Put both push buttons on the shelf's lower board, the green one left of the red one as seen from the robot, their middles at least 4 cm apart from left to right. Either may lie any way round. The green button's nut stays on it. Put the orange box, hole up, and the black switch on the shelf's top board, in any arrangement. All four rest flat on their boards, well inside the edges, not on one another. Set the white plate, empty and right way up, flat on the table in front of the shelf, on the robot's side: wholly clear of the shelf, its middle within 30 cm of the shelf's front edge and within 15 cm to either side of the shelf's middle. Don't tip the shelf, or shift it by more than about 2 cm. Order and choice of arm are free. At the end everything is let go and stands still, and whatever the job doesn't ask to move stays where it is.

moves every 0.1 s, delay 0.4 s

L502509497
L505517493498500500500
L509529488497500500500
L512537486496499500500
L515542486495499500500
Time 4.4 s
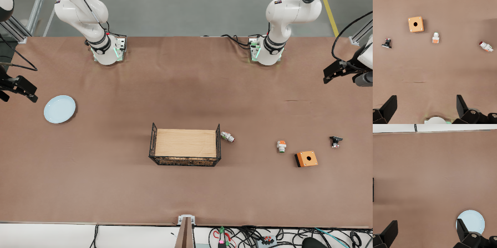C569 R367639324496599487400497504088e369595451 L628642341505600506400505502089e632594452

L516543487494499501500
L516542488493500501500
L516541489493500501500
L515540491493500500500
L515539491492501500500
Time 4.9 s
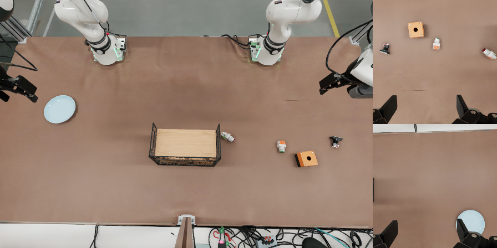C569 R367639324496599487400497504088e369595451 L630653335505600502400505500089e632594451

L515538491492501500500
L515538491492501500500
L516538491492501500500
L516538490492501500500
L516539489491501500500
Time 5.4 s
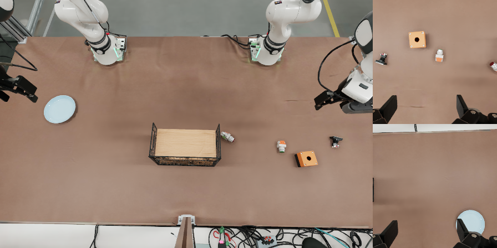C569 R367639324496599487400497504088e369595451 L635670328504600494400504498089e633594451

L516540488492500500500
L515541486492500500500
L515541485492500500500
L515541484492501500500
L515541484492501500500
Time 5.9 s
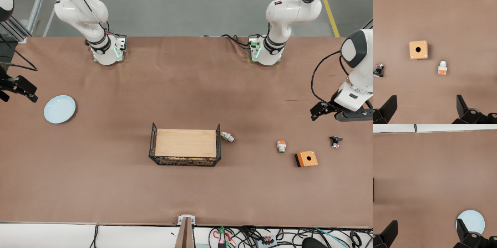C569 R367639324496599487400497504088e369595451 L640685323504598483400503496089e634594451

L515542484492501500500
L515542483492500500500
L515542483492500500500
L515541483493500500500
L515541483493500500500
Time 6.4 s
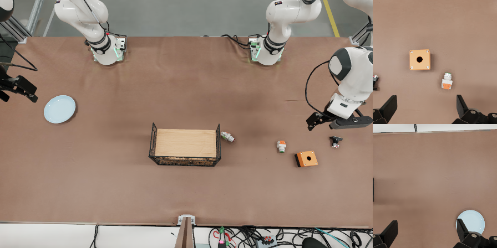C569 R367639324496599487400497504088e369595451 L644701317504596473400502494089e635595445

L515541482493500500500
L515541482493500500500
L515542482493500500500
L514540483494500500500
L513535484495500500500
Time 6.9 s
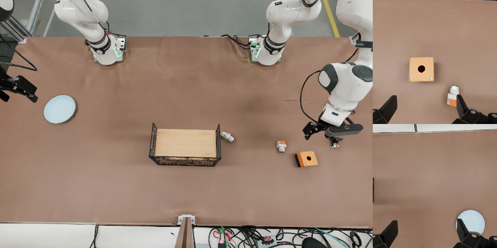C569 R367639324496599487400497504088e369595451 L649719310504593463400502492089e636599434

L511529486496501500500
L507517487
L506512487
L505508487
L505508487498501500500
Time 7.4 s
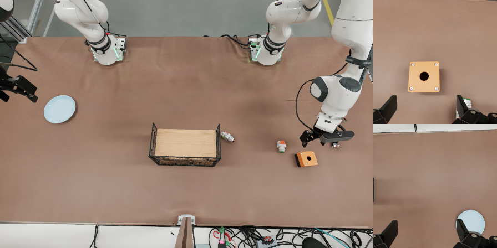C569 R367639324496599487400497504088e369595451 L654734306505590457400501491089e638605423

L505508488
L505509489
L505509489498500501500
L505508489
L504508489
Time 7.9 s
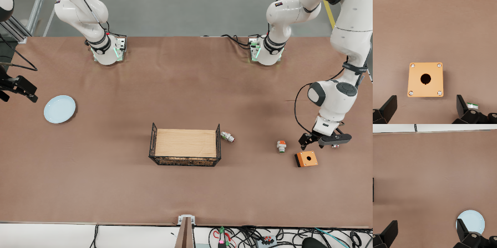C569 R367639324496599487400497504088e369595451 L655738304505589456400501491089e640608418

L504505490
L503502491
L502500492
L501498493
L501498494
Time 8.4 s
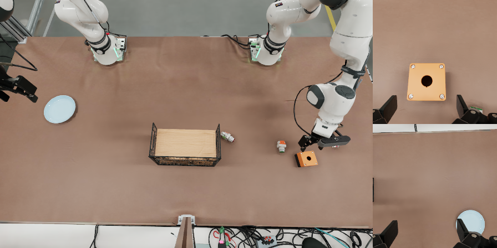C569 R367639324496599487400497504088e369595451 L656742303504589455400500490089e641610415

L501499495
L501500496
L501501498
hold
hold
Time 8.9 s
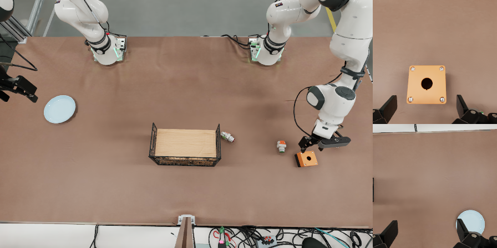C569 R367639324496599487400497504088e369595451 L656742301504589454400500491089e641611414

hold
hold
hold
L502508496
L503516492
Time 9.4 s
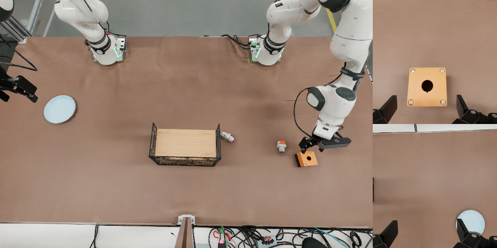C569 R367639324496599487400497504088e369595451 L657742301504589454400500491089e642612413

L504524487
L504528485
L503528484
L503523486
L502517488
L502512490
L501509491
L501508493
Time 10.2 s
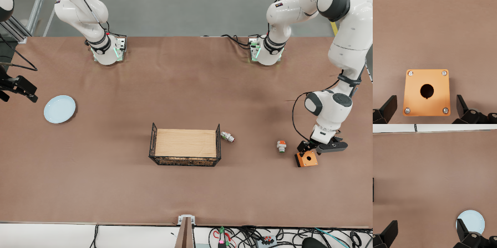C569 R367639324496599487400497504088e369595451 L657750297504589454400500491089e643616408

L501508493
L501508494
L500507494
L500505496
L500503497
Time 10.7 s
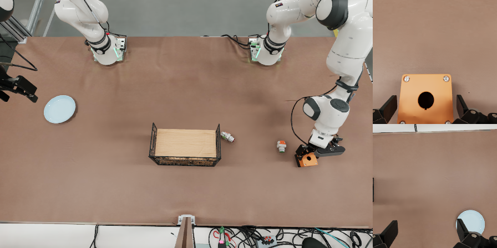C569 R367639324496599487400497504088e369595451 L658755294504589454400499491089e644621404

L500501498
hold
hold
hold
hold
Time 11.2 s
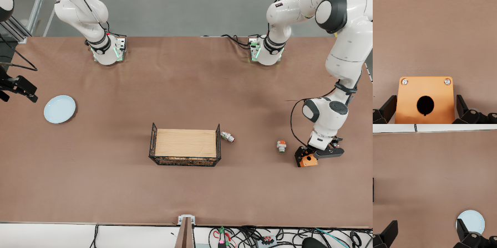C569 R367639324496599487400497504088e369595451 L658757293504589454400499491089e644623402

L500500500500501499477
L500500500500501499477
L499500500500501499477
L499500500500500499491
L499500500500500499491
L500500500500500499491
hold
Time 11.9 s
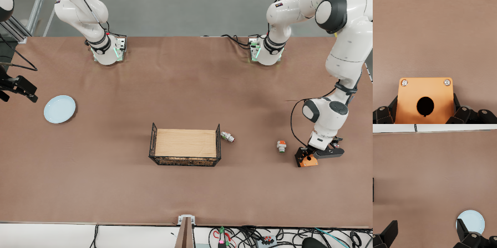C569 R367639324496599487400497504088e369595451 L658757293504589454400500492075e644623402

hold
L500492501
L500484501
L499471501
L499459502
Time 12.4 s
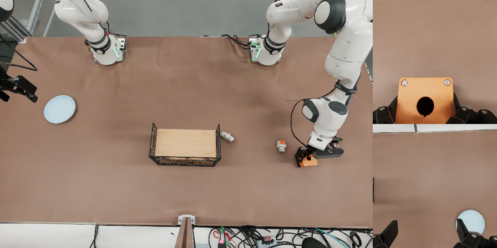C569 R367639324496599487400497504088e369595451 L658757293504588454400501492074e643623402

L496450505
L493446510
L494458513
L495473516
L497487516502498502490
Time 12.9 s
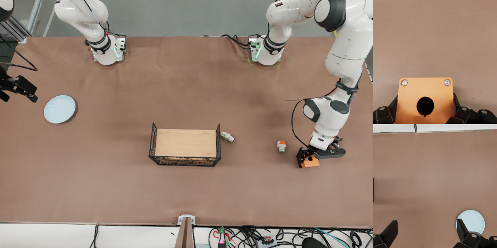C569 R367639324496599487400497504088e369595451 L658752291504588452400501493074e642621404

L499496515502498502490
L500498514502498502490
L500496511
L501494507
L500493504
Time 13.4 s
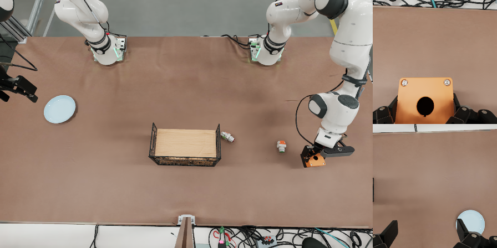C569 R367639324496599487400497504088e369595451 L656740290504588452400501493074e641615410

L499495501
L498498500
L499501499
L499503498
L500503498
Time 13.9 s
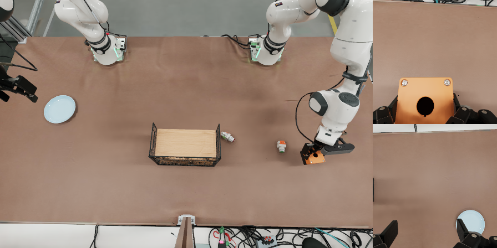C569 R367639324496599487400497504088e369595451 L656739294504588454400500491074e641613411

L501503498
L501503497
L501503497
L501502497
L501502497
L501502497
L501501497
L500500497
L500500496
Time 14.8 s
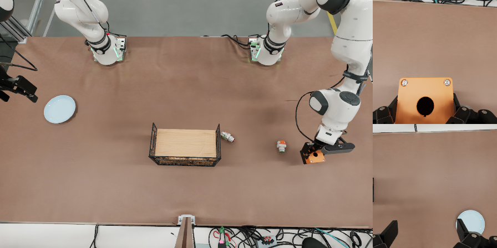C569 R367639324496599487400497504088e369595451 L656739294504589454400500492074e641612412

L501499496
L500499496
L500500497
hold
hold
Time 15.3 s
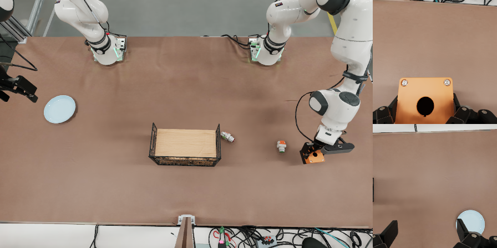C569 R367639324496599487400497504088e369595451 L656740294504589454400500492074e641613412

hold
hold
hold
hold
L491495501
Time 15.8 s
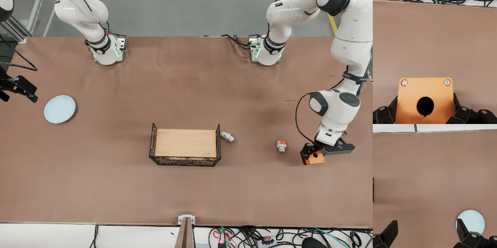C569 R367639324496599487400497504088e369595451 L656740293504588453400500492074e641613411

L482490502
L470484503
L462478505
L458473508
L457471512
L458472516502499500490
L460473519
L462474520
L463474521502499500490
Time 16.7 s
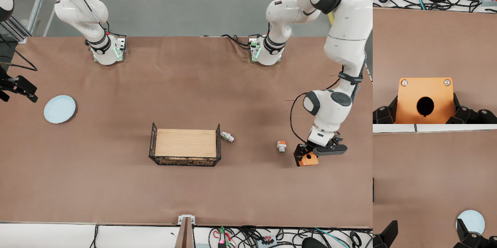C569 R367639324496599487400497504088e369595451 L642735291503587452400500494074e634611413

L462475520
L462475520
L462475520
L462475519503499500490
L463475518
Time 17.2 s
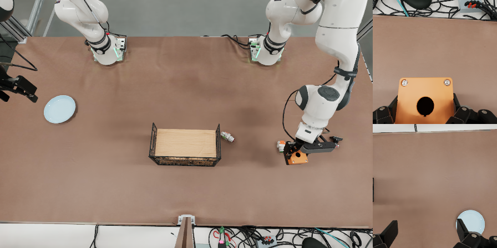C569 R367639324496599487400497504088e369595451 L627727292503587451400500495074e627608418

L463474517
L464474514
L464474512501499500490
L463474511
L463474510
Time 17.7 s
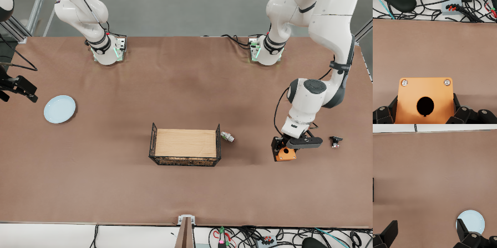C569 R367639324496599487400497504088e369595451 L608718295502588452400500496074e622604424

L463473510502499499490
L463473510
L463473509
L463473509
L462474509501499499490
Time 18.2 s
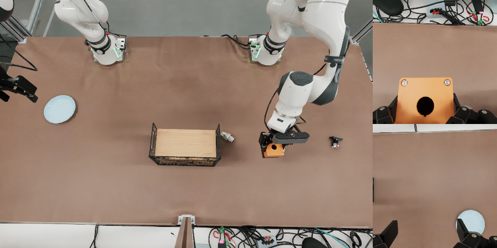C569 R367639324496599487400497504088e369595451 L594711297501588452400499498074e620602428

L462474509
L462474509
L462474509501499499490
L462475508
L462476507
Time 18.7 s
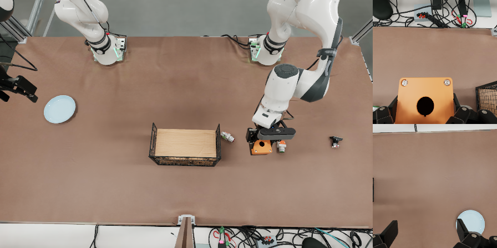C569 R367639324496599487400497504088e369595451 L577703299500588452400500499074e617602431

L461478507501499499490
L469483504
L468486503
L466488502
L460489502501499499490
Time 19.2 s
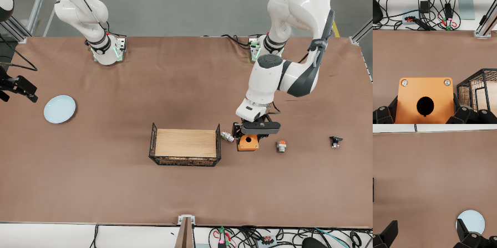C569 R367639324496599487400497504088e369595451 L561694301499588453400499500074e614602432

L456489502
L454490501
L454492501
L453493501500499498490
L453495501
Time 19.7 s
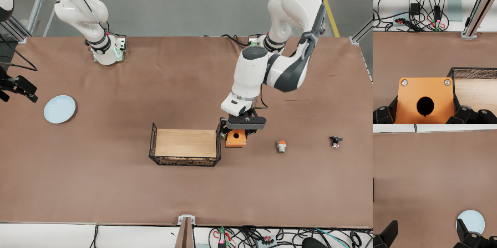C569 R367639324496599487400497504088e369595451 L546688304498588453400499502074e610603431

L453496501
L453497501
L453497500
L453497500500499498490
L452497499
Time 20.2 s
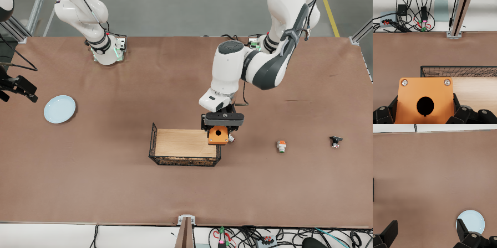C569 R367639324496599487400497504088e369595451 L529685306497588453400499503074e603607429

L452498499
L452500500
L451503500
L452509499
L454515499500499499490
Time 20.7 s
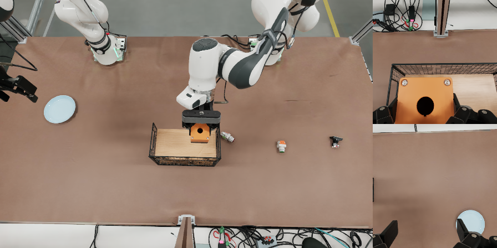C569 R367639324496599487400497504088e369595451 L512685308497588453400499504074e595614425

L458523498
L462529497
L470535497
L475539497
L482539498
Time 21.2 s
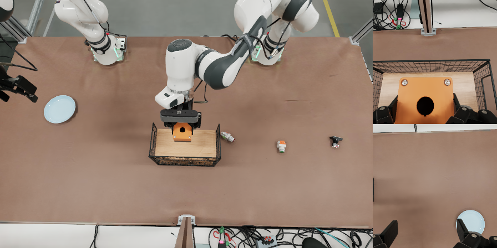C569 R367639324496599487400497504088e369595451 L495688310498589454400500505074e584625421

L487534497
L491527497
L494514497
L496510497
L497507497
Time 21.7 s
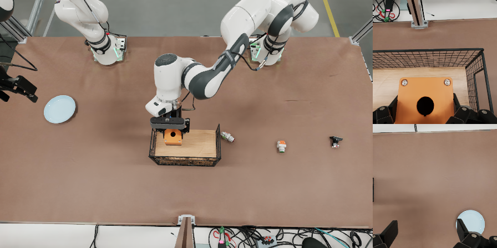C569 R367639324496599487400497504088e369595451 L485705310498589455400501505074e577638417

L498507497
L498508497
L499507498
L499507498
L499506498
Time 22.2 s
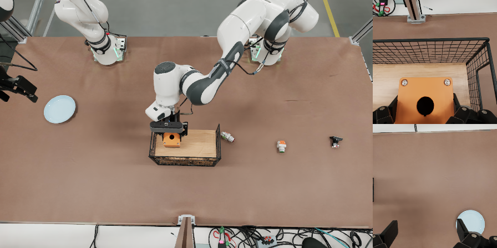C569 R367639324496599487400497504088e369595451 L483711309498589455400500505074e575642416

L500505498
L500504498
L500503498
L501502498
L501500498
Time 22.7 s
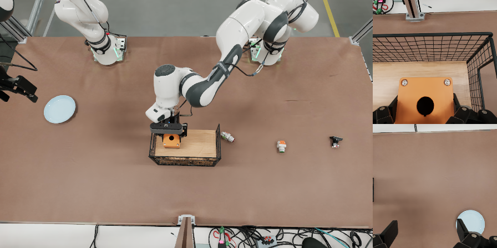C569 R367639324496599487400497504088e369595451 L483715309498589455400500505074e575644416

L501500498
L501500498
L501500498
L501500498
L501500498
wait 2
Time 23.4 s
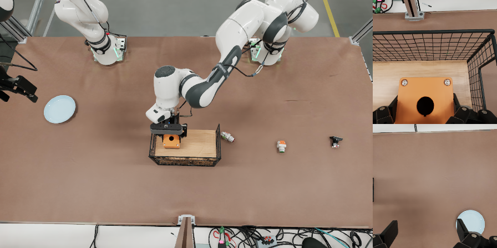C569 R367639324496599487400497504088e369595451 L483716309498589455400500505074e575644416

hold
hold
hold
hold
hold
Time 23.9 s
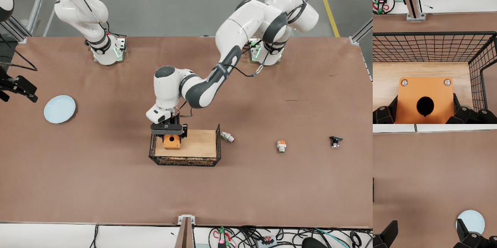C569 R367639324496599487400497504088e369595451 L483716309499589454400500504074e575644416

L499499500500500500515
L499499500500500500515
L499499500500500500515
L500499500500500500505
L501490501
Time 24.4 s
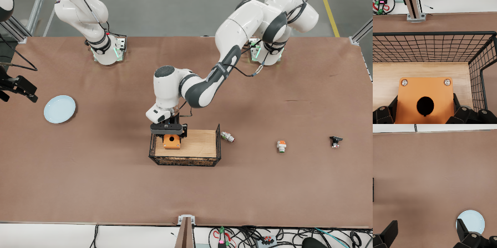C569 R367639324496599487400497504088e369595451 L483716309499588453400501504074e574644416

L503481501
L506467503
L510457505
L519452507
L526452509
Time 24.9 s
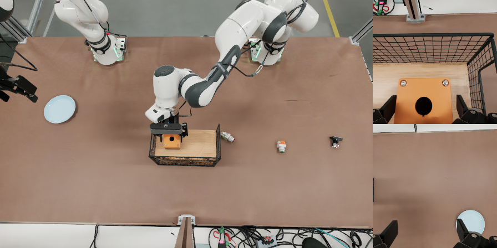C569 R367639324496599487400497504088e369595451 L482715308498588453400500504089e574644416

L537460511503502498500
L547469513504504497500
L556480514504504497500
L560487516504505498500
L562494518504505498500
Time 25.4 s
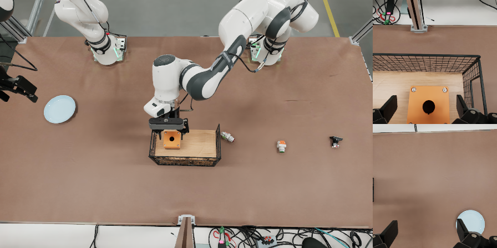C569 R367639324496599487400497504088e369595451 L484700307498587451400498501089e577638418

L562499520504505498500
L554502521504505498500
L553503521504506499500
L553503521504506499500
L555503521503506499500
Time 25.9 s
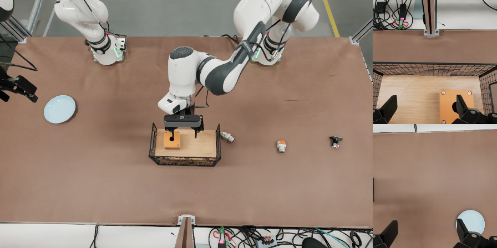C569 R367639324496599487400497504088e369595451 L502692307499588452400499502089e587623421

L557503522503506500500
L558503523503506500500
L558504524504506500500
L558505524504506500500
L557506524504506500500
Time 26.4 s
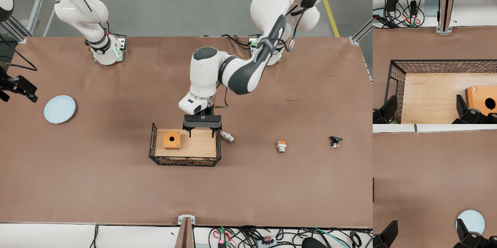C569 R367639324496599487400497504088e369595451 L517693307499589454400500503089e596613425

L555507525504506501500
L553509526504506501500
L552510526505505502500
L551511527505505502500
L550512526504505502500
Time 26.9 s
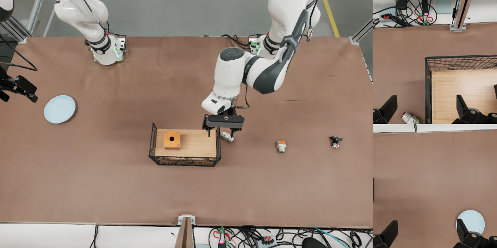C569 R367639324496599487400497504088e369595451 L537694308499589455400502506089e606606429

L550513526504506502500
L549514526504506502500
L549515526504506502500
L548515526504505502500
L547515526504505502500
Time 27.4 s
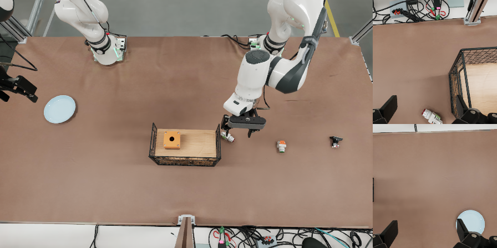C569 R367639324496599487400497504088e369595451 L557698309499590457400503509089e615601434

L547515526503505502500
L546515526503505503500
L546515526503505503500
L546515526503505503500
L546515525503505502500
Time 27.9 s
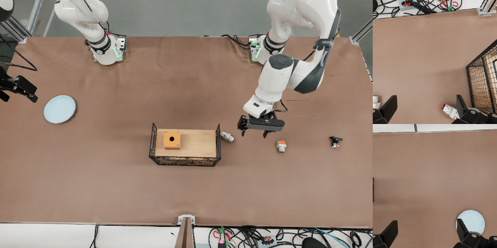C569 R367639324496599487400497504088e369595451 L576703311498592460401503512089e621599436

L545514525503505502500
L545514525502505502500
L544514524502505502500
L544514524502505502500
L544514524502505502500
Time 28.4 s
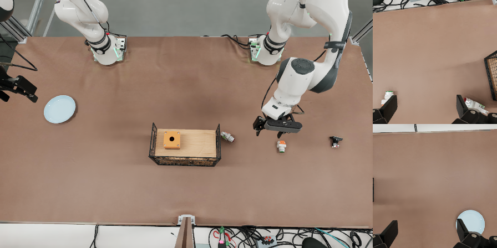C569 R367639324496599487400497504088e369595451 L594710312497593463401502514089e625598438

L543514524502505502500
L543514524502505502500
L542514524502504502500
L542514523501504502500
L542515522501504502500
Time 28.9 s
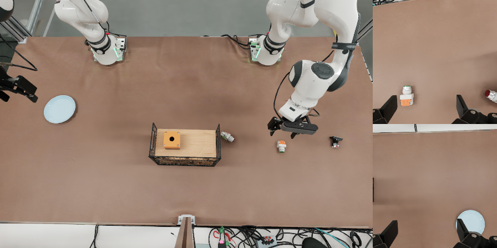C569 R367639324496599487400497504088e369595451 L610715314496594465402503517089e628597438

L542516521501504502500
L542517520502504502500
L542518519501504502500
L542520517502504502500
L542521517502504501500
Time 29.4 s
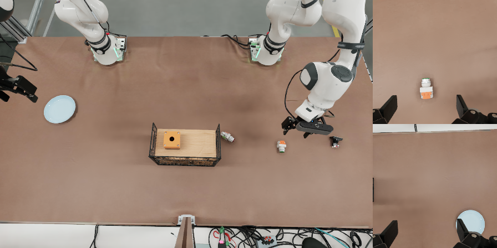C569 R367639324496599487400497504088e369595451 L629720317495595468402502520089e631598437

L541522516502504501500
L541521515502504501500
L541520513501504501500
L535517511501503501500
L535517510501503501500
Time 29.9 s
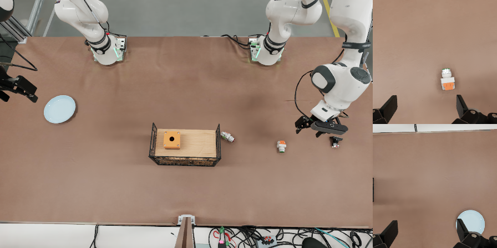C569 R367639324496599487400497504088e369595451 L647726319494595470403502523089e634598435

L536517510501503502500
L539518510502504502500
L541519511502504502500
L541519510502503502500
L540520510502503502500
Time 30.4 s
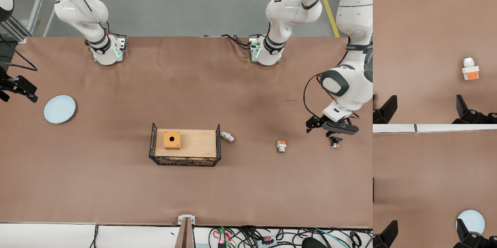C569 R367639324496599487400497504088e369595451 L662731321495596471403502525089e636600431

L539520509501503503500
L539520509501503503500
L540520509501503503500
L539519508501503503500
L535518507501503503500
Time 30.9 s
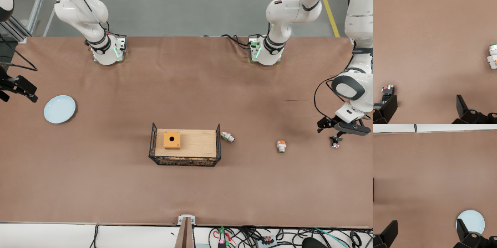C569 R367639324496599487400497504088e369595451 L679736323495596473404503527089e640603425

L529517506500503503500
L523515505499503503500
L511511504499502503500
L507509504499502503500
L504507503499502504500
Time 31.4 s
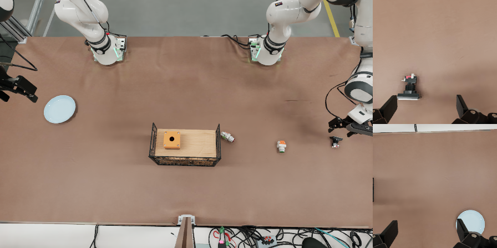C569 R367639324496599487400497504088e369595451 L697742325495597476404503529089e646608419

L504506504499502504500
L504506505499502504500
L503506505499502504500
L502506505498502504500
L501506504498501504500
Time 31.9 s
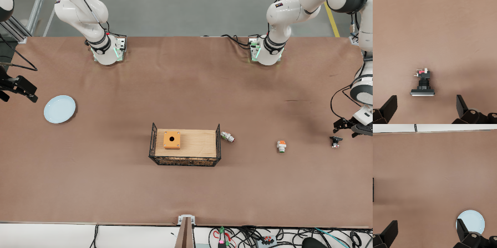C569 R367639324496599487400497504088e369595451 L705746325496597477405503530089e649611415

L501506504498501504500
L498505504499501503500
L496504504498502503500
L493503504498502503500
L493502504498502504500
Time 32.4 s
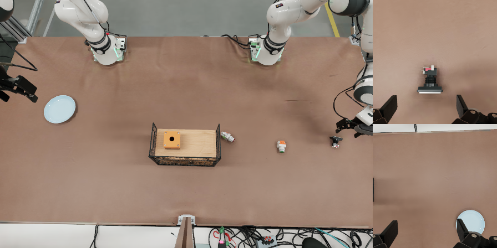C569 R367639324496599487400497504088e369595451 L709747325495597477405503530089e651613414

L493502504498501504500
L493502505498501504500
L494501505499501503500
L495500505
L496500504
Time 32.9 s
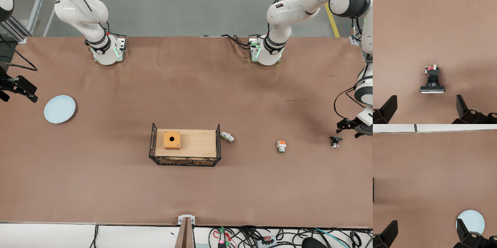C569 R367639324496599487400497504088e369595451 L710747325495597476405502530089e652613414

L496499503
L497499503
L498498503
L498498502
L499497502
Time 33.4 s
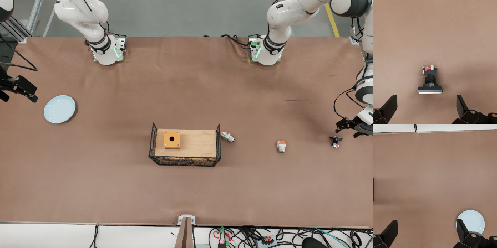C569 R367639324496599487400497504088e369595451 L709748326492597476405500531089e653613414

L499497501
L499497501
L500498501
hold
hold
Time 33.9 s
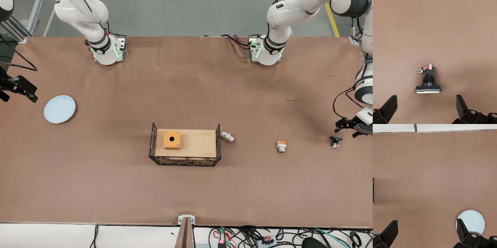C569 R367639324496599487400497504088e369595451 L708748326492597476405500531089e653613414

hold
hold
L502509497500497499487
L503518495500494499487
L502526492500493499488
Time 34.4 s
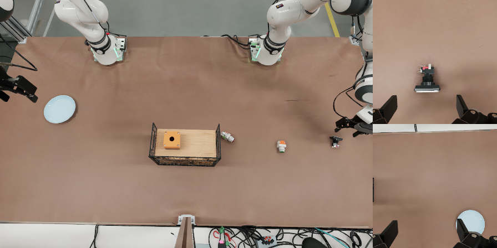C569 R367639324496599487400497504088e369595451 L708748327492597476405499531089e652613415

L502532491501493500500
L502533490501494500500
L503528489501495500500
L505523487500496500500
L506518486500496500500
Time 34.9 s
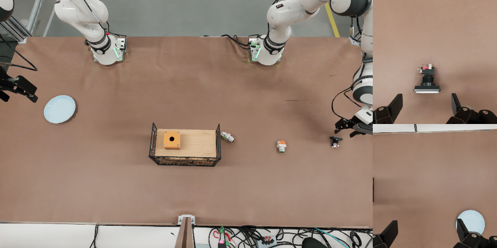C569 R367639324496599487400497504088e369595451 L708750327492596475404500528076e653613414

L506516486500496500500
L506516487500497500500
L506516487500497500500
L505517488499497500500
L506515488499497500500
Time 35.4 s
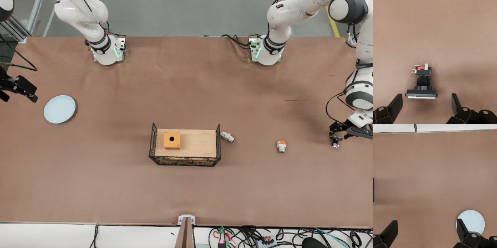C569 R367639324496599487400497504088e369595451 L706758326493597476404500526076e653617410

L506513490500497500500
L507510490
L507508490
L507507490
L506507491
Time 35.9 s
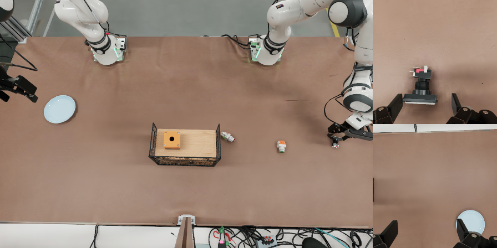C569 R367639324496599487400497504088e369595451 L706761325493597475403500526076e654619408

L505507493
L503506495
L502504497
hold
hold
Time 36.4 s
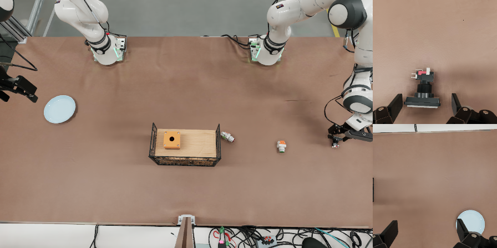C569 R367639324496599487400497504088e369595451 L707762323494597475403500525076e654621407

L498497501
L498497502
L498497502
L498497502
L498497502
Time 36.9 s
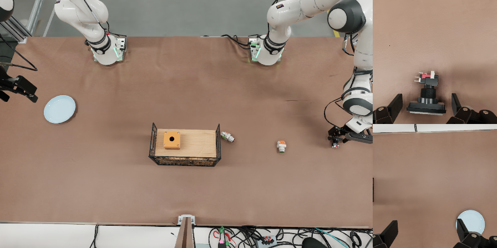C569 R367639324496599487400497504088e369595451 L708763322494597475403500523076e655622406

L498497502
L498497502
L498497502
L498498503
L498499503
L499500503
L499500503
L499500503
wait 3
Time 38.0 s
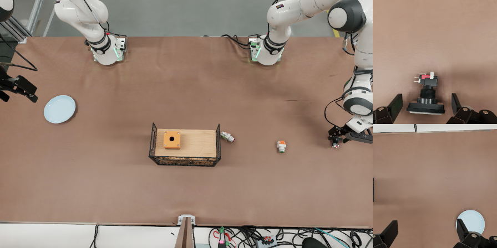C569 R367639324496599487400497504088e369595451 L708763322494597475403500523076e655622406

hold
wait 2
L501501500500500499467
L501501500500500499467
L501501500500500499468
L501500500500500499485
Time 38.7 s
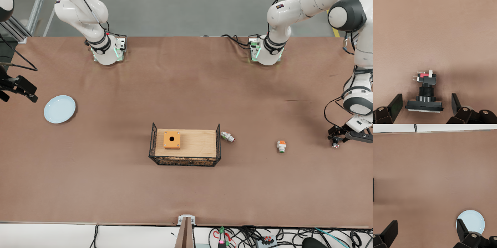C569 R367639324496599487400497504088e369595451 L707763323494597475403499523076e655622406

L501500499500500499490
L501500499500500499490
L501492500500500500460
L501484500500500500460
L500471500500500500460
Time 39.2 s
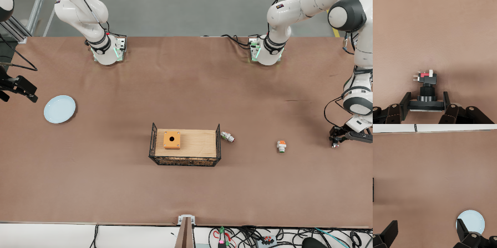C569 R367639324496599487400497504088e369595451 L707763323494597475403500523053e655621406

L498461501
L494455504
L489453505
L489466505
L490480505
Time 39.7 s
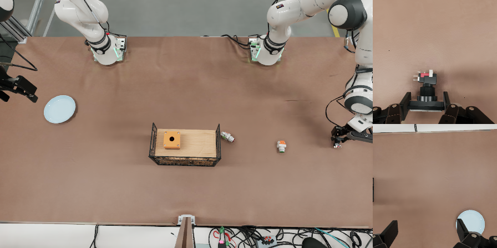C569 R367639324496599487400497504088e369595451 L708759322495597475403501524053e654620408

L494493505
L497501504
L498503503
L499502501
hold
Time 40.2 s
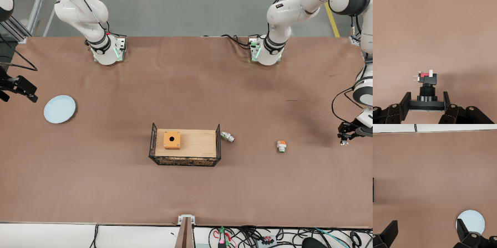C569 R367639324496599487400497504088e369595451 L706745322495596474403501524053e651612415

hold
L501500498
L501501498
L502501498
L502501498
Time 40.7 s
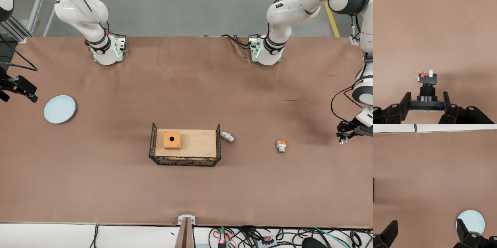C569 R367639324496599487400497504088e369595451 L705745323494597475403500524053e650612415

L502501498
L502501497
L501501497
L501501498
L501501498
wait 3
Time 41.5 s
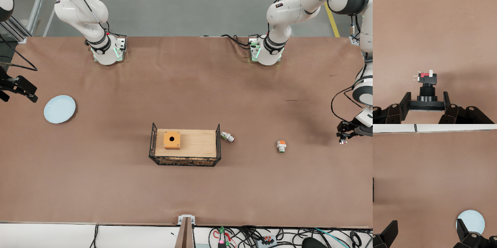C569 R367639324496599487400497504088e369595451 L705745323494597475403500524053e650612415

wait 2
L491496500
L482493500
L468489499
L457484499499499500490
L450480502
L448477505
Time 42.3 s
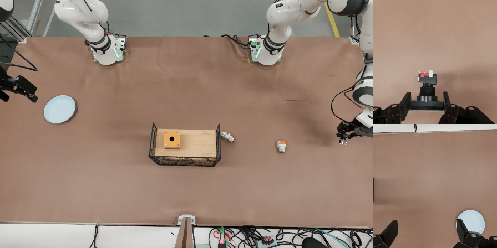C569 R367639324496599487400497504088e369595451 L705746323494597476403500524053e650612414

L448476508
L450476510499499499490
L451477510
L452478510
L452479510
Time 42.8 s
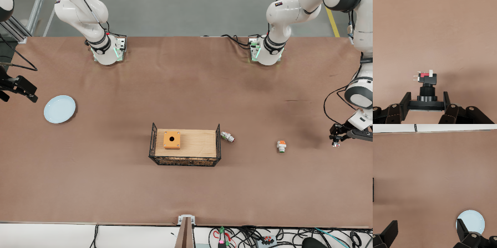C569 R367639324496599487400497504088e369595451 L691742319493597476403499522053e645610416

L453479510499499499490
L453479510
L453479509498499499490
L453478508498499499490
L452478508
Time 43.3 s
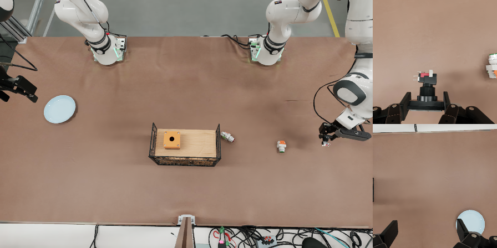C569 R367639324496599487400497504088e369595451 L672735319494597476402499521053e639604423

L462482509
L461482509498499499490
L460482509
L457481508
L452480507498499500490
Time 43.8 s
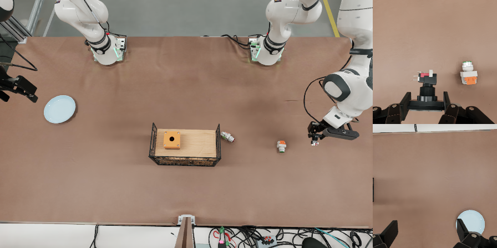C569 R367639324496599487400497504088e369595451 L655729318495597476402499519053e635601429

L450479507
L450480508
L450480509499500501490
L450479509
L452479508499500500490
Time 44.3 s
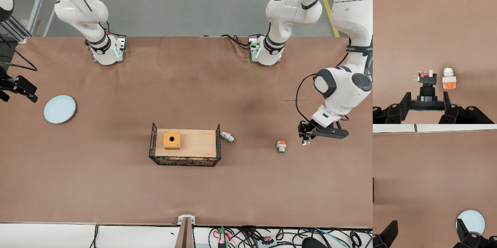C569 R367639324496599487400497504088e369595451 L641724317497597475401501516053e632599433

L451479507499500500490
L451478506499499500490
L452478504
L452478503
L452478502500500500490
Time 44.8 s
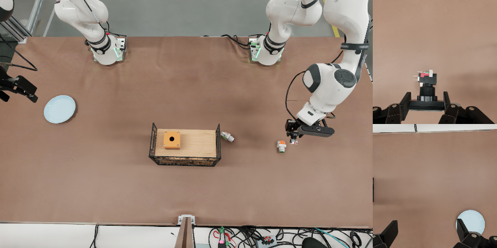C569 R367639324496599487400497504088e369595451 L625719317497597475401501515053e630598436

L453479502
L453479501500500500490
L452479501
L453480500499500500490
L452480499
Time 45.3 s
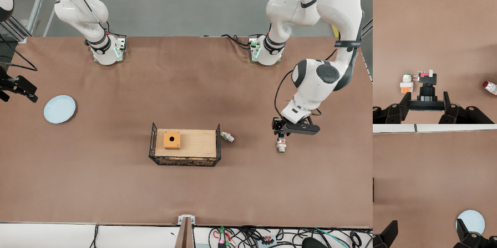C569 R367639324496599487400497504088e369595451 L608713318497597475401500513053e628597438

L452481499499499499490
L452483498
L451484496
L450485495500500499490
L451486494
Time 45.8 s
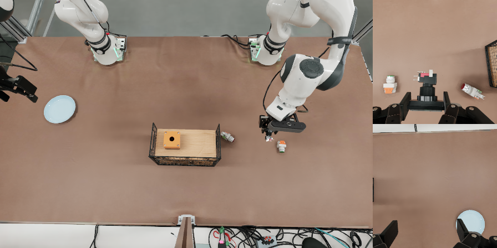C569 R367639324496599487400497504088e369595451 L589706318497597475401500511053e625597439

L451486494500500499490
L450486493
L456488494499500500490
L456488494
L455488495499500499490
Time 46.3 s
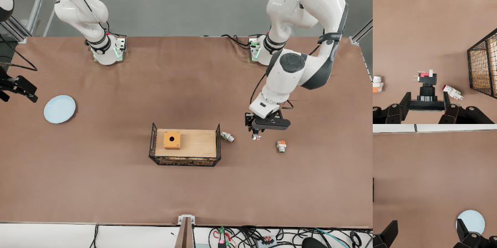C569 R367639324496599487400497504088e369595451 L574700318498597475400500509053e621598438

L452488495
L448487495499500499490
L446489495
L446490495
L447492494500500499490
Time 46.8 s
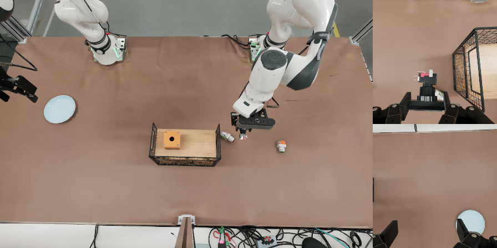C569 R367639324496599487400497504088e369595451 L559696317498597475400500507053e617600434

L446493494
L446495494
L445498494499500500490
L446506494
L448513494
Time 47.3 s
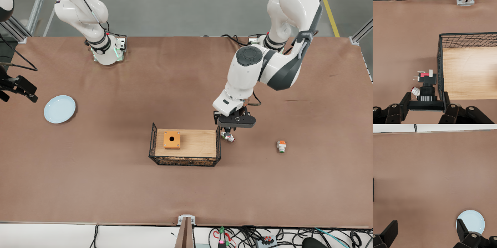C569 R367639324496599487400497504088e369595451 L542692317499597475400500505053e610604430

L454524494
L460531494499500499490
L468538494
L473541494
L478540494
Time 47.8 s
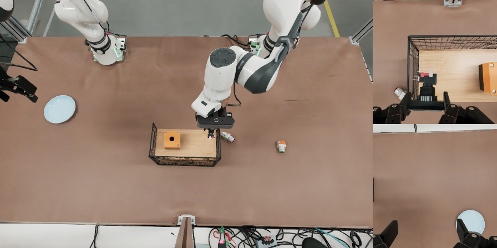C569 R367639324496599487400497504088e369595451 L525693316499597475400500504053e601611424

L482535495
L486528496498502501490
L488515497498502501490
L489511498498502501490
L490508498498502501490
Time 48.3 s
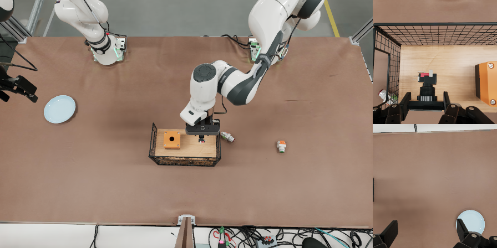C569 R367639324496599487400497504088e369595451 L517709316501597476400502502053e594619419

L490508498498502502490
L490509498498502502490
L491509498498502501490
L492508499498502501490
L492507499498502501490
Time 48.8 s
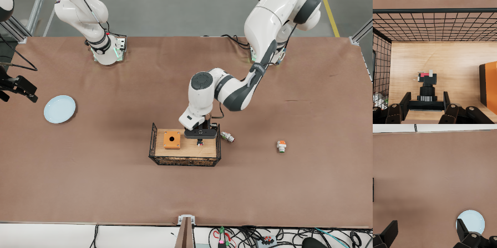C569 R367639324496599487400497504088e369595451 L515717315501597476400502502053e592622416

L492505498498502501490
L492504499498502501490
L492503499498501501490
L492503498497501501490
L492502498497502501490
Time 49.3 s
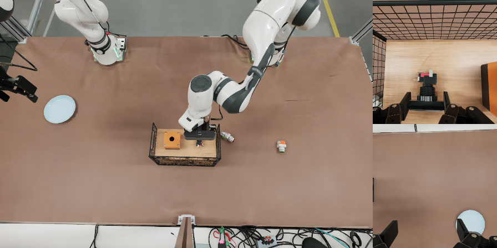C569 R367639324496599487400497504088e369595451 L515721315501597476400501503053e592624416

L492501499498502501490
L493500500498502501490
L493499500498502501490
L493499500498502501490
L493499500498502501490
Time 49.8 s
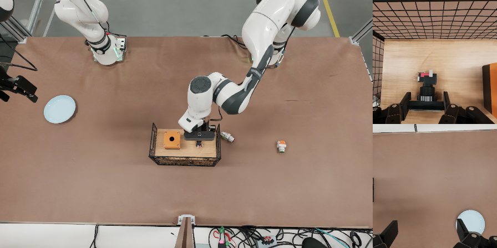C569 R367639324496599487400497504088e369595451 L515722315501597476400502502053e591624415

L494499501
L496500501
L498500502
hold
hold
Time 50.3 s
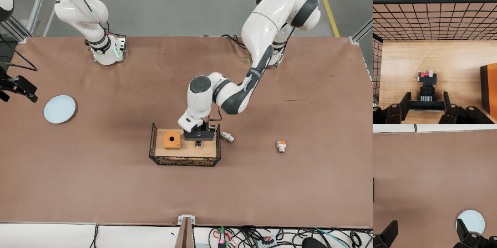C569 R367639324496599487400497504088e369595451 L514722314500597475400501503053e591624415

hold
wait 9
L501499500500500500521
L501499500500500500521
L501499500500500500521
L500499501500500500514
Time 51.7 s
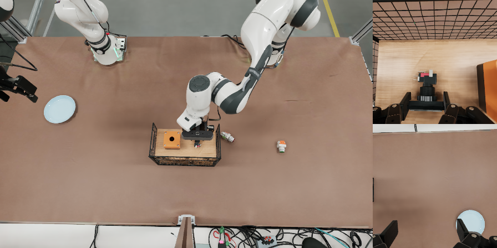C569 R367639324496599487400497504088e369595451 L513722314500597474400501504053e591624415

L501490501
L501481501
L502468502
L504459503
L506453504501502499500
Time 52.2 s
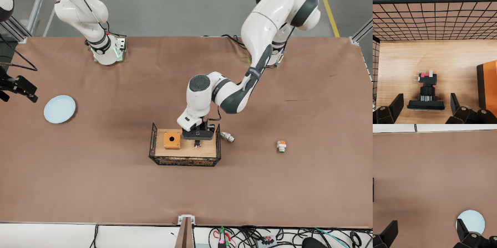C569 R367639324496599487400497504088e369595451 L513721314500597474400501504074e591623416

L506451505501503500500
L508452505500510500500
L510454506499515500500
L518460508499521500500
L526465511498524500500
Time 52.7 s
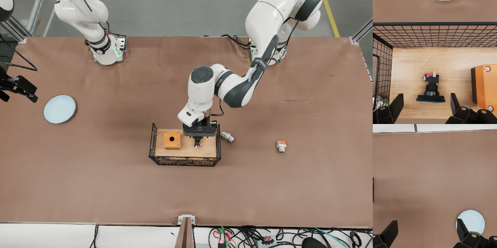C569 R367639324496599487400497504088e369595451 L514709314499596472400500503074e594619419

L533474513498526501500
L538482515497527502500
L540493518498528504500
L541500519498529504500
L539509519497529505500
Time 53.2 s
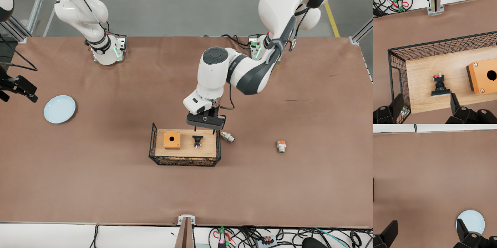C569 R367639324496599487400497504088e369595451 L520692314495595468403502522074e601611424

L537513518497528505500
L532518516497528505500
L528521514497528505500
L523524511496528505500
L519526509496528506500
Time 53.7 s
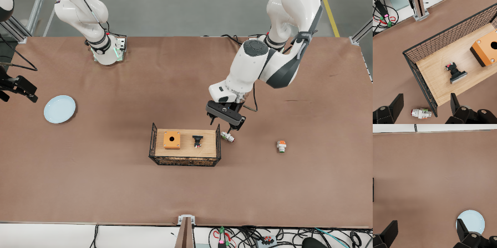C569 R367639324496599487400497504088e369595451 L537690317479592468418502557074e615601433

L515528507496527507500
L513528506496527507500
L510529504497527507500
L507530501497527507500
L504533500498528508500
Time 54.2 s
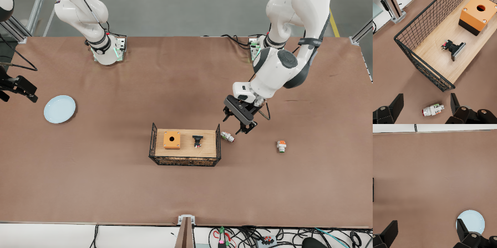C569 R367639324496599487400497504088e369595451 L549700321464590475443500582074e621599437

L501536498499528509500
L500537497500528510500
L499537494500528510500
L497536491500528511500
L496536489500528512500
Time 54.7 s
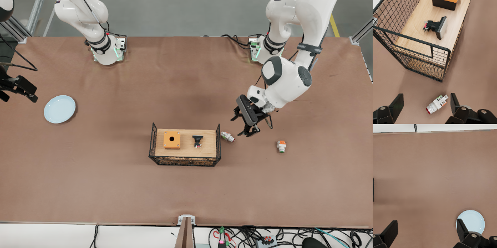C569 R367639324496599487400497504088e369595451 L556711324453587485471501596074e623600433

L496538489501527513500
L497540488502527513500
L497538488502524512500
L497535487501521511500
L497529487501517509500
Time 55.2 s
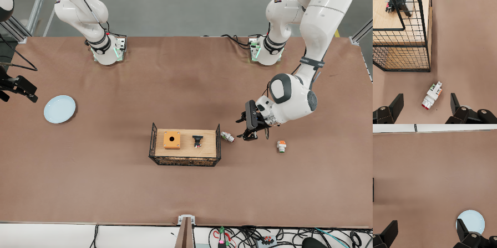C569 R367639324496599487400497504088e369595451 L562728328446584506510499600074e626606421

L494518488500512507500
L494513489500509506500
L494510490500508506500
L495509491500507506500
L496509491500506505500
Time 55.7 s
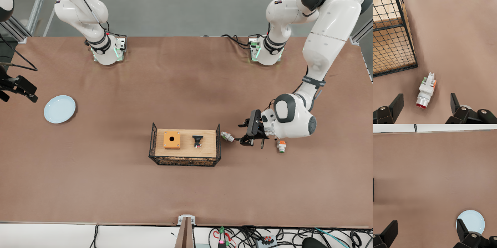C569 R367639324496599487400497504088e369595451 L565741328443579521531498595074e628615409

L497509491500506505500
L496509491500506505500
L496508491500506505500
L496508491500505505500
L495506491500504505500
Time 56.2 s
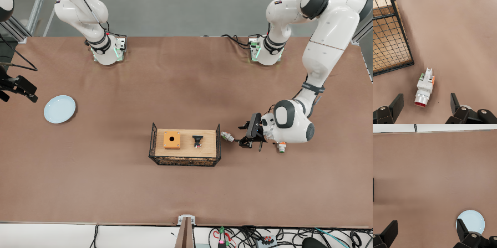C569 R367639324496599487400497504088e369595451 L566746328443578525538498593074e629619405

L495503491500503505500
L494501491500503505500
L494499491500503505500
L494499491500503505500
L494499491500502504500
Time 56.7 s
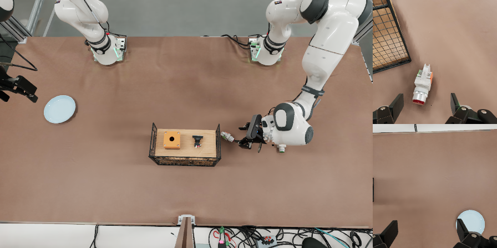C569 R367639324496599487400497504088e369595451 L567749328443578527541498591074e629622402

L494500491500502504500
L495501493
L496501496
L498500499
hold
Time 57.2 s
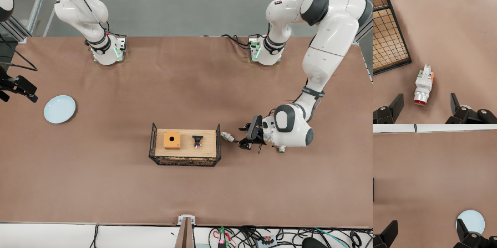C569 R367639324496599487400497504088e369595451 L566749327442576528543499590074e630623401

L500498502
L501497502
L502498502
L502498502
L502498502
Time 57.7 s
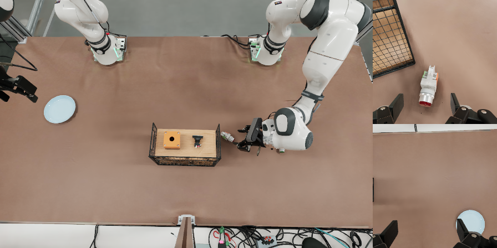C569 R367639324496599487400497504088e369595451 L565750325440575529543500590074e630625399

L502498502
L502498502
L502498502
L502499503
L501500503
L501501503
L501501503
L501501502
hold
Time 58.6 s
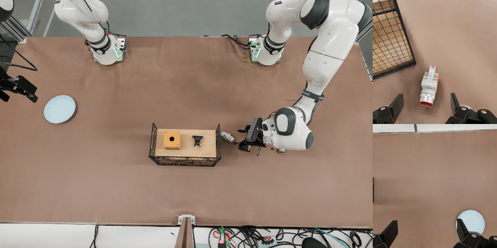C569 R367639324496599487400497504088e369595451 L565749325440575528544501590074e630625400

hold
hold
hold
hold
hold
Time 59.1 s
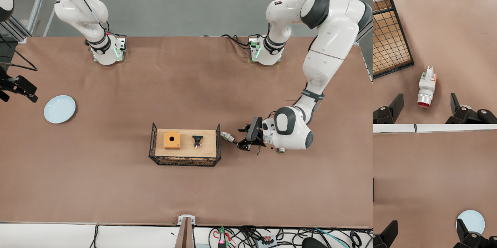C569 R367639324496599487400497504088e369595451 L565749326441575529544500590074e630625400

L492507499500499500491
L484514499500499500491
L478521501500499500492
L474525503
L474527503
L478523501
L481519500
L484515499
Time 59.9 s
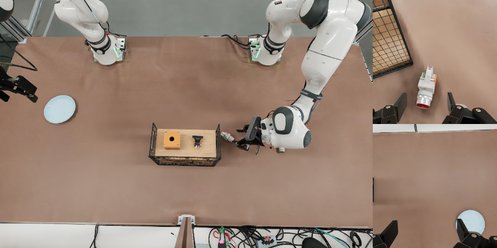C569 R367639324496599487400497504088e369595451 L564751327441576529544500590065e630625400

L485513498
L485512498
L485512499
L484512500
L485512500
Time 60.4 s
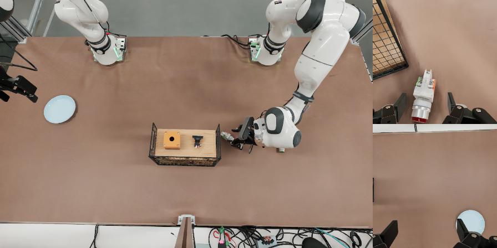C569 R367639324496599487400497504088e369595451 L559757329442576529545500589065e628628398

L486509498500497502500
L488507497500497502500
L489505496500497502500
L489504496501498502500
L489504496501498502500
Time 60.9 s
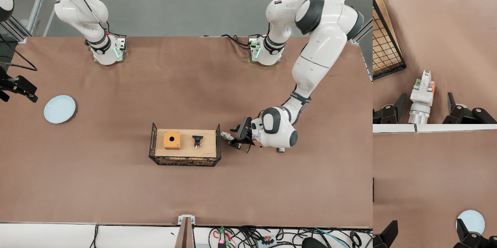C569 R367639324496599487400497504088e369595451 L557760330443576529545499589065e627629397

L490504496
L492504496
L495502495
L497501495
L499499496
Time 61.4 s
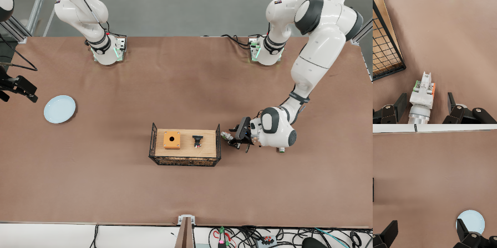C569 R367639324496599487400497504088e369595451 L556761331442576529544499590065e627630397

L500499498
hold
L501499502
L501499502
L501499502
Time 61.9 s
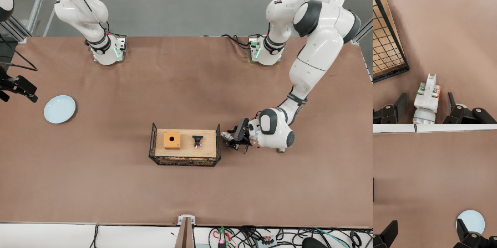C569 R367639324496599487400497504088e369595451 L554762329441576528543500590065e626631396

L501499502
L501499502
L501499502
L501499501
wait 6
L501499501500500500460
L501499500500500500460
L501499501500500500460
L501499501500500500475
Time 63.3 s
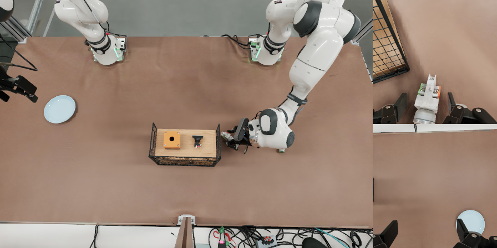C569 R367639324496599487400497504088e369595451 L554762330441575528543500590065e626631396

L501499500500500500490
L501499500500500500490
L501499500500500500490
hold
hold
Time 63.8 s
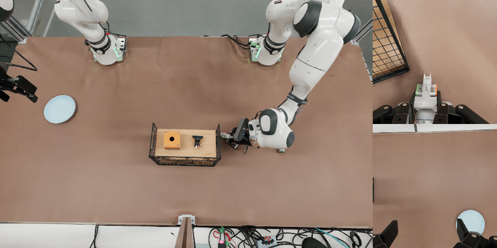C569 R367639324496599487400497504088e369595451 L554762330441575528543500590032e626631396

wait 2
L500491501
L500483501
L500471501
L501462501
L502457503
L502456505
L503470506
L503485507
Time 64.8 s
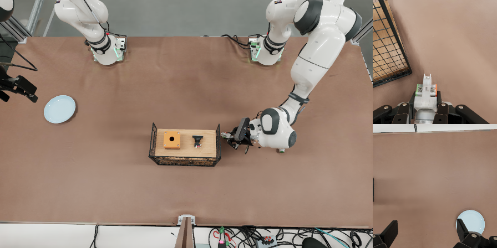C569 R367639324496599487400497504088e369595451 L554755329440575529543500590032e626628398

L503497507
L502504506
L502506505
L501505503
L501503501
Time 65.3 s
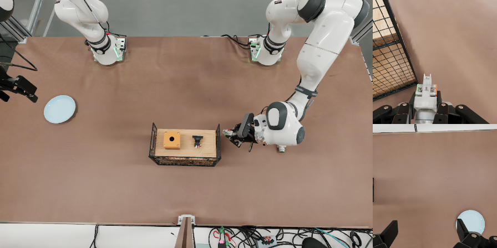C569 R367639324496599487400497504088e369595451 L554743328440575528543500590032e627622403

L501502500
L501502498
L501502498
hold
hold
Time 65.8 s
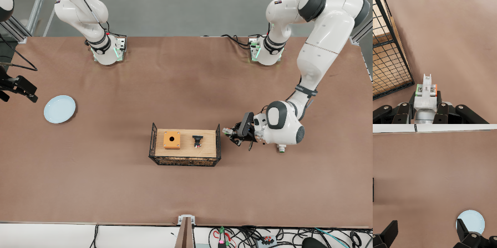C569 R367639324496599487400497504088e369595451 L554744330440575529543499590032e627621403

hold
hold
L501496508500496499490
L502491516499492499490
L503483527499485496490
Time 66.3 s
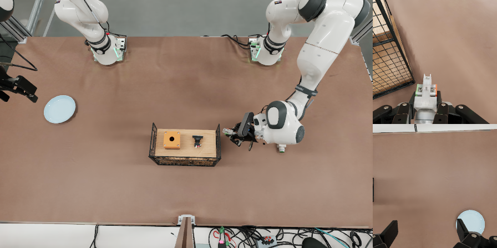C569 R367639324496599487400497504088e369595451 L555744330441575528543500590032e627621403

L503474537498480495490
L500470542497477492490
L498469545497475489490
L491474541498475487490
L484480535498475486490
L476487525499475487490
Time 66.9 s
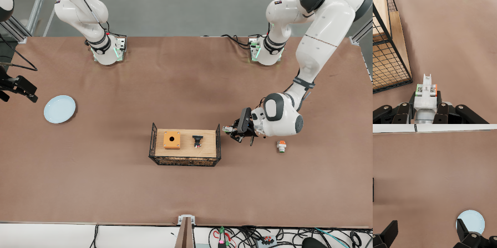C569 R367639324496599487400497504088e369595451 L554743334441578519531500595032e627615409

L472493517500475487490
L472499509501476488490
L472503502501476488490
L473505497502475490490
L472508493502474492490
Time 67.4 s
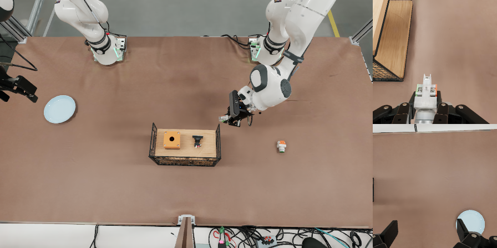C569 R367639324496599487400497504088e369595451 L548736347454589499497500600032e620603427

L470511490502474495490
L467512487501473497490
L465513485500473500490
L464514484498473502490
L464513484496474505490
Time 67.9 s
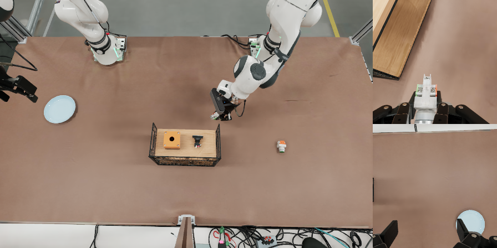C569 R367639324496599487400497504088e369595451 L538737350468594489468500595032e613603430

L465513484494475506490
L467511484492476507490
L468510484490477508490
L468509484488478508490
L468508484486478508490
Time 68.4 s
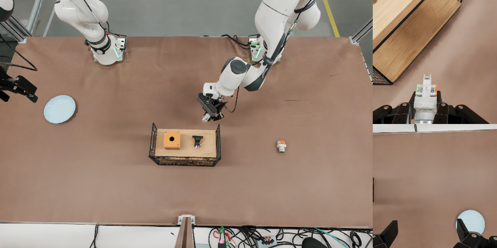C569 R367639324496599487400497504088e369595451 L525741349471593476435499576032e600608431

L467508483484478508490
L466506482483478508490
L464505480481479507490
L463504479480479506490
L461502476478479505490
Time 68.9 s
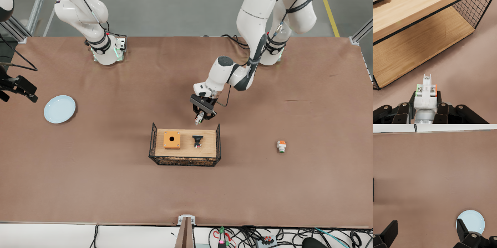C569 R367639324496599487400497504088e369595451 L516744348471587459418499557032e586614437

L458500473477480505490
L454498468476480503490
L450497464476480502490
L450494457479483501490
L450492452481486501490
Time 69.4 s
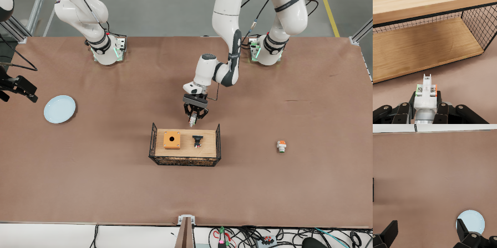C569 R367639324496599487400497504088e369595451 L506750347480575437404499528032e563636460

L457492448486493501490
L466492446491497501490
L475490459495500501490
L480488463497501501490e499509465
L481485469e500502469
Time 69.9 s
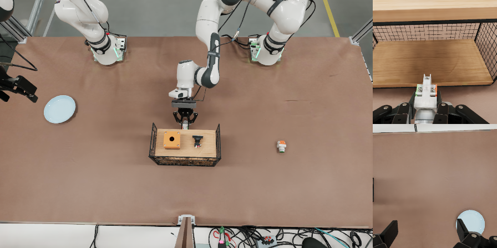C569 R367639324496599487400497504088e369595451 L496754337497563422400501505032e552667476

L480485474
L480486482
L481491486
L483494490
L484496491
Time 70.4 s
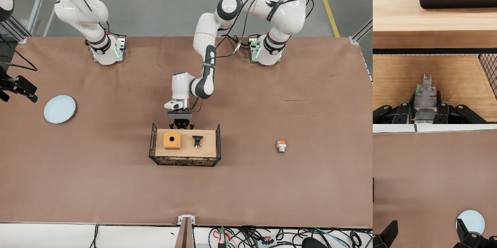C569 R367639324496599487400497504088e369595451 L493755321499558419400501502032e551678465

L484496492e501502487
L485495494e501500490
L485496494
L486498495
L486498497
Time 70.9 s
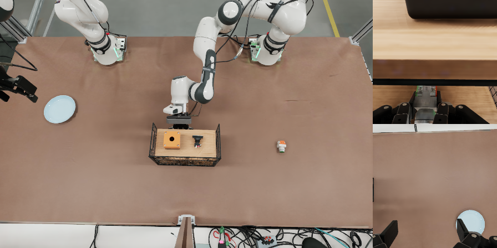C569 R367639324496599487400497504088e369595451 L491756315498559419400500502032e551678458

L486499497
L487500498
L487501498
L487501500e501499493
L488501500e501499494
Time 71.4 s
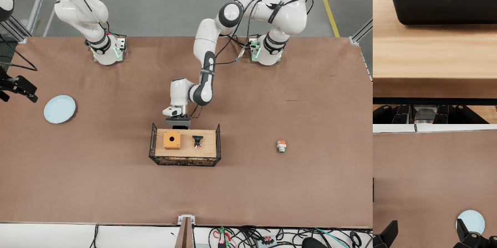C569 R367639324496599487400497504088e369595451 L491756313498558418400500502032e552678455

L488501501
L488501502
L488501503
L488501503
L488501503
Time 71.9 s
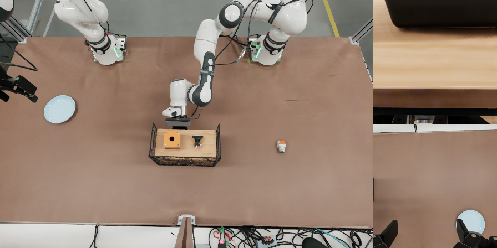C569 R367639324496599487400497504088e369595451 L490756312499557418400501502032e552678454

L488501503
L488500503501502500540
L488500503501502500540
L488500503501502500540
L488495502500502500540
L489483505499502500529
L492476511499501500516
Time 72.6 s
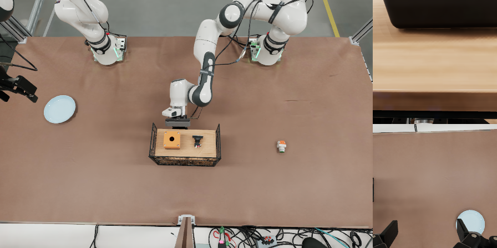C569 R367639324496599487400497504088e369595451 L490756312499557418400501502038e552678453

L499477524
L504480537
L511484549
L515487555e498474557
L522486556498499497500e500472558
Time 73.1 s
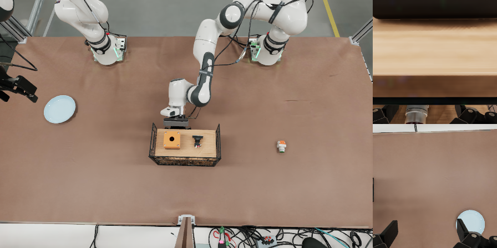C569 R367639324496599487400497504088e369595451 L487756314496558419400499504085e552677454

L528485553499499496500
L538482546501499491500
L545480541504500487500
L553478532507501484500
L558477526510502481500
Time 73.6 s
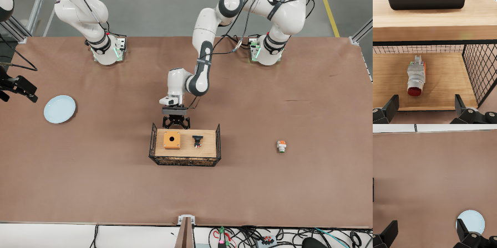C569 R367639324496599487400497504088e369595451 L486754329496558419400501505085e551671466

L561477521513503480500
L562478518516504480500
L561481519519506481500
L559484520522507482500
L557486520524508484500
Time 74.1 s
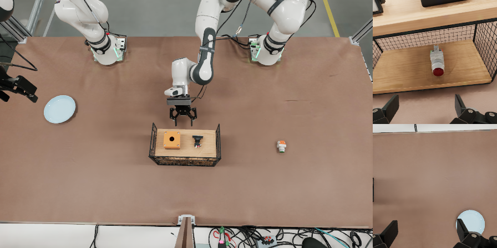C569 R367639324496599487400497504088e369595451 L498750339504562421402516507085e554659476

L556487520526509485500
L554487519527511487500
L553487520527512488500
L552488521527513490500
L551488522527514492500
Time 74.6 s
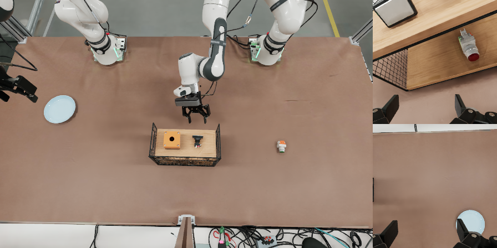C569 R367639324496599487400497504088e369595451 L517743341516573434409537518085e560639471

L550490523526516493500
L550491522525517494500
L550492521523518495500
L549494519521518496500
L549496516519518496500
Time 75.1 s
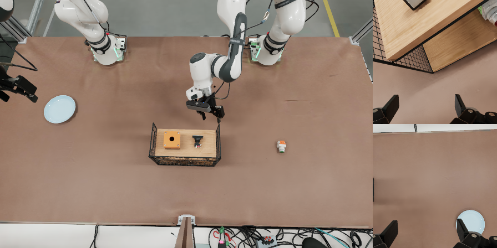C569 R367639324496599487400497504088e369595451 L535738342522586454419543541085e572620459

L548498514517518496500
L548500511515519494500
L547502508514519493500
L546505505512519492500
L545506502511519491500e521492488
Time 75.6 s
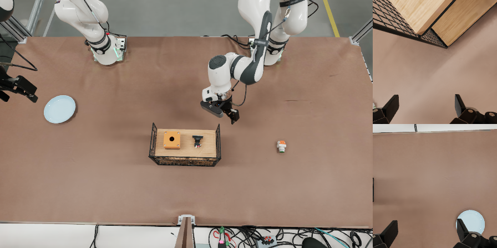C569 R367639324496599487400497504088e369595451 L556733342522593471435536567085e587608450

L544508498510518489500e514496488
L543510497510518488500
L542510494510517487500
L542511492510517486500
L543512489511516484500
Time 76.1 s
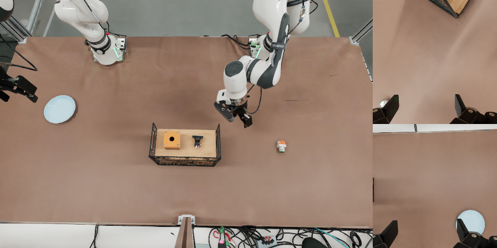C569 R367639324496599487400497504088e369595451 L572733339527593476454535582085e594605445

L543514486511515482500
L543514482512515481500
L542514479512514481500
L542514478513513482500
L542514478513512482500
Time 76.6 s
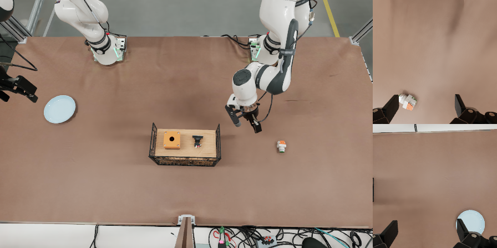C569 R367639324496599487400497504088e369595451 L588735334537590478476532592085e595606440

L543513478514512484500
L543513478515511486500e490524471
L530510485511508490500
L527509487511507492500
L524508489510506493500
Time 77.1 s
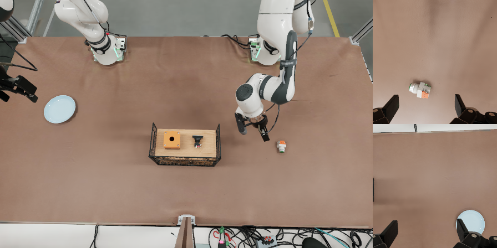C569 R367639324496599487400497504088e369595451 L604739326551584483496522597085e591612433

L522508491511506494500
L516507493509505495500
L515508494507504496500
L513508496506503497500
L512508497506503497500
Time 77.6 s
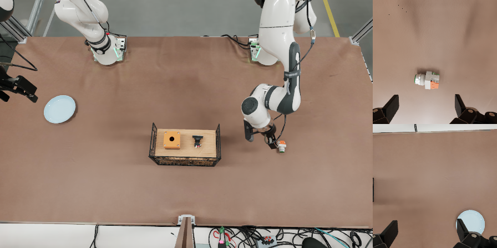C569 R367639324496599487400497504088e369595451 L616741319558580488507510599085e590618425

L511508497506503497500
L510507497506503498500
L509507498506503498500
L509507498506502498500
L509507499505502498500
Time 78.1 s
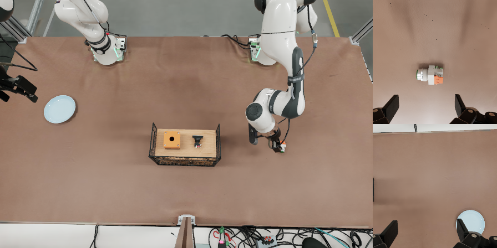C569 R367639324496599487400497504088e369595451 L621742316560580489510506599085e590619421

L506507500505502498500
L503507502504502498500
L501507503504502498500
L500506503504501499500
L500506503504501499500
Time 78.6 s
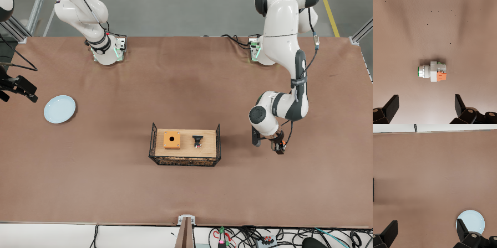C569 R367639324496599487400497504088e369595451 L624742314560579490511504599085e591621419

L500506503504501499500
L500506503503501499500
L499505502
L499504502
L498502502
L498500501
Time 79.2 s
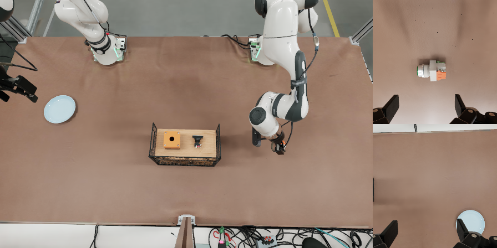C569 R367639324496599487400497504088e369595451 L625743314561578491513501599085e591621419

L499498501
L499498501
L500498501
L500498501
L500498501
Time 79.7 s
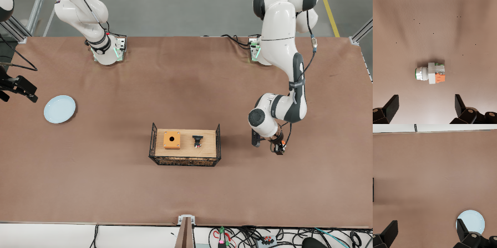C569 R367639324496599487400497504088e369595451 L625745314561579492513500599085e590623418

L500498501
L500498501
L500498501
L500498502
L500499502
L500500502
L500500502
L500500502
L500500502
L504508499500499496500
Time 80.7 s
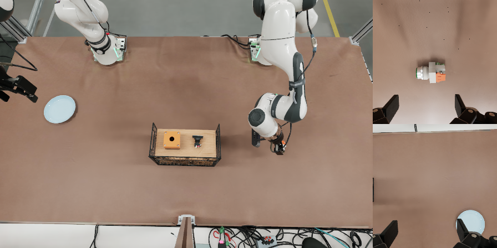C569 R367639324496599487400497504088e369595451 L625744314561578492513500599085e590623418

L507515497499499492500
L511525495498498486500
L515532492497498480500
L513527489496498481500
L513525486496499481500
L513521484495500482500
L514517485495500483500
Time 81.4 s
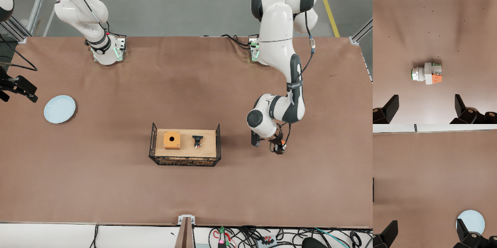C569 R367639324496599487400497504088e369595451 L627747316565576494511498599085e588625418

L513513486495500485500
L512511487496501489500
L510509488496501492500
L510508490496501494500
L510508491496501495500
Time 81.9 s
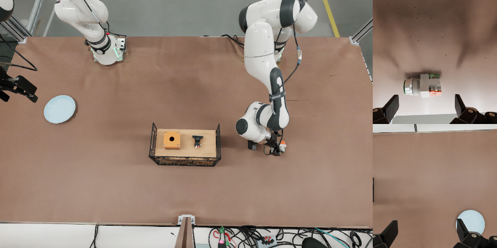C569 R367639324496599487400497504088e369595451 L630757316577563495508497600085e579639415

L510509492497501495500
L510511491497501496500
L509510491497501496500
L508509490496501496500
L507508490496501497500
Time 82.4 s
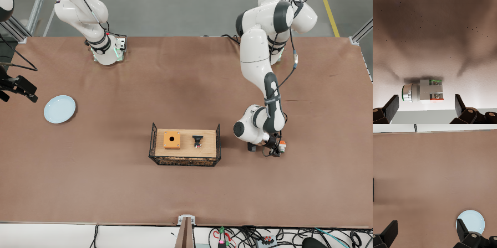C569 R367639324496599487400497504088e369595451 L632759316580560495508497600085e577643414

L506507489496502497500
L506507489496502497500
L506506489496502497500
L505506491497501497500
L504506493
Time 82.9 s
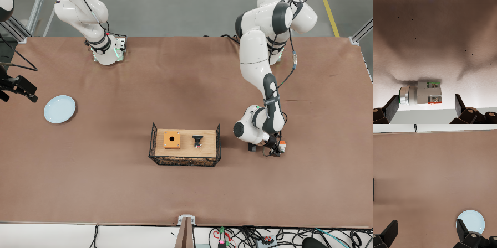C569 R367639324496599487400497504088e369595451 L632760316580559496508497600085e577645413

L502504495
L499503498
L498501500
L498499501e505493499
L499498502e504493499
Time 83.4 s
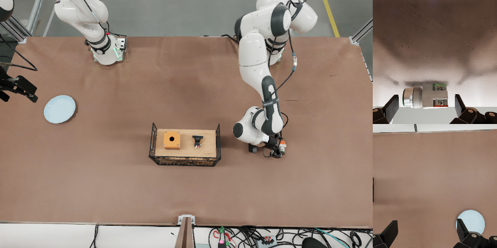C569 R367639324496599487400497504088e369595451 L634761314582557493509500600085e576647412

L499498503
L499497504
L499497504
L499497504
L499497505
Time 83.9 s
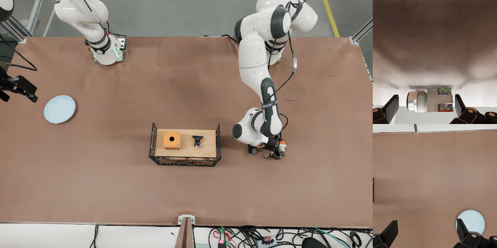C569 R367639324496599487400497504088e369595451 L634762312582556492510501600085e577648411

L500499504
L501500504
L502501504
L502501503
L501501502
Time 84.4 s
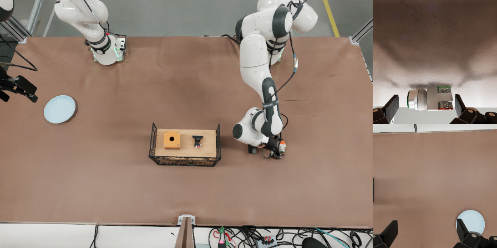C569 R367639324496599487400497504088e369595451 L634762312582557492509501600085e578647411

hold
hold
hold
hold
L499499499500501501466
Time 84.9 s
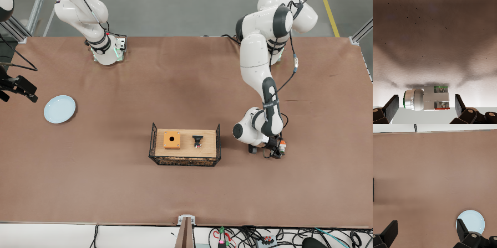C569 R367639324496599487400497504088e369595451 L634762313582557493508500600085e578647411

L499499499500501501466
L500500500500501500467
L500500500500501500484
L500500500500500500492
L500500500500500500492
L500500500500500500492
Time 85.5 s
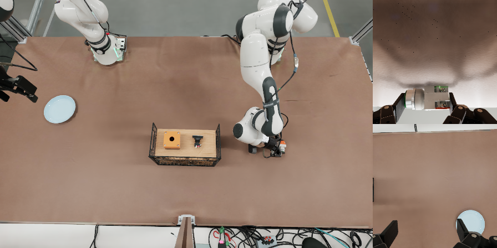C569 R367639324496599487400497504088e369595451 L634762313582557493509500600063e578646411

L500492500
L500483500
L499471500
L499459500
L496453503
L494450506
L495463506
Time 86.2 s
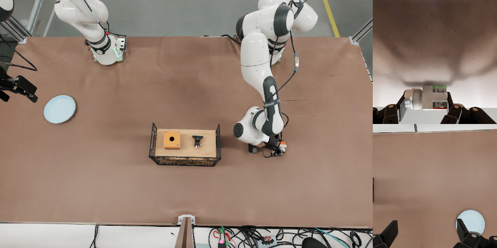C569 R367639324496599487400497504088e369595451 L634760313581558492509501600059e578644412

L497477506
L501489504
L504495502503500498490
L504496501502501497490
L503496499502501497490
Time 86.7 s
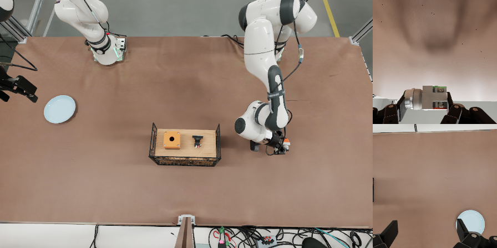C569 R367639324496599487400497504088e369595451 L631746313581558491509502600059e579636416

L502495498
L501496498
L500497497
L500499497
L500500497
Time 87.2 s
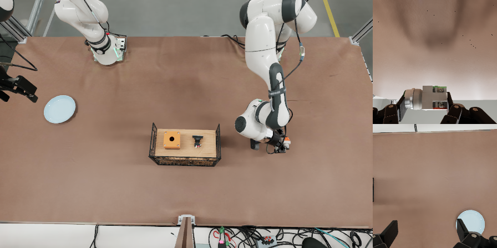C569 R367639324496599487400497504088e369595451 L632745315581558492509501600059e580634417

L500501497
L500501497
L500501497
L500501497
hold
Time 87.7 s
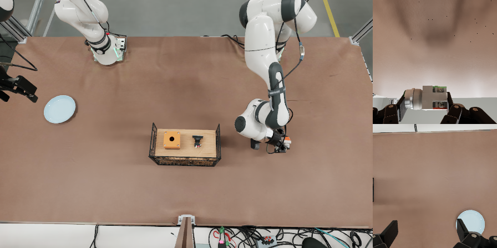C569 R367639324496599487400497504088e369595451 L632744315582557492509500600059e579634418

hold
hold
hold
hold
L490500504500501502490
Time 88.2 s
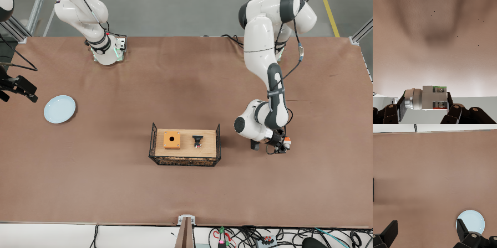C569 R367639324496599487400497504088e369595451 L632744314582556492510500600059e579635417

L481500507500504503490
L467499512501508507490
L456498517501511510490
L451498523503513515490
L451496527504515518490
L453496529506516522490
L454496530508516525490
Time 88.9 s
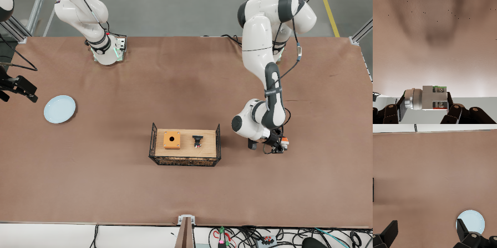C569 R367639324496599487400497504088e369595451 L625745313581558488515500599059e579633420

L455497531509516526490
L455497531510517527490
L454497531511517527490e558452511
L453498530512517527490e558458508
L452496529512517527490
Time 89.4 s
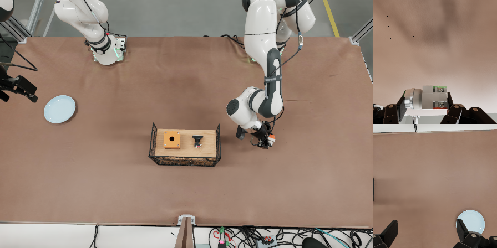C569 R367639324496599487400497504088e369595451 L608744318564573478533499594059e583622427

L450494527512517526490
L448493527512518523490
L446492527511519520490
L445492526509520516490
L445492526506520513490
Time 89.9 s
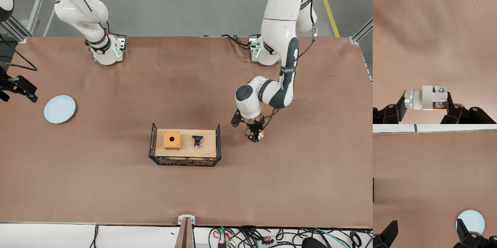C569 R367639324496599487400497504088e369595451 L595744325540589479552497586059e596611429

L446492525503520509490
L446492524500521505490
L446492522496521502490
L447492521492521499490
L448493519487521496490
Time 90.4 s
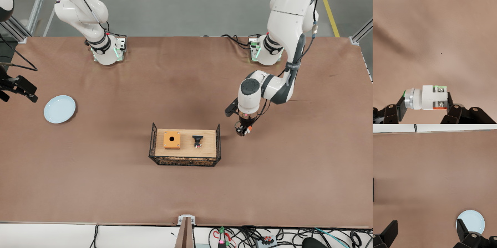C569 R367639324496599487400497504088e369595451 L577744332520597484572496570059e602607430

L449495518484519495490
L451498515481517495490
L452502512480516495490e476506516
L453506508479516496490e470511516
L453508506479515496490
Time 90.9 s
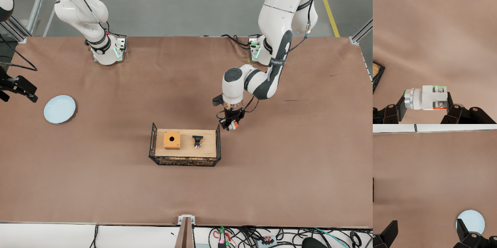C569 R367639324496599487400497504088e369595451 L559743337518594472588497547059e599607433

L451509502479515497490
L447510499478515498490
L443512497479516500490
L442515496480516500490
L444518490483515501490
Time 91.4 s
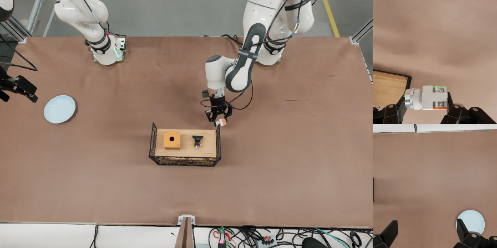C569 R367639324496599487400497504088e369595451 L544744341518582445596497527059e589610440

L447519484486515502490
L454518475490513503490e468541495
L460517467494511503490e476538485
L471514461498507503490
L478513457502504504490
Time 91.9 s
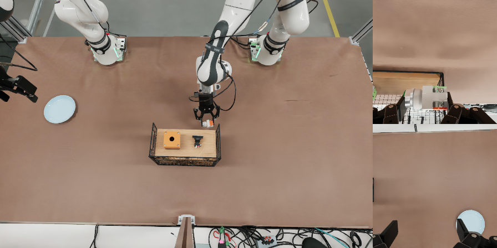C569 R367639324496599487400497504088e369595451 L527747340508563423600497508059e574621448

L486511469504502504490
L489510472504502504490
L490509477504502503490
L489509479504501503490
L490509486504501503490
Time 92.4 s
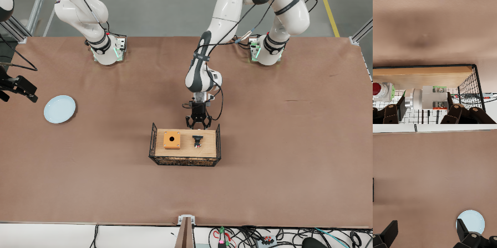C569 R367639324496599487400497504088e369595451 L515751325499554416600497497059e565634445

L491513489505501503490
L492515493505501503490
L492516494505500503490
L493516495504500503490
L493514498504500503490
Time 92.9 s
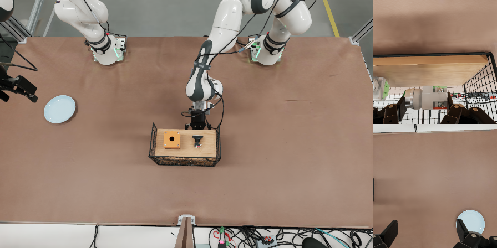C569 R367639324496599487400497504088e369595451 L514751316498554416600497496059e564639438

L494513499505500503490
L494513499505500503490
L494512499505500503490
L495511499505500504490
L495510500505499504490
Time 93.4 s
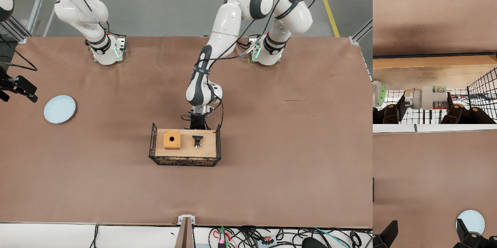C569 R367639324496599487400497504088e369595451 L514754312498554416600497496059e564642435

L495510501505499504490
L495509502504499503490
L495508503504500503490
L495508504504500503490
L495507504504500503490
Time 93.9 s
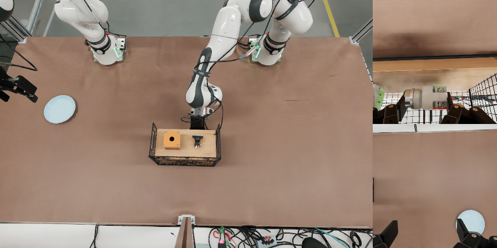C569 R367639324496599487400497504088e369595451 L513755310498554416600497496059e563644434

L496506504504500503490
L497505503504499503490
L498504502503499502490
L499502501
L500502502
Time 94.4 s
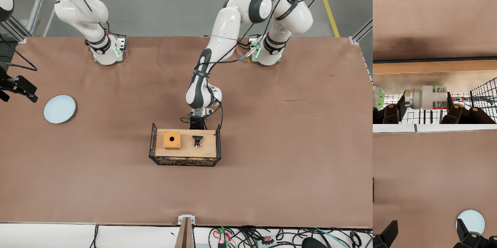C569 R367639324496599487400497504088e369595451 L513756311498555416600497495059e563645433

L500502503
L501502503
L501501503
R494507502500499499460 L501501503501500500518
R489515504500499499460 L501501503501500500518
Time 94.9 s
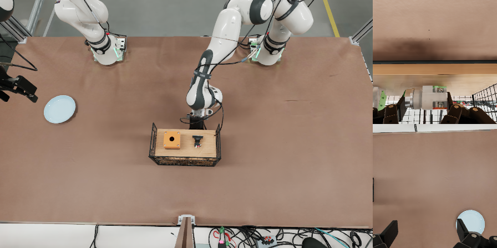C569 R367639324496599487400497504088e369595451 L512757311497557418600500496059e564645432

R480526508501497497460 L501501503501500500518
R474534510500496496460 L502498502500500500508
R471539513500495494471 L503489504
R471539517500495494477 L504482508
R472538520499494493491 L505481521
R474537520499494493500 L506481534
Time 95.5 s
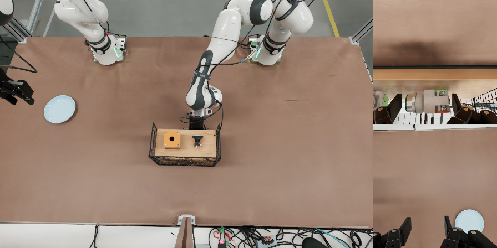C569 R363644325497599489400497503048e368595452 L511758312496558419600500496077e564645432

R475536520499494493500 L508483545
R475536520499494493500 L510484549
R476536518499494493500 L515483549497499500500
R476536518499494492500 L518481546496499500500
R476536517500493492500 L523477542497498501500
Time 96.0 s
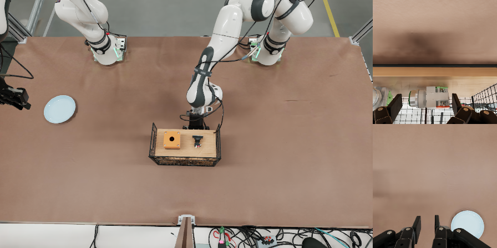C569 R353657328503600491400503497025e367595453 L511756316496559420600501495077e565641435

R475536516500493492500 L526474539e520459526
R475537514500493492500 L531469535499499501500e527455521
R474539511500493492500 L534466532
R474540509500493492500 L536463528501499502500
R473541507501493492500 L538461524
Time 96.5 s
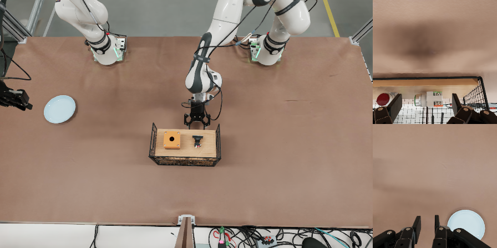C569 R342670334511599494401511490025e365595454 L514754333497560420600499495077e566632445

R473541507501493493500 L539461521501499502500
R473541506501493493500 L540461519
R473541507501493492500 L540462518500499501500
R473541507501493492500 L539462518500500500500
R472540508502493492500 L538462518500501500500
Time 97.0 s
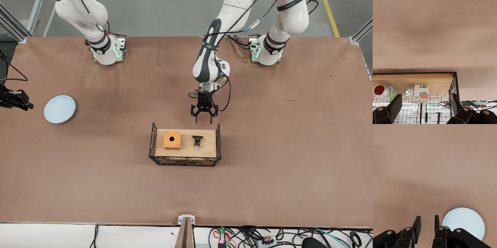C569 R332683340520598498404520482025e362596451 L524746343497562422600499495077e575619450

R472539508502493492500 L538462518500501500500e569461500
R472538507502493492500 L528470514
R472536505502493492500 L518478511
R471535505503493492500 L509485506
R471535505503493492500 L505490501
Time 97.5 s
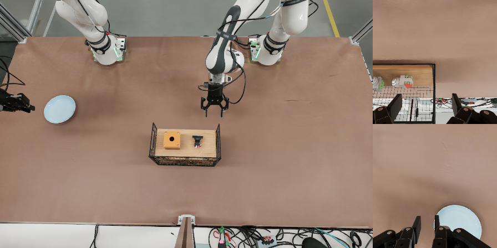C569 R322698345528596503407527474025e357599443 L537735348498565424600499497077e589607451

R471536505503493492500 L504493497497501500500
R471536505503493492500 L503493496497501500500
R470537505503493492500 L502494497
R470536504503493492500 L501495498
R470537504503493492500 L500496500
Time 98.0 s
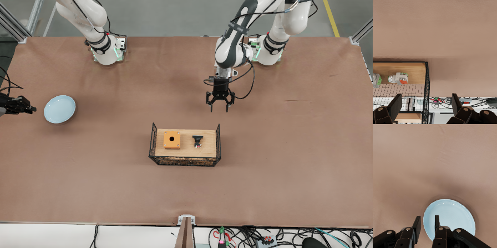C569 R310714351534593510412536467025e350604433 L542730352498566425600499496077e601601451

R470537504503494493500 L500497501
R470537505503494493500 L499499502
R470537505503494493500
R471535505503495494500
R473531504502495495500
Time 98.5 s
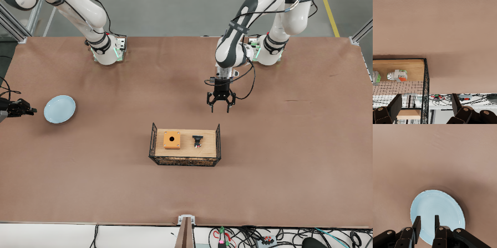C569 R301726355539591517418542462025e343612425 L543729350497565424600499496077e601600451

R477526504502496496500
R484517502501497497500
R487513502501497497500
R488510502501497497500
R489509502501497497500
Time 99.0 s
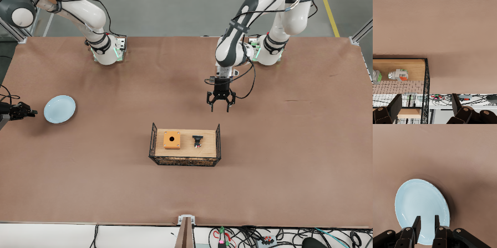C569 R291739358543588523422548460025e335622418 L543729351497565424600500496077e602600451

R489510503501498498500
R489510503
R490510503
R490509503500497498500
R490509503500497498500
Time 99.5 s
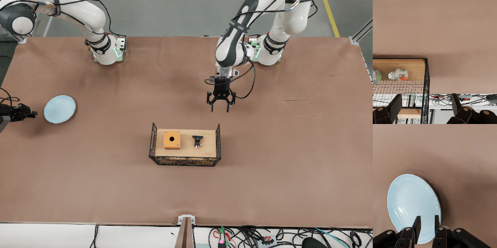C569 R288744359544587524424550459025e332627415 L543729351497565424600500496077e602600451

R491507503500498498500
R493505503
R495503502
R497502501
R497501501
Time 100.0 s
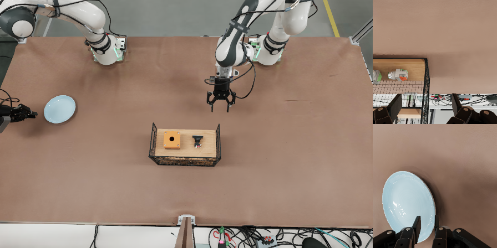C569 R285747360544586525424550458025e330630414 L543729351497565424600500496077e602600451

R497502501
R497502501
R498502501
R499502500
hold
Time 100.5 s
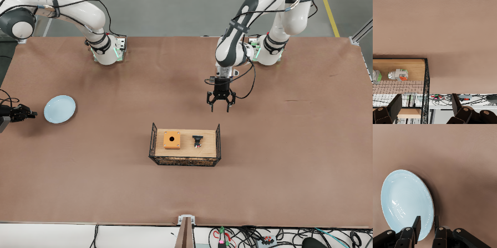C569 R284747360545586525425551458025e329631414 L543729351497565424600500496077e602600451

hold
hold
hold
hold
R500499502
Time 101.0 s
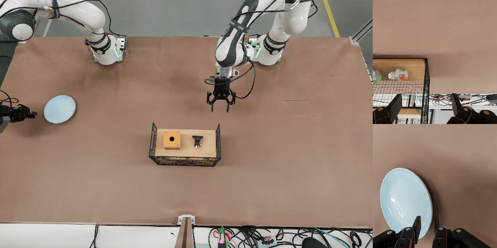C569 R284748360545586525426552457025e328632414 L543729351497565424600500496077e602600451

R500499502
R500499502
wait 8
R505507502
R509515504
R512522506
R512526506
R510526505
R508523504
R506520503
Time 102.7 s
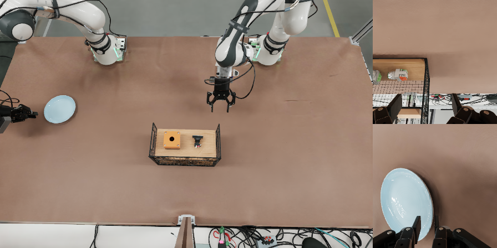C569 R285749361546585526426553457025e328632414 L543729351497564423600500496077e602600451

R505518502
R504516501
R504516500
R504516500
R504515500
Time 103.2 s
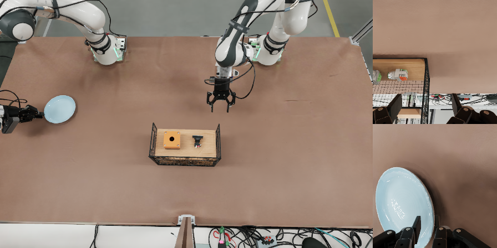C569 R289755363546585526427553458025e328632413 L543729351497564423600500496077e602600451

R502513499
R501511499
R500509498
R500509497
R500509497
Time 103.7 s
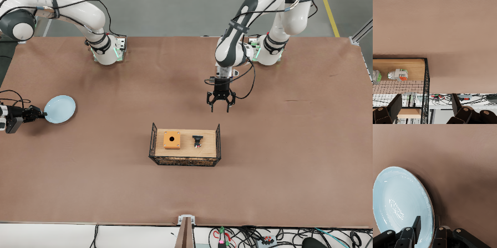C569 R290759364546585526426553458025e329632413 L543729351497564423600500496077e602600451

R500509497
R500508498
R500506498
R500503499
hold
hold
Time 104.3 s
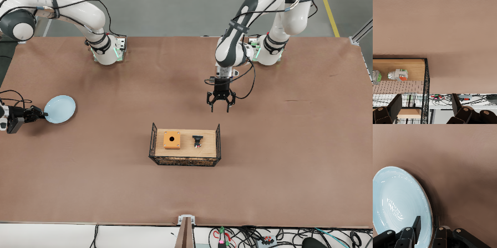C569 R290760364545585526426552458025e329632413 L543729351497564424600500496077e602600451

hold
hold
hold
hold
hold
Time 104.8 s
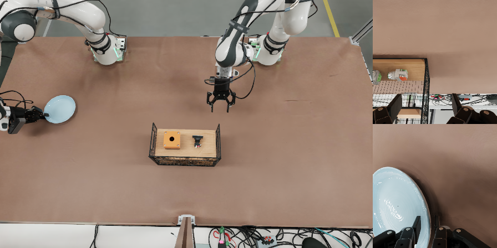C569 R290761364545586525426552457025e329633412 L543729351497564424600500496077e602600451

R500499500501500500475
R500499500501500500475
R500499500501500500476
R500499500501500500492
R500499500501500500495
R499499500501500500495
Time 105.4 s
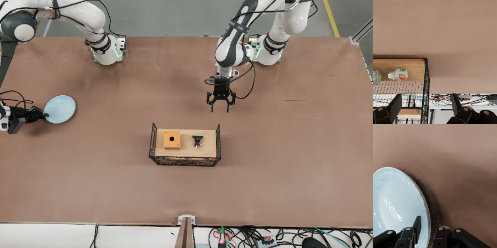C569 R290761364545586525426552457016e329633412 L543729351497564424600500496077e602600451

R499493500501500500495
R499487500
R500478500
R500469500
R501460500
R501454501
R501463502
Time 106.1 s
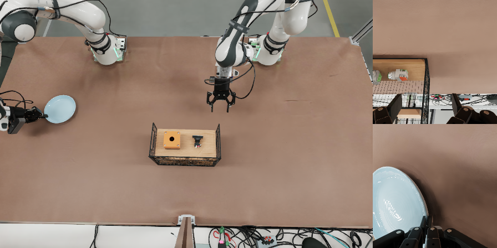C569 R290761364545586526426552457005e330632413 L543729351497564424600500496077e602600451

R500474503
R501485505
R501492506
R501494507
R501494507
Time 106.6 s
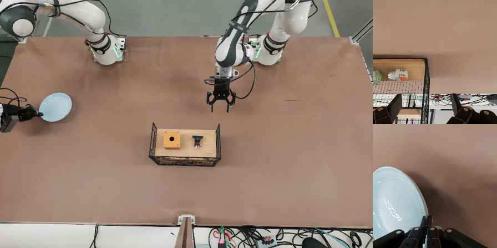C569 R290751362546586524426552456005e331629414 L543729351497564424600500496077e602600451

R501494506
R502494504
R502495502
R503496501
R503498501
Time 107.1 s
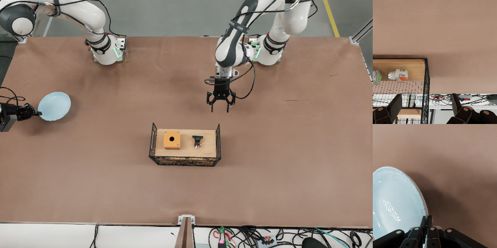C569 R290749363545585525426552457005e331628415 L543729351497564424600500496077e602600451

R502500501
hold
hold
R499502499
R499501498
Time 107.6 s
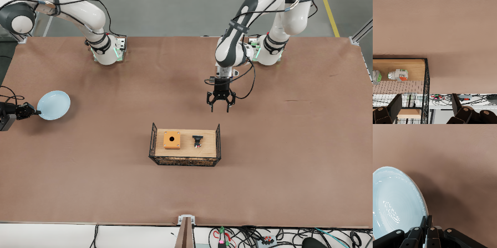C569 R290748364545585526426552458005e332627416 L543729351497564424600500496077e602600451

R498501498
R498501498
R498501498
R498501499
R498501499
R498501499
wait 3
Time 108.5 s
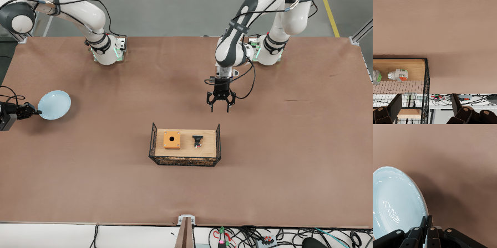C569 R291748364545585527426552458005e332626416 L543729351497564424600500496077e602600451

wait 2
R510500500
R520500500500501500495
R534500502
R545499504500503500495
R552497506499503500495
R556496506499504500495
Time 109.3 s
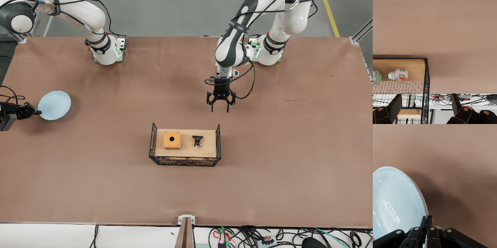C569 R291748363545585526426552458005e332626416 L543729351497564424600500496077e602600451

R558495506499505500495
R558495505499506499495
R557495505498506499495
R556495505498506499495
R555496505498507499495
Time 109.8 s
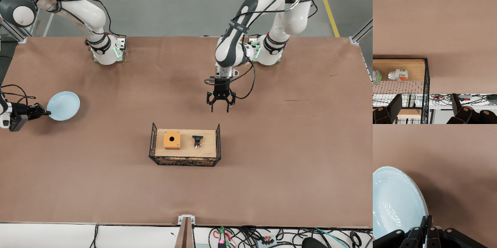C569 R305749363545585526425552459005e337621418 L543729351497564424600500496077e602600451

R555496505498507499495
R555496504498507499495
R554495504498507499495
R554495504498508499495
R554495504498508499495
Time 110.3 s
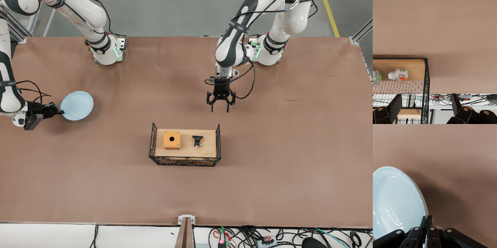C569 R324749364546586524423552463005e345614422 L543729351497564424600500496077e602600451

R553495504499508499495
R553494504499508500495
R553494503499508500495
R553494503498508499495
R553494504498508499495
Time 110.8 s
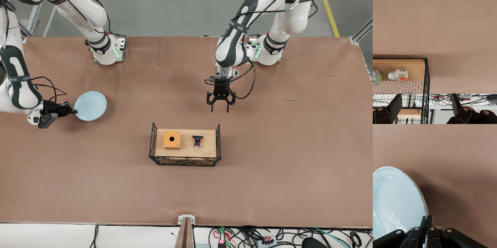C569 R345749365547586521421552468005e352608426 L543729351497564424600500496077e602600451

R552495504498508499495
R551495504498508499495
R551494503498508499495
R551494503499508499495
R551494503499508499495
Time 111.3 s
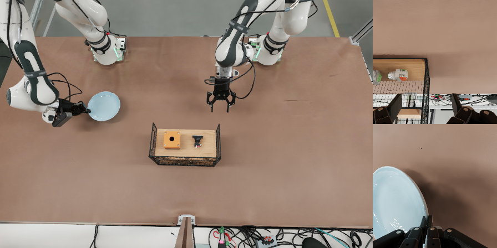C569 R364749366548586518419551473005e358605430 L543729351497564424600500496077e602600451

R551494502499508499495
R551494502499508499495
R550494502499508500495
R550494502499508500495
R550494502498508499495
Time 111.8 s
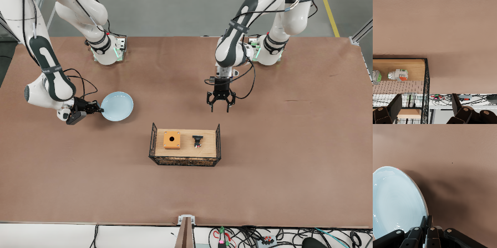C569 R381749366549586515417551478005e363603432 L543729351497564424600500496077e602600451

R550494502498508499495
R550494503499508499495
R549494503499508499495
R550493502499508499495
R549493502499508499495
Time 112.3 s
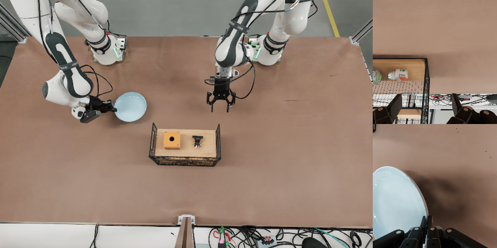C569 R400749367550586511416551483005e369602434 L543729351497564424600500496077e602600451

R549494502499508499495
R550494502500508499495
R550495501500508499495
R550496501500507499495
R551497499500507498495
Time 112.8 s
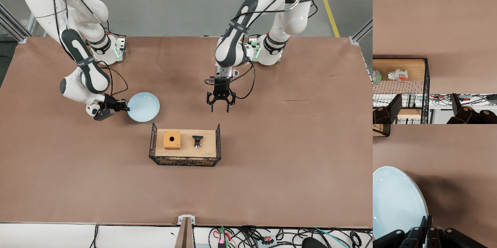C569 R418749368550586507415551488005e374601435 L543729351497564424600500496077e602600451

R553498497500507498495
R555499494500507498495
R556501493500507498495
R557504492501507498494
R558506493501507497495
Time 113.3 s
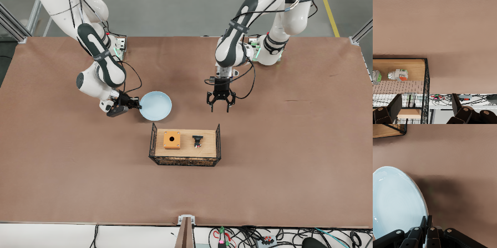C569 R435748370550587504414550493005e379601436 L543729351497564424600500496077e602600451

R558508492501507497495
R558509492501507497495
R543509492502505498495
R538516492502505498495
R532521492502505498495
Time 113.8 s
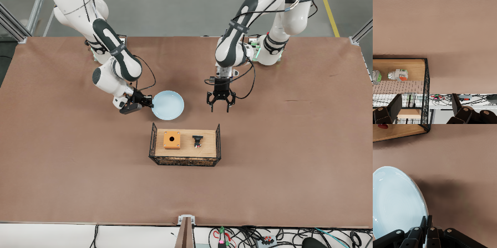C569 R455746371550587500413550497005e385603435 L543729351497564424600500496077e602600451

R529524491501505498494
R524521492501505498495
R518522492501503498495
R513521492501502498495
R511520492
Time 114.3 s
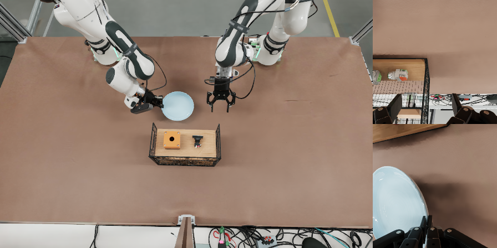C569 R466748371550587499413550500005e389606431 L543729351497564424600500496077e602600451

R510519492
R509517493
R509516493
R509516494
R509514494
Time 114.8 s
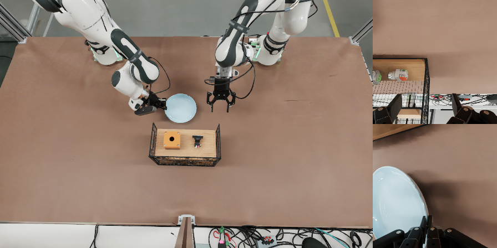C569 R469754371550587499413550503005e391611425 L543729351497564424600500496077e602600451

R509513494
R508512493
R508512493
R507510493
R507509494
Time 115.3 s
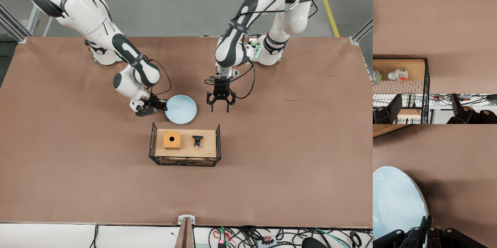C569 R469757371550587499413550503005e392613422 L543729351497564424600500496077e602600451

R507508494
R507507494
R507507494
R506507494
R505506496
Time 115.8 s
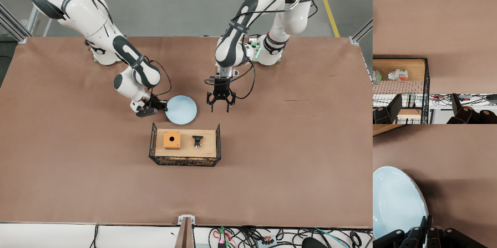C569 R470758370550587499413550503005e393614421 L543729351497564424600500496077e602600451

R503504498
R501502499
hold
R499498501
R499498501
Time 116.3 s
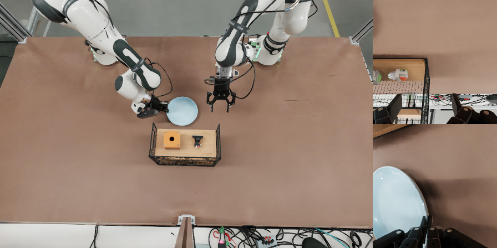C569 R471760369552586499414552503005e393616419 L543729351497564424600500496077e602600451

R498498501
R498498501
R498498501
R498498501
R497498500
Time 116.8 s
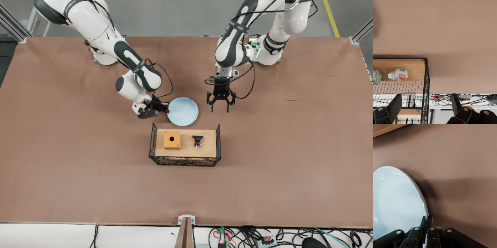C569 R472761369552586498414552503005e394617419 L543729351497564424600500496077e602600451

R497498501
R498498501
R498498501
R498498501
R498498501
R499498502
R500498503
R500498503
R500498503
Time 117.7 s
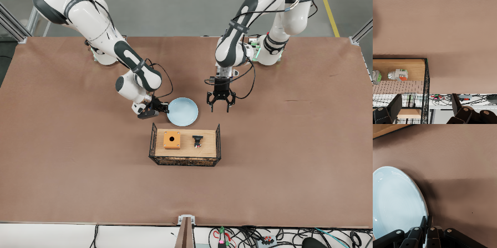C569 R471761368551586498414551503005e394616419 L543729351497564424600500496077e602600451

R500499503
R500499503
R500500502
hold
hold
hold
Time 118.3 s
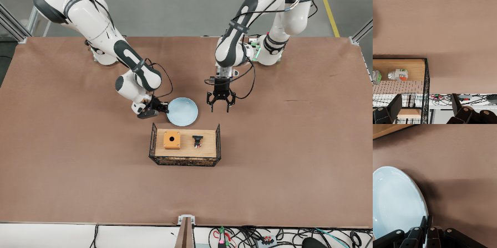C569 R471760368551586498414551503005e394616419 L543729351497564424600500496077e602600451

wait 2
R500499500500501500525
R500499500500501500525
R500499500500501500524
R500499500500500500512
R497495500
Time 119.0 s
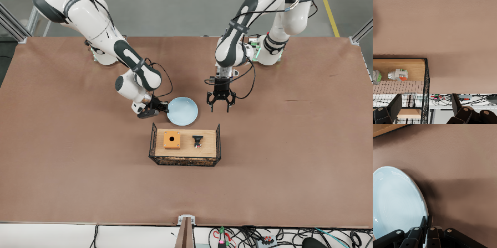C569 R471760369551586498414551503005e394616420 L543729351497564424600500496077e602600451

R493490501
R487481501
R481473501
R478465501
R477461501
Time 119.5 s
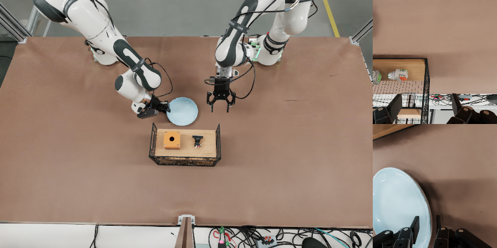C569 R471759369552586498414552503030e393614421 L543729351497564424600500496077e602600451

R480458502
R483458503
R487458503
R490459502
R492472501
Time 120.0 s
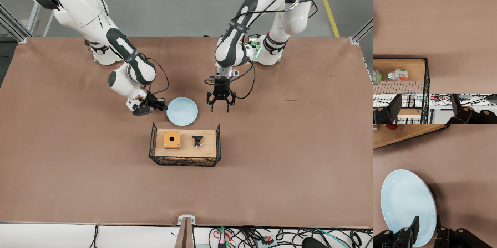C569 R468749368553585498415553504030e390608428 L543729351497564424600500496077e602600451

R493485500
R493496500
R494503499
R496504498
R499502497
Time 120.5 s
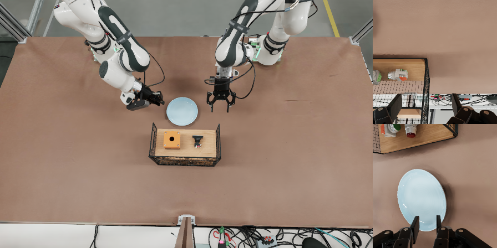C569 R465734369553585498415553504030e386601441 L543729351497564424600500496077e602600451

R502501497
R503501498
R503501498
R503501498
R503501498
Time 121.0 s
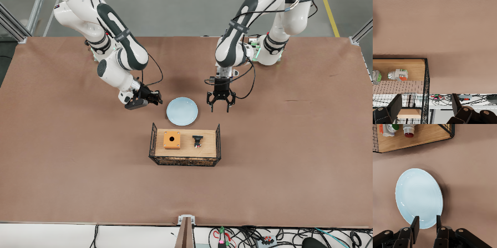C569 R463733370551586498414551503030e385600443 L543729351497564424600500496077e602600451

R503500498
R503500498
R503501498
R503501498
R503501498
R502501499
R502501499
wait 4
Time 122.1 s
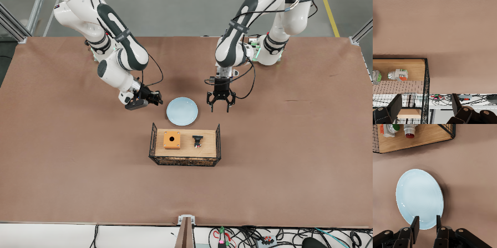C569 R464733369551586498414551503030e385600442 L543729351497564424600500496077e602600451

hold
hold
hold
hold
hold
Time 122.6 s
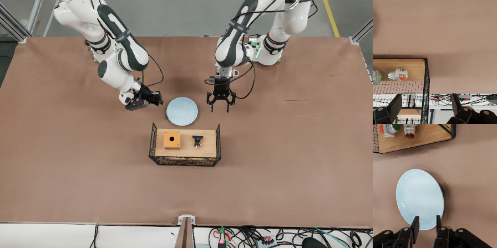C569 R464734369551586498414552503030e385600442 L543729351497564424600500496077e602600451

hold
hold
hold
hold
hold
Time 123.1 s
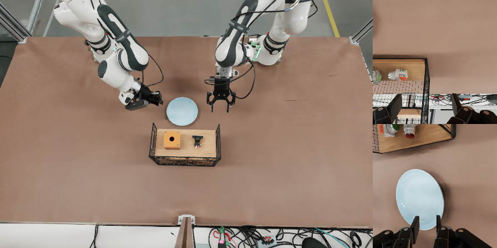C569 R464734369551586498414551503030e385600442 L543729351497564424600500496077e602600451

hold
hold
hold
hold
hold
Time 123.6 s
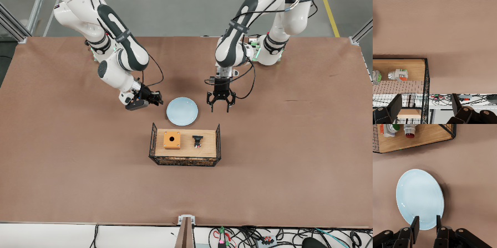C569 R464734369551586498414551503030e385600442 L543729351497564424600500496077e602600451

done
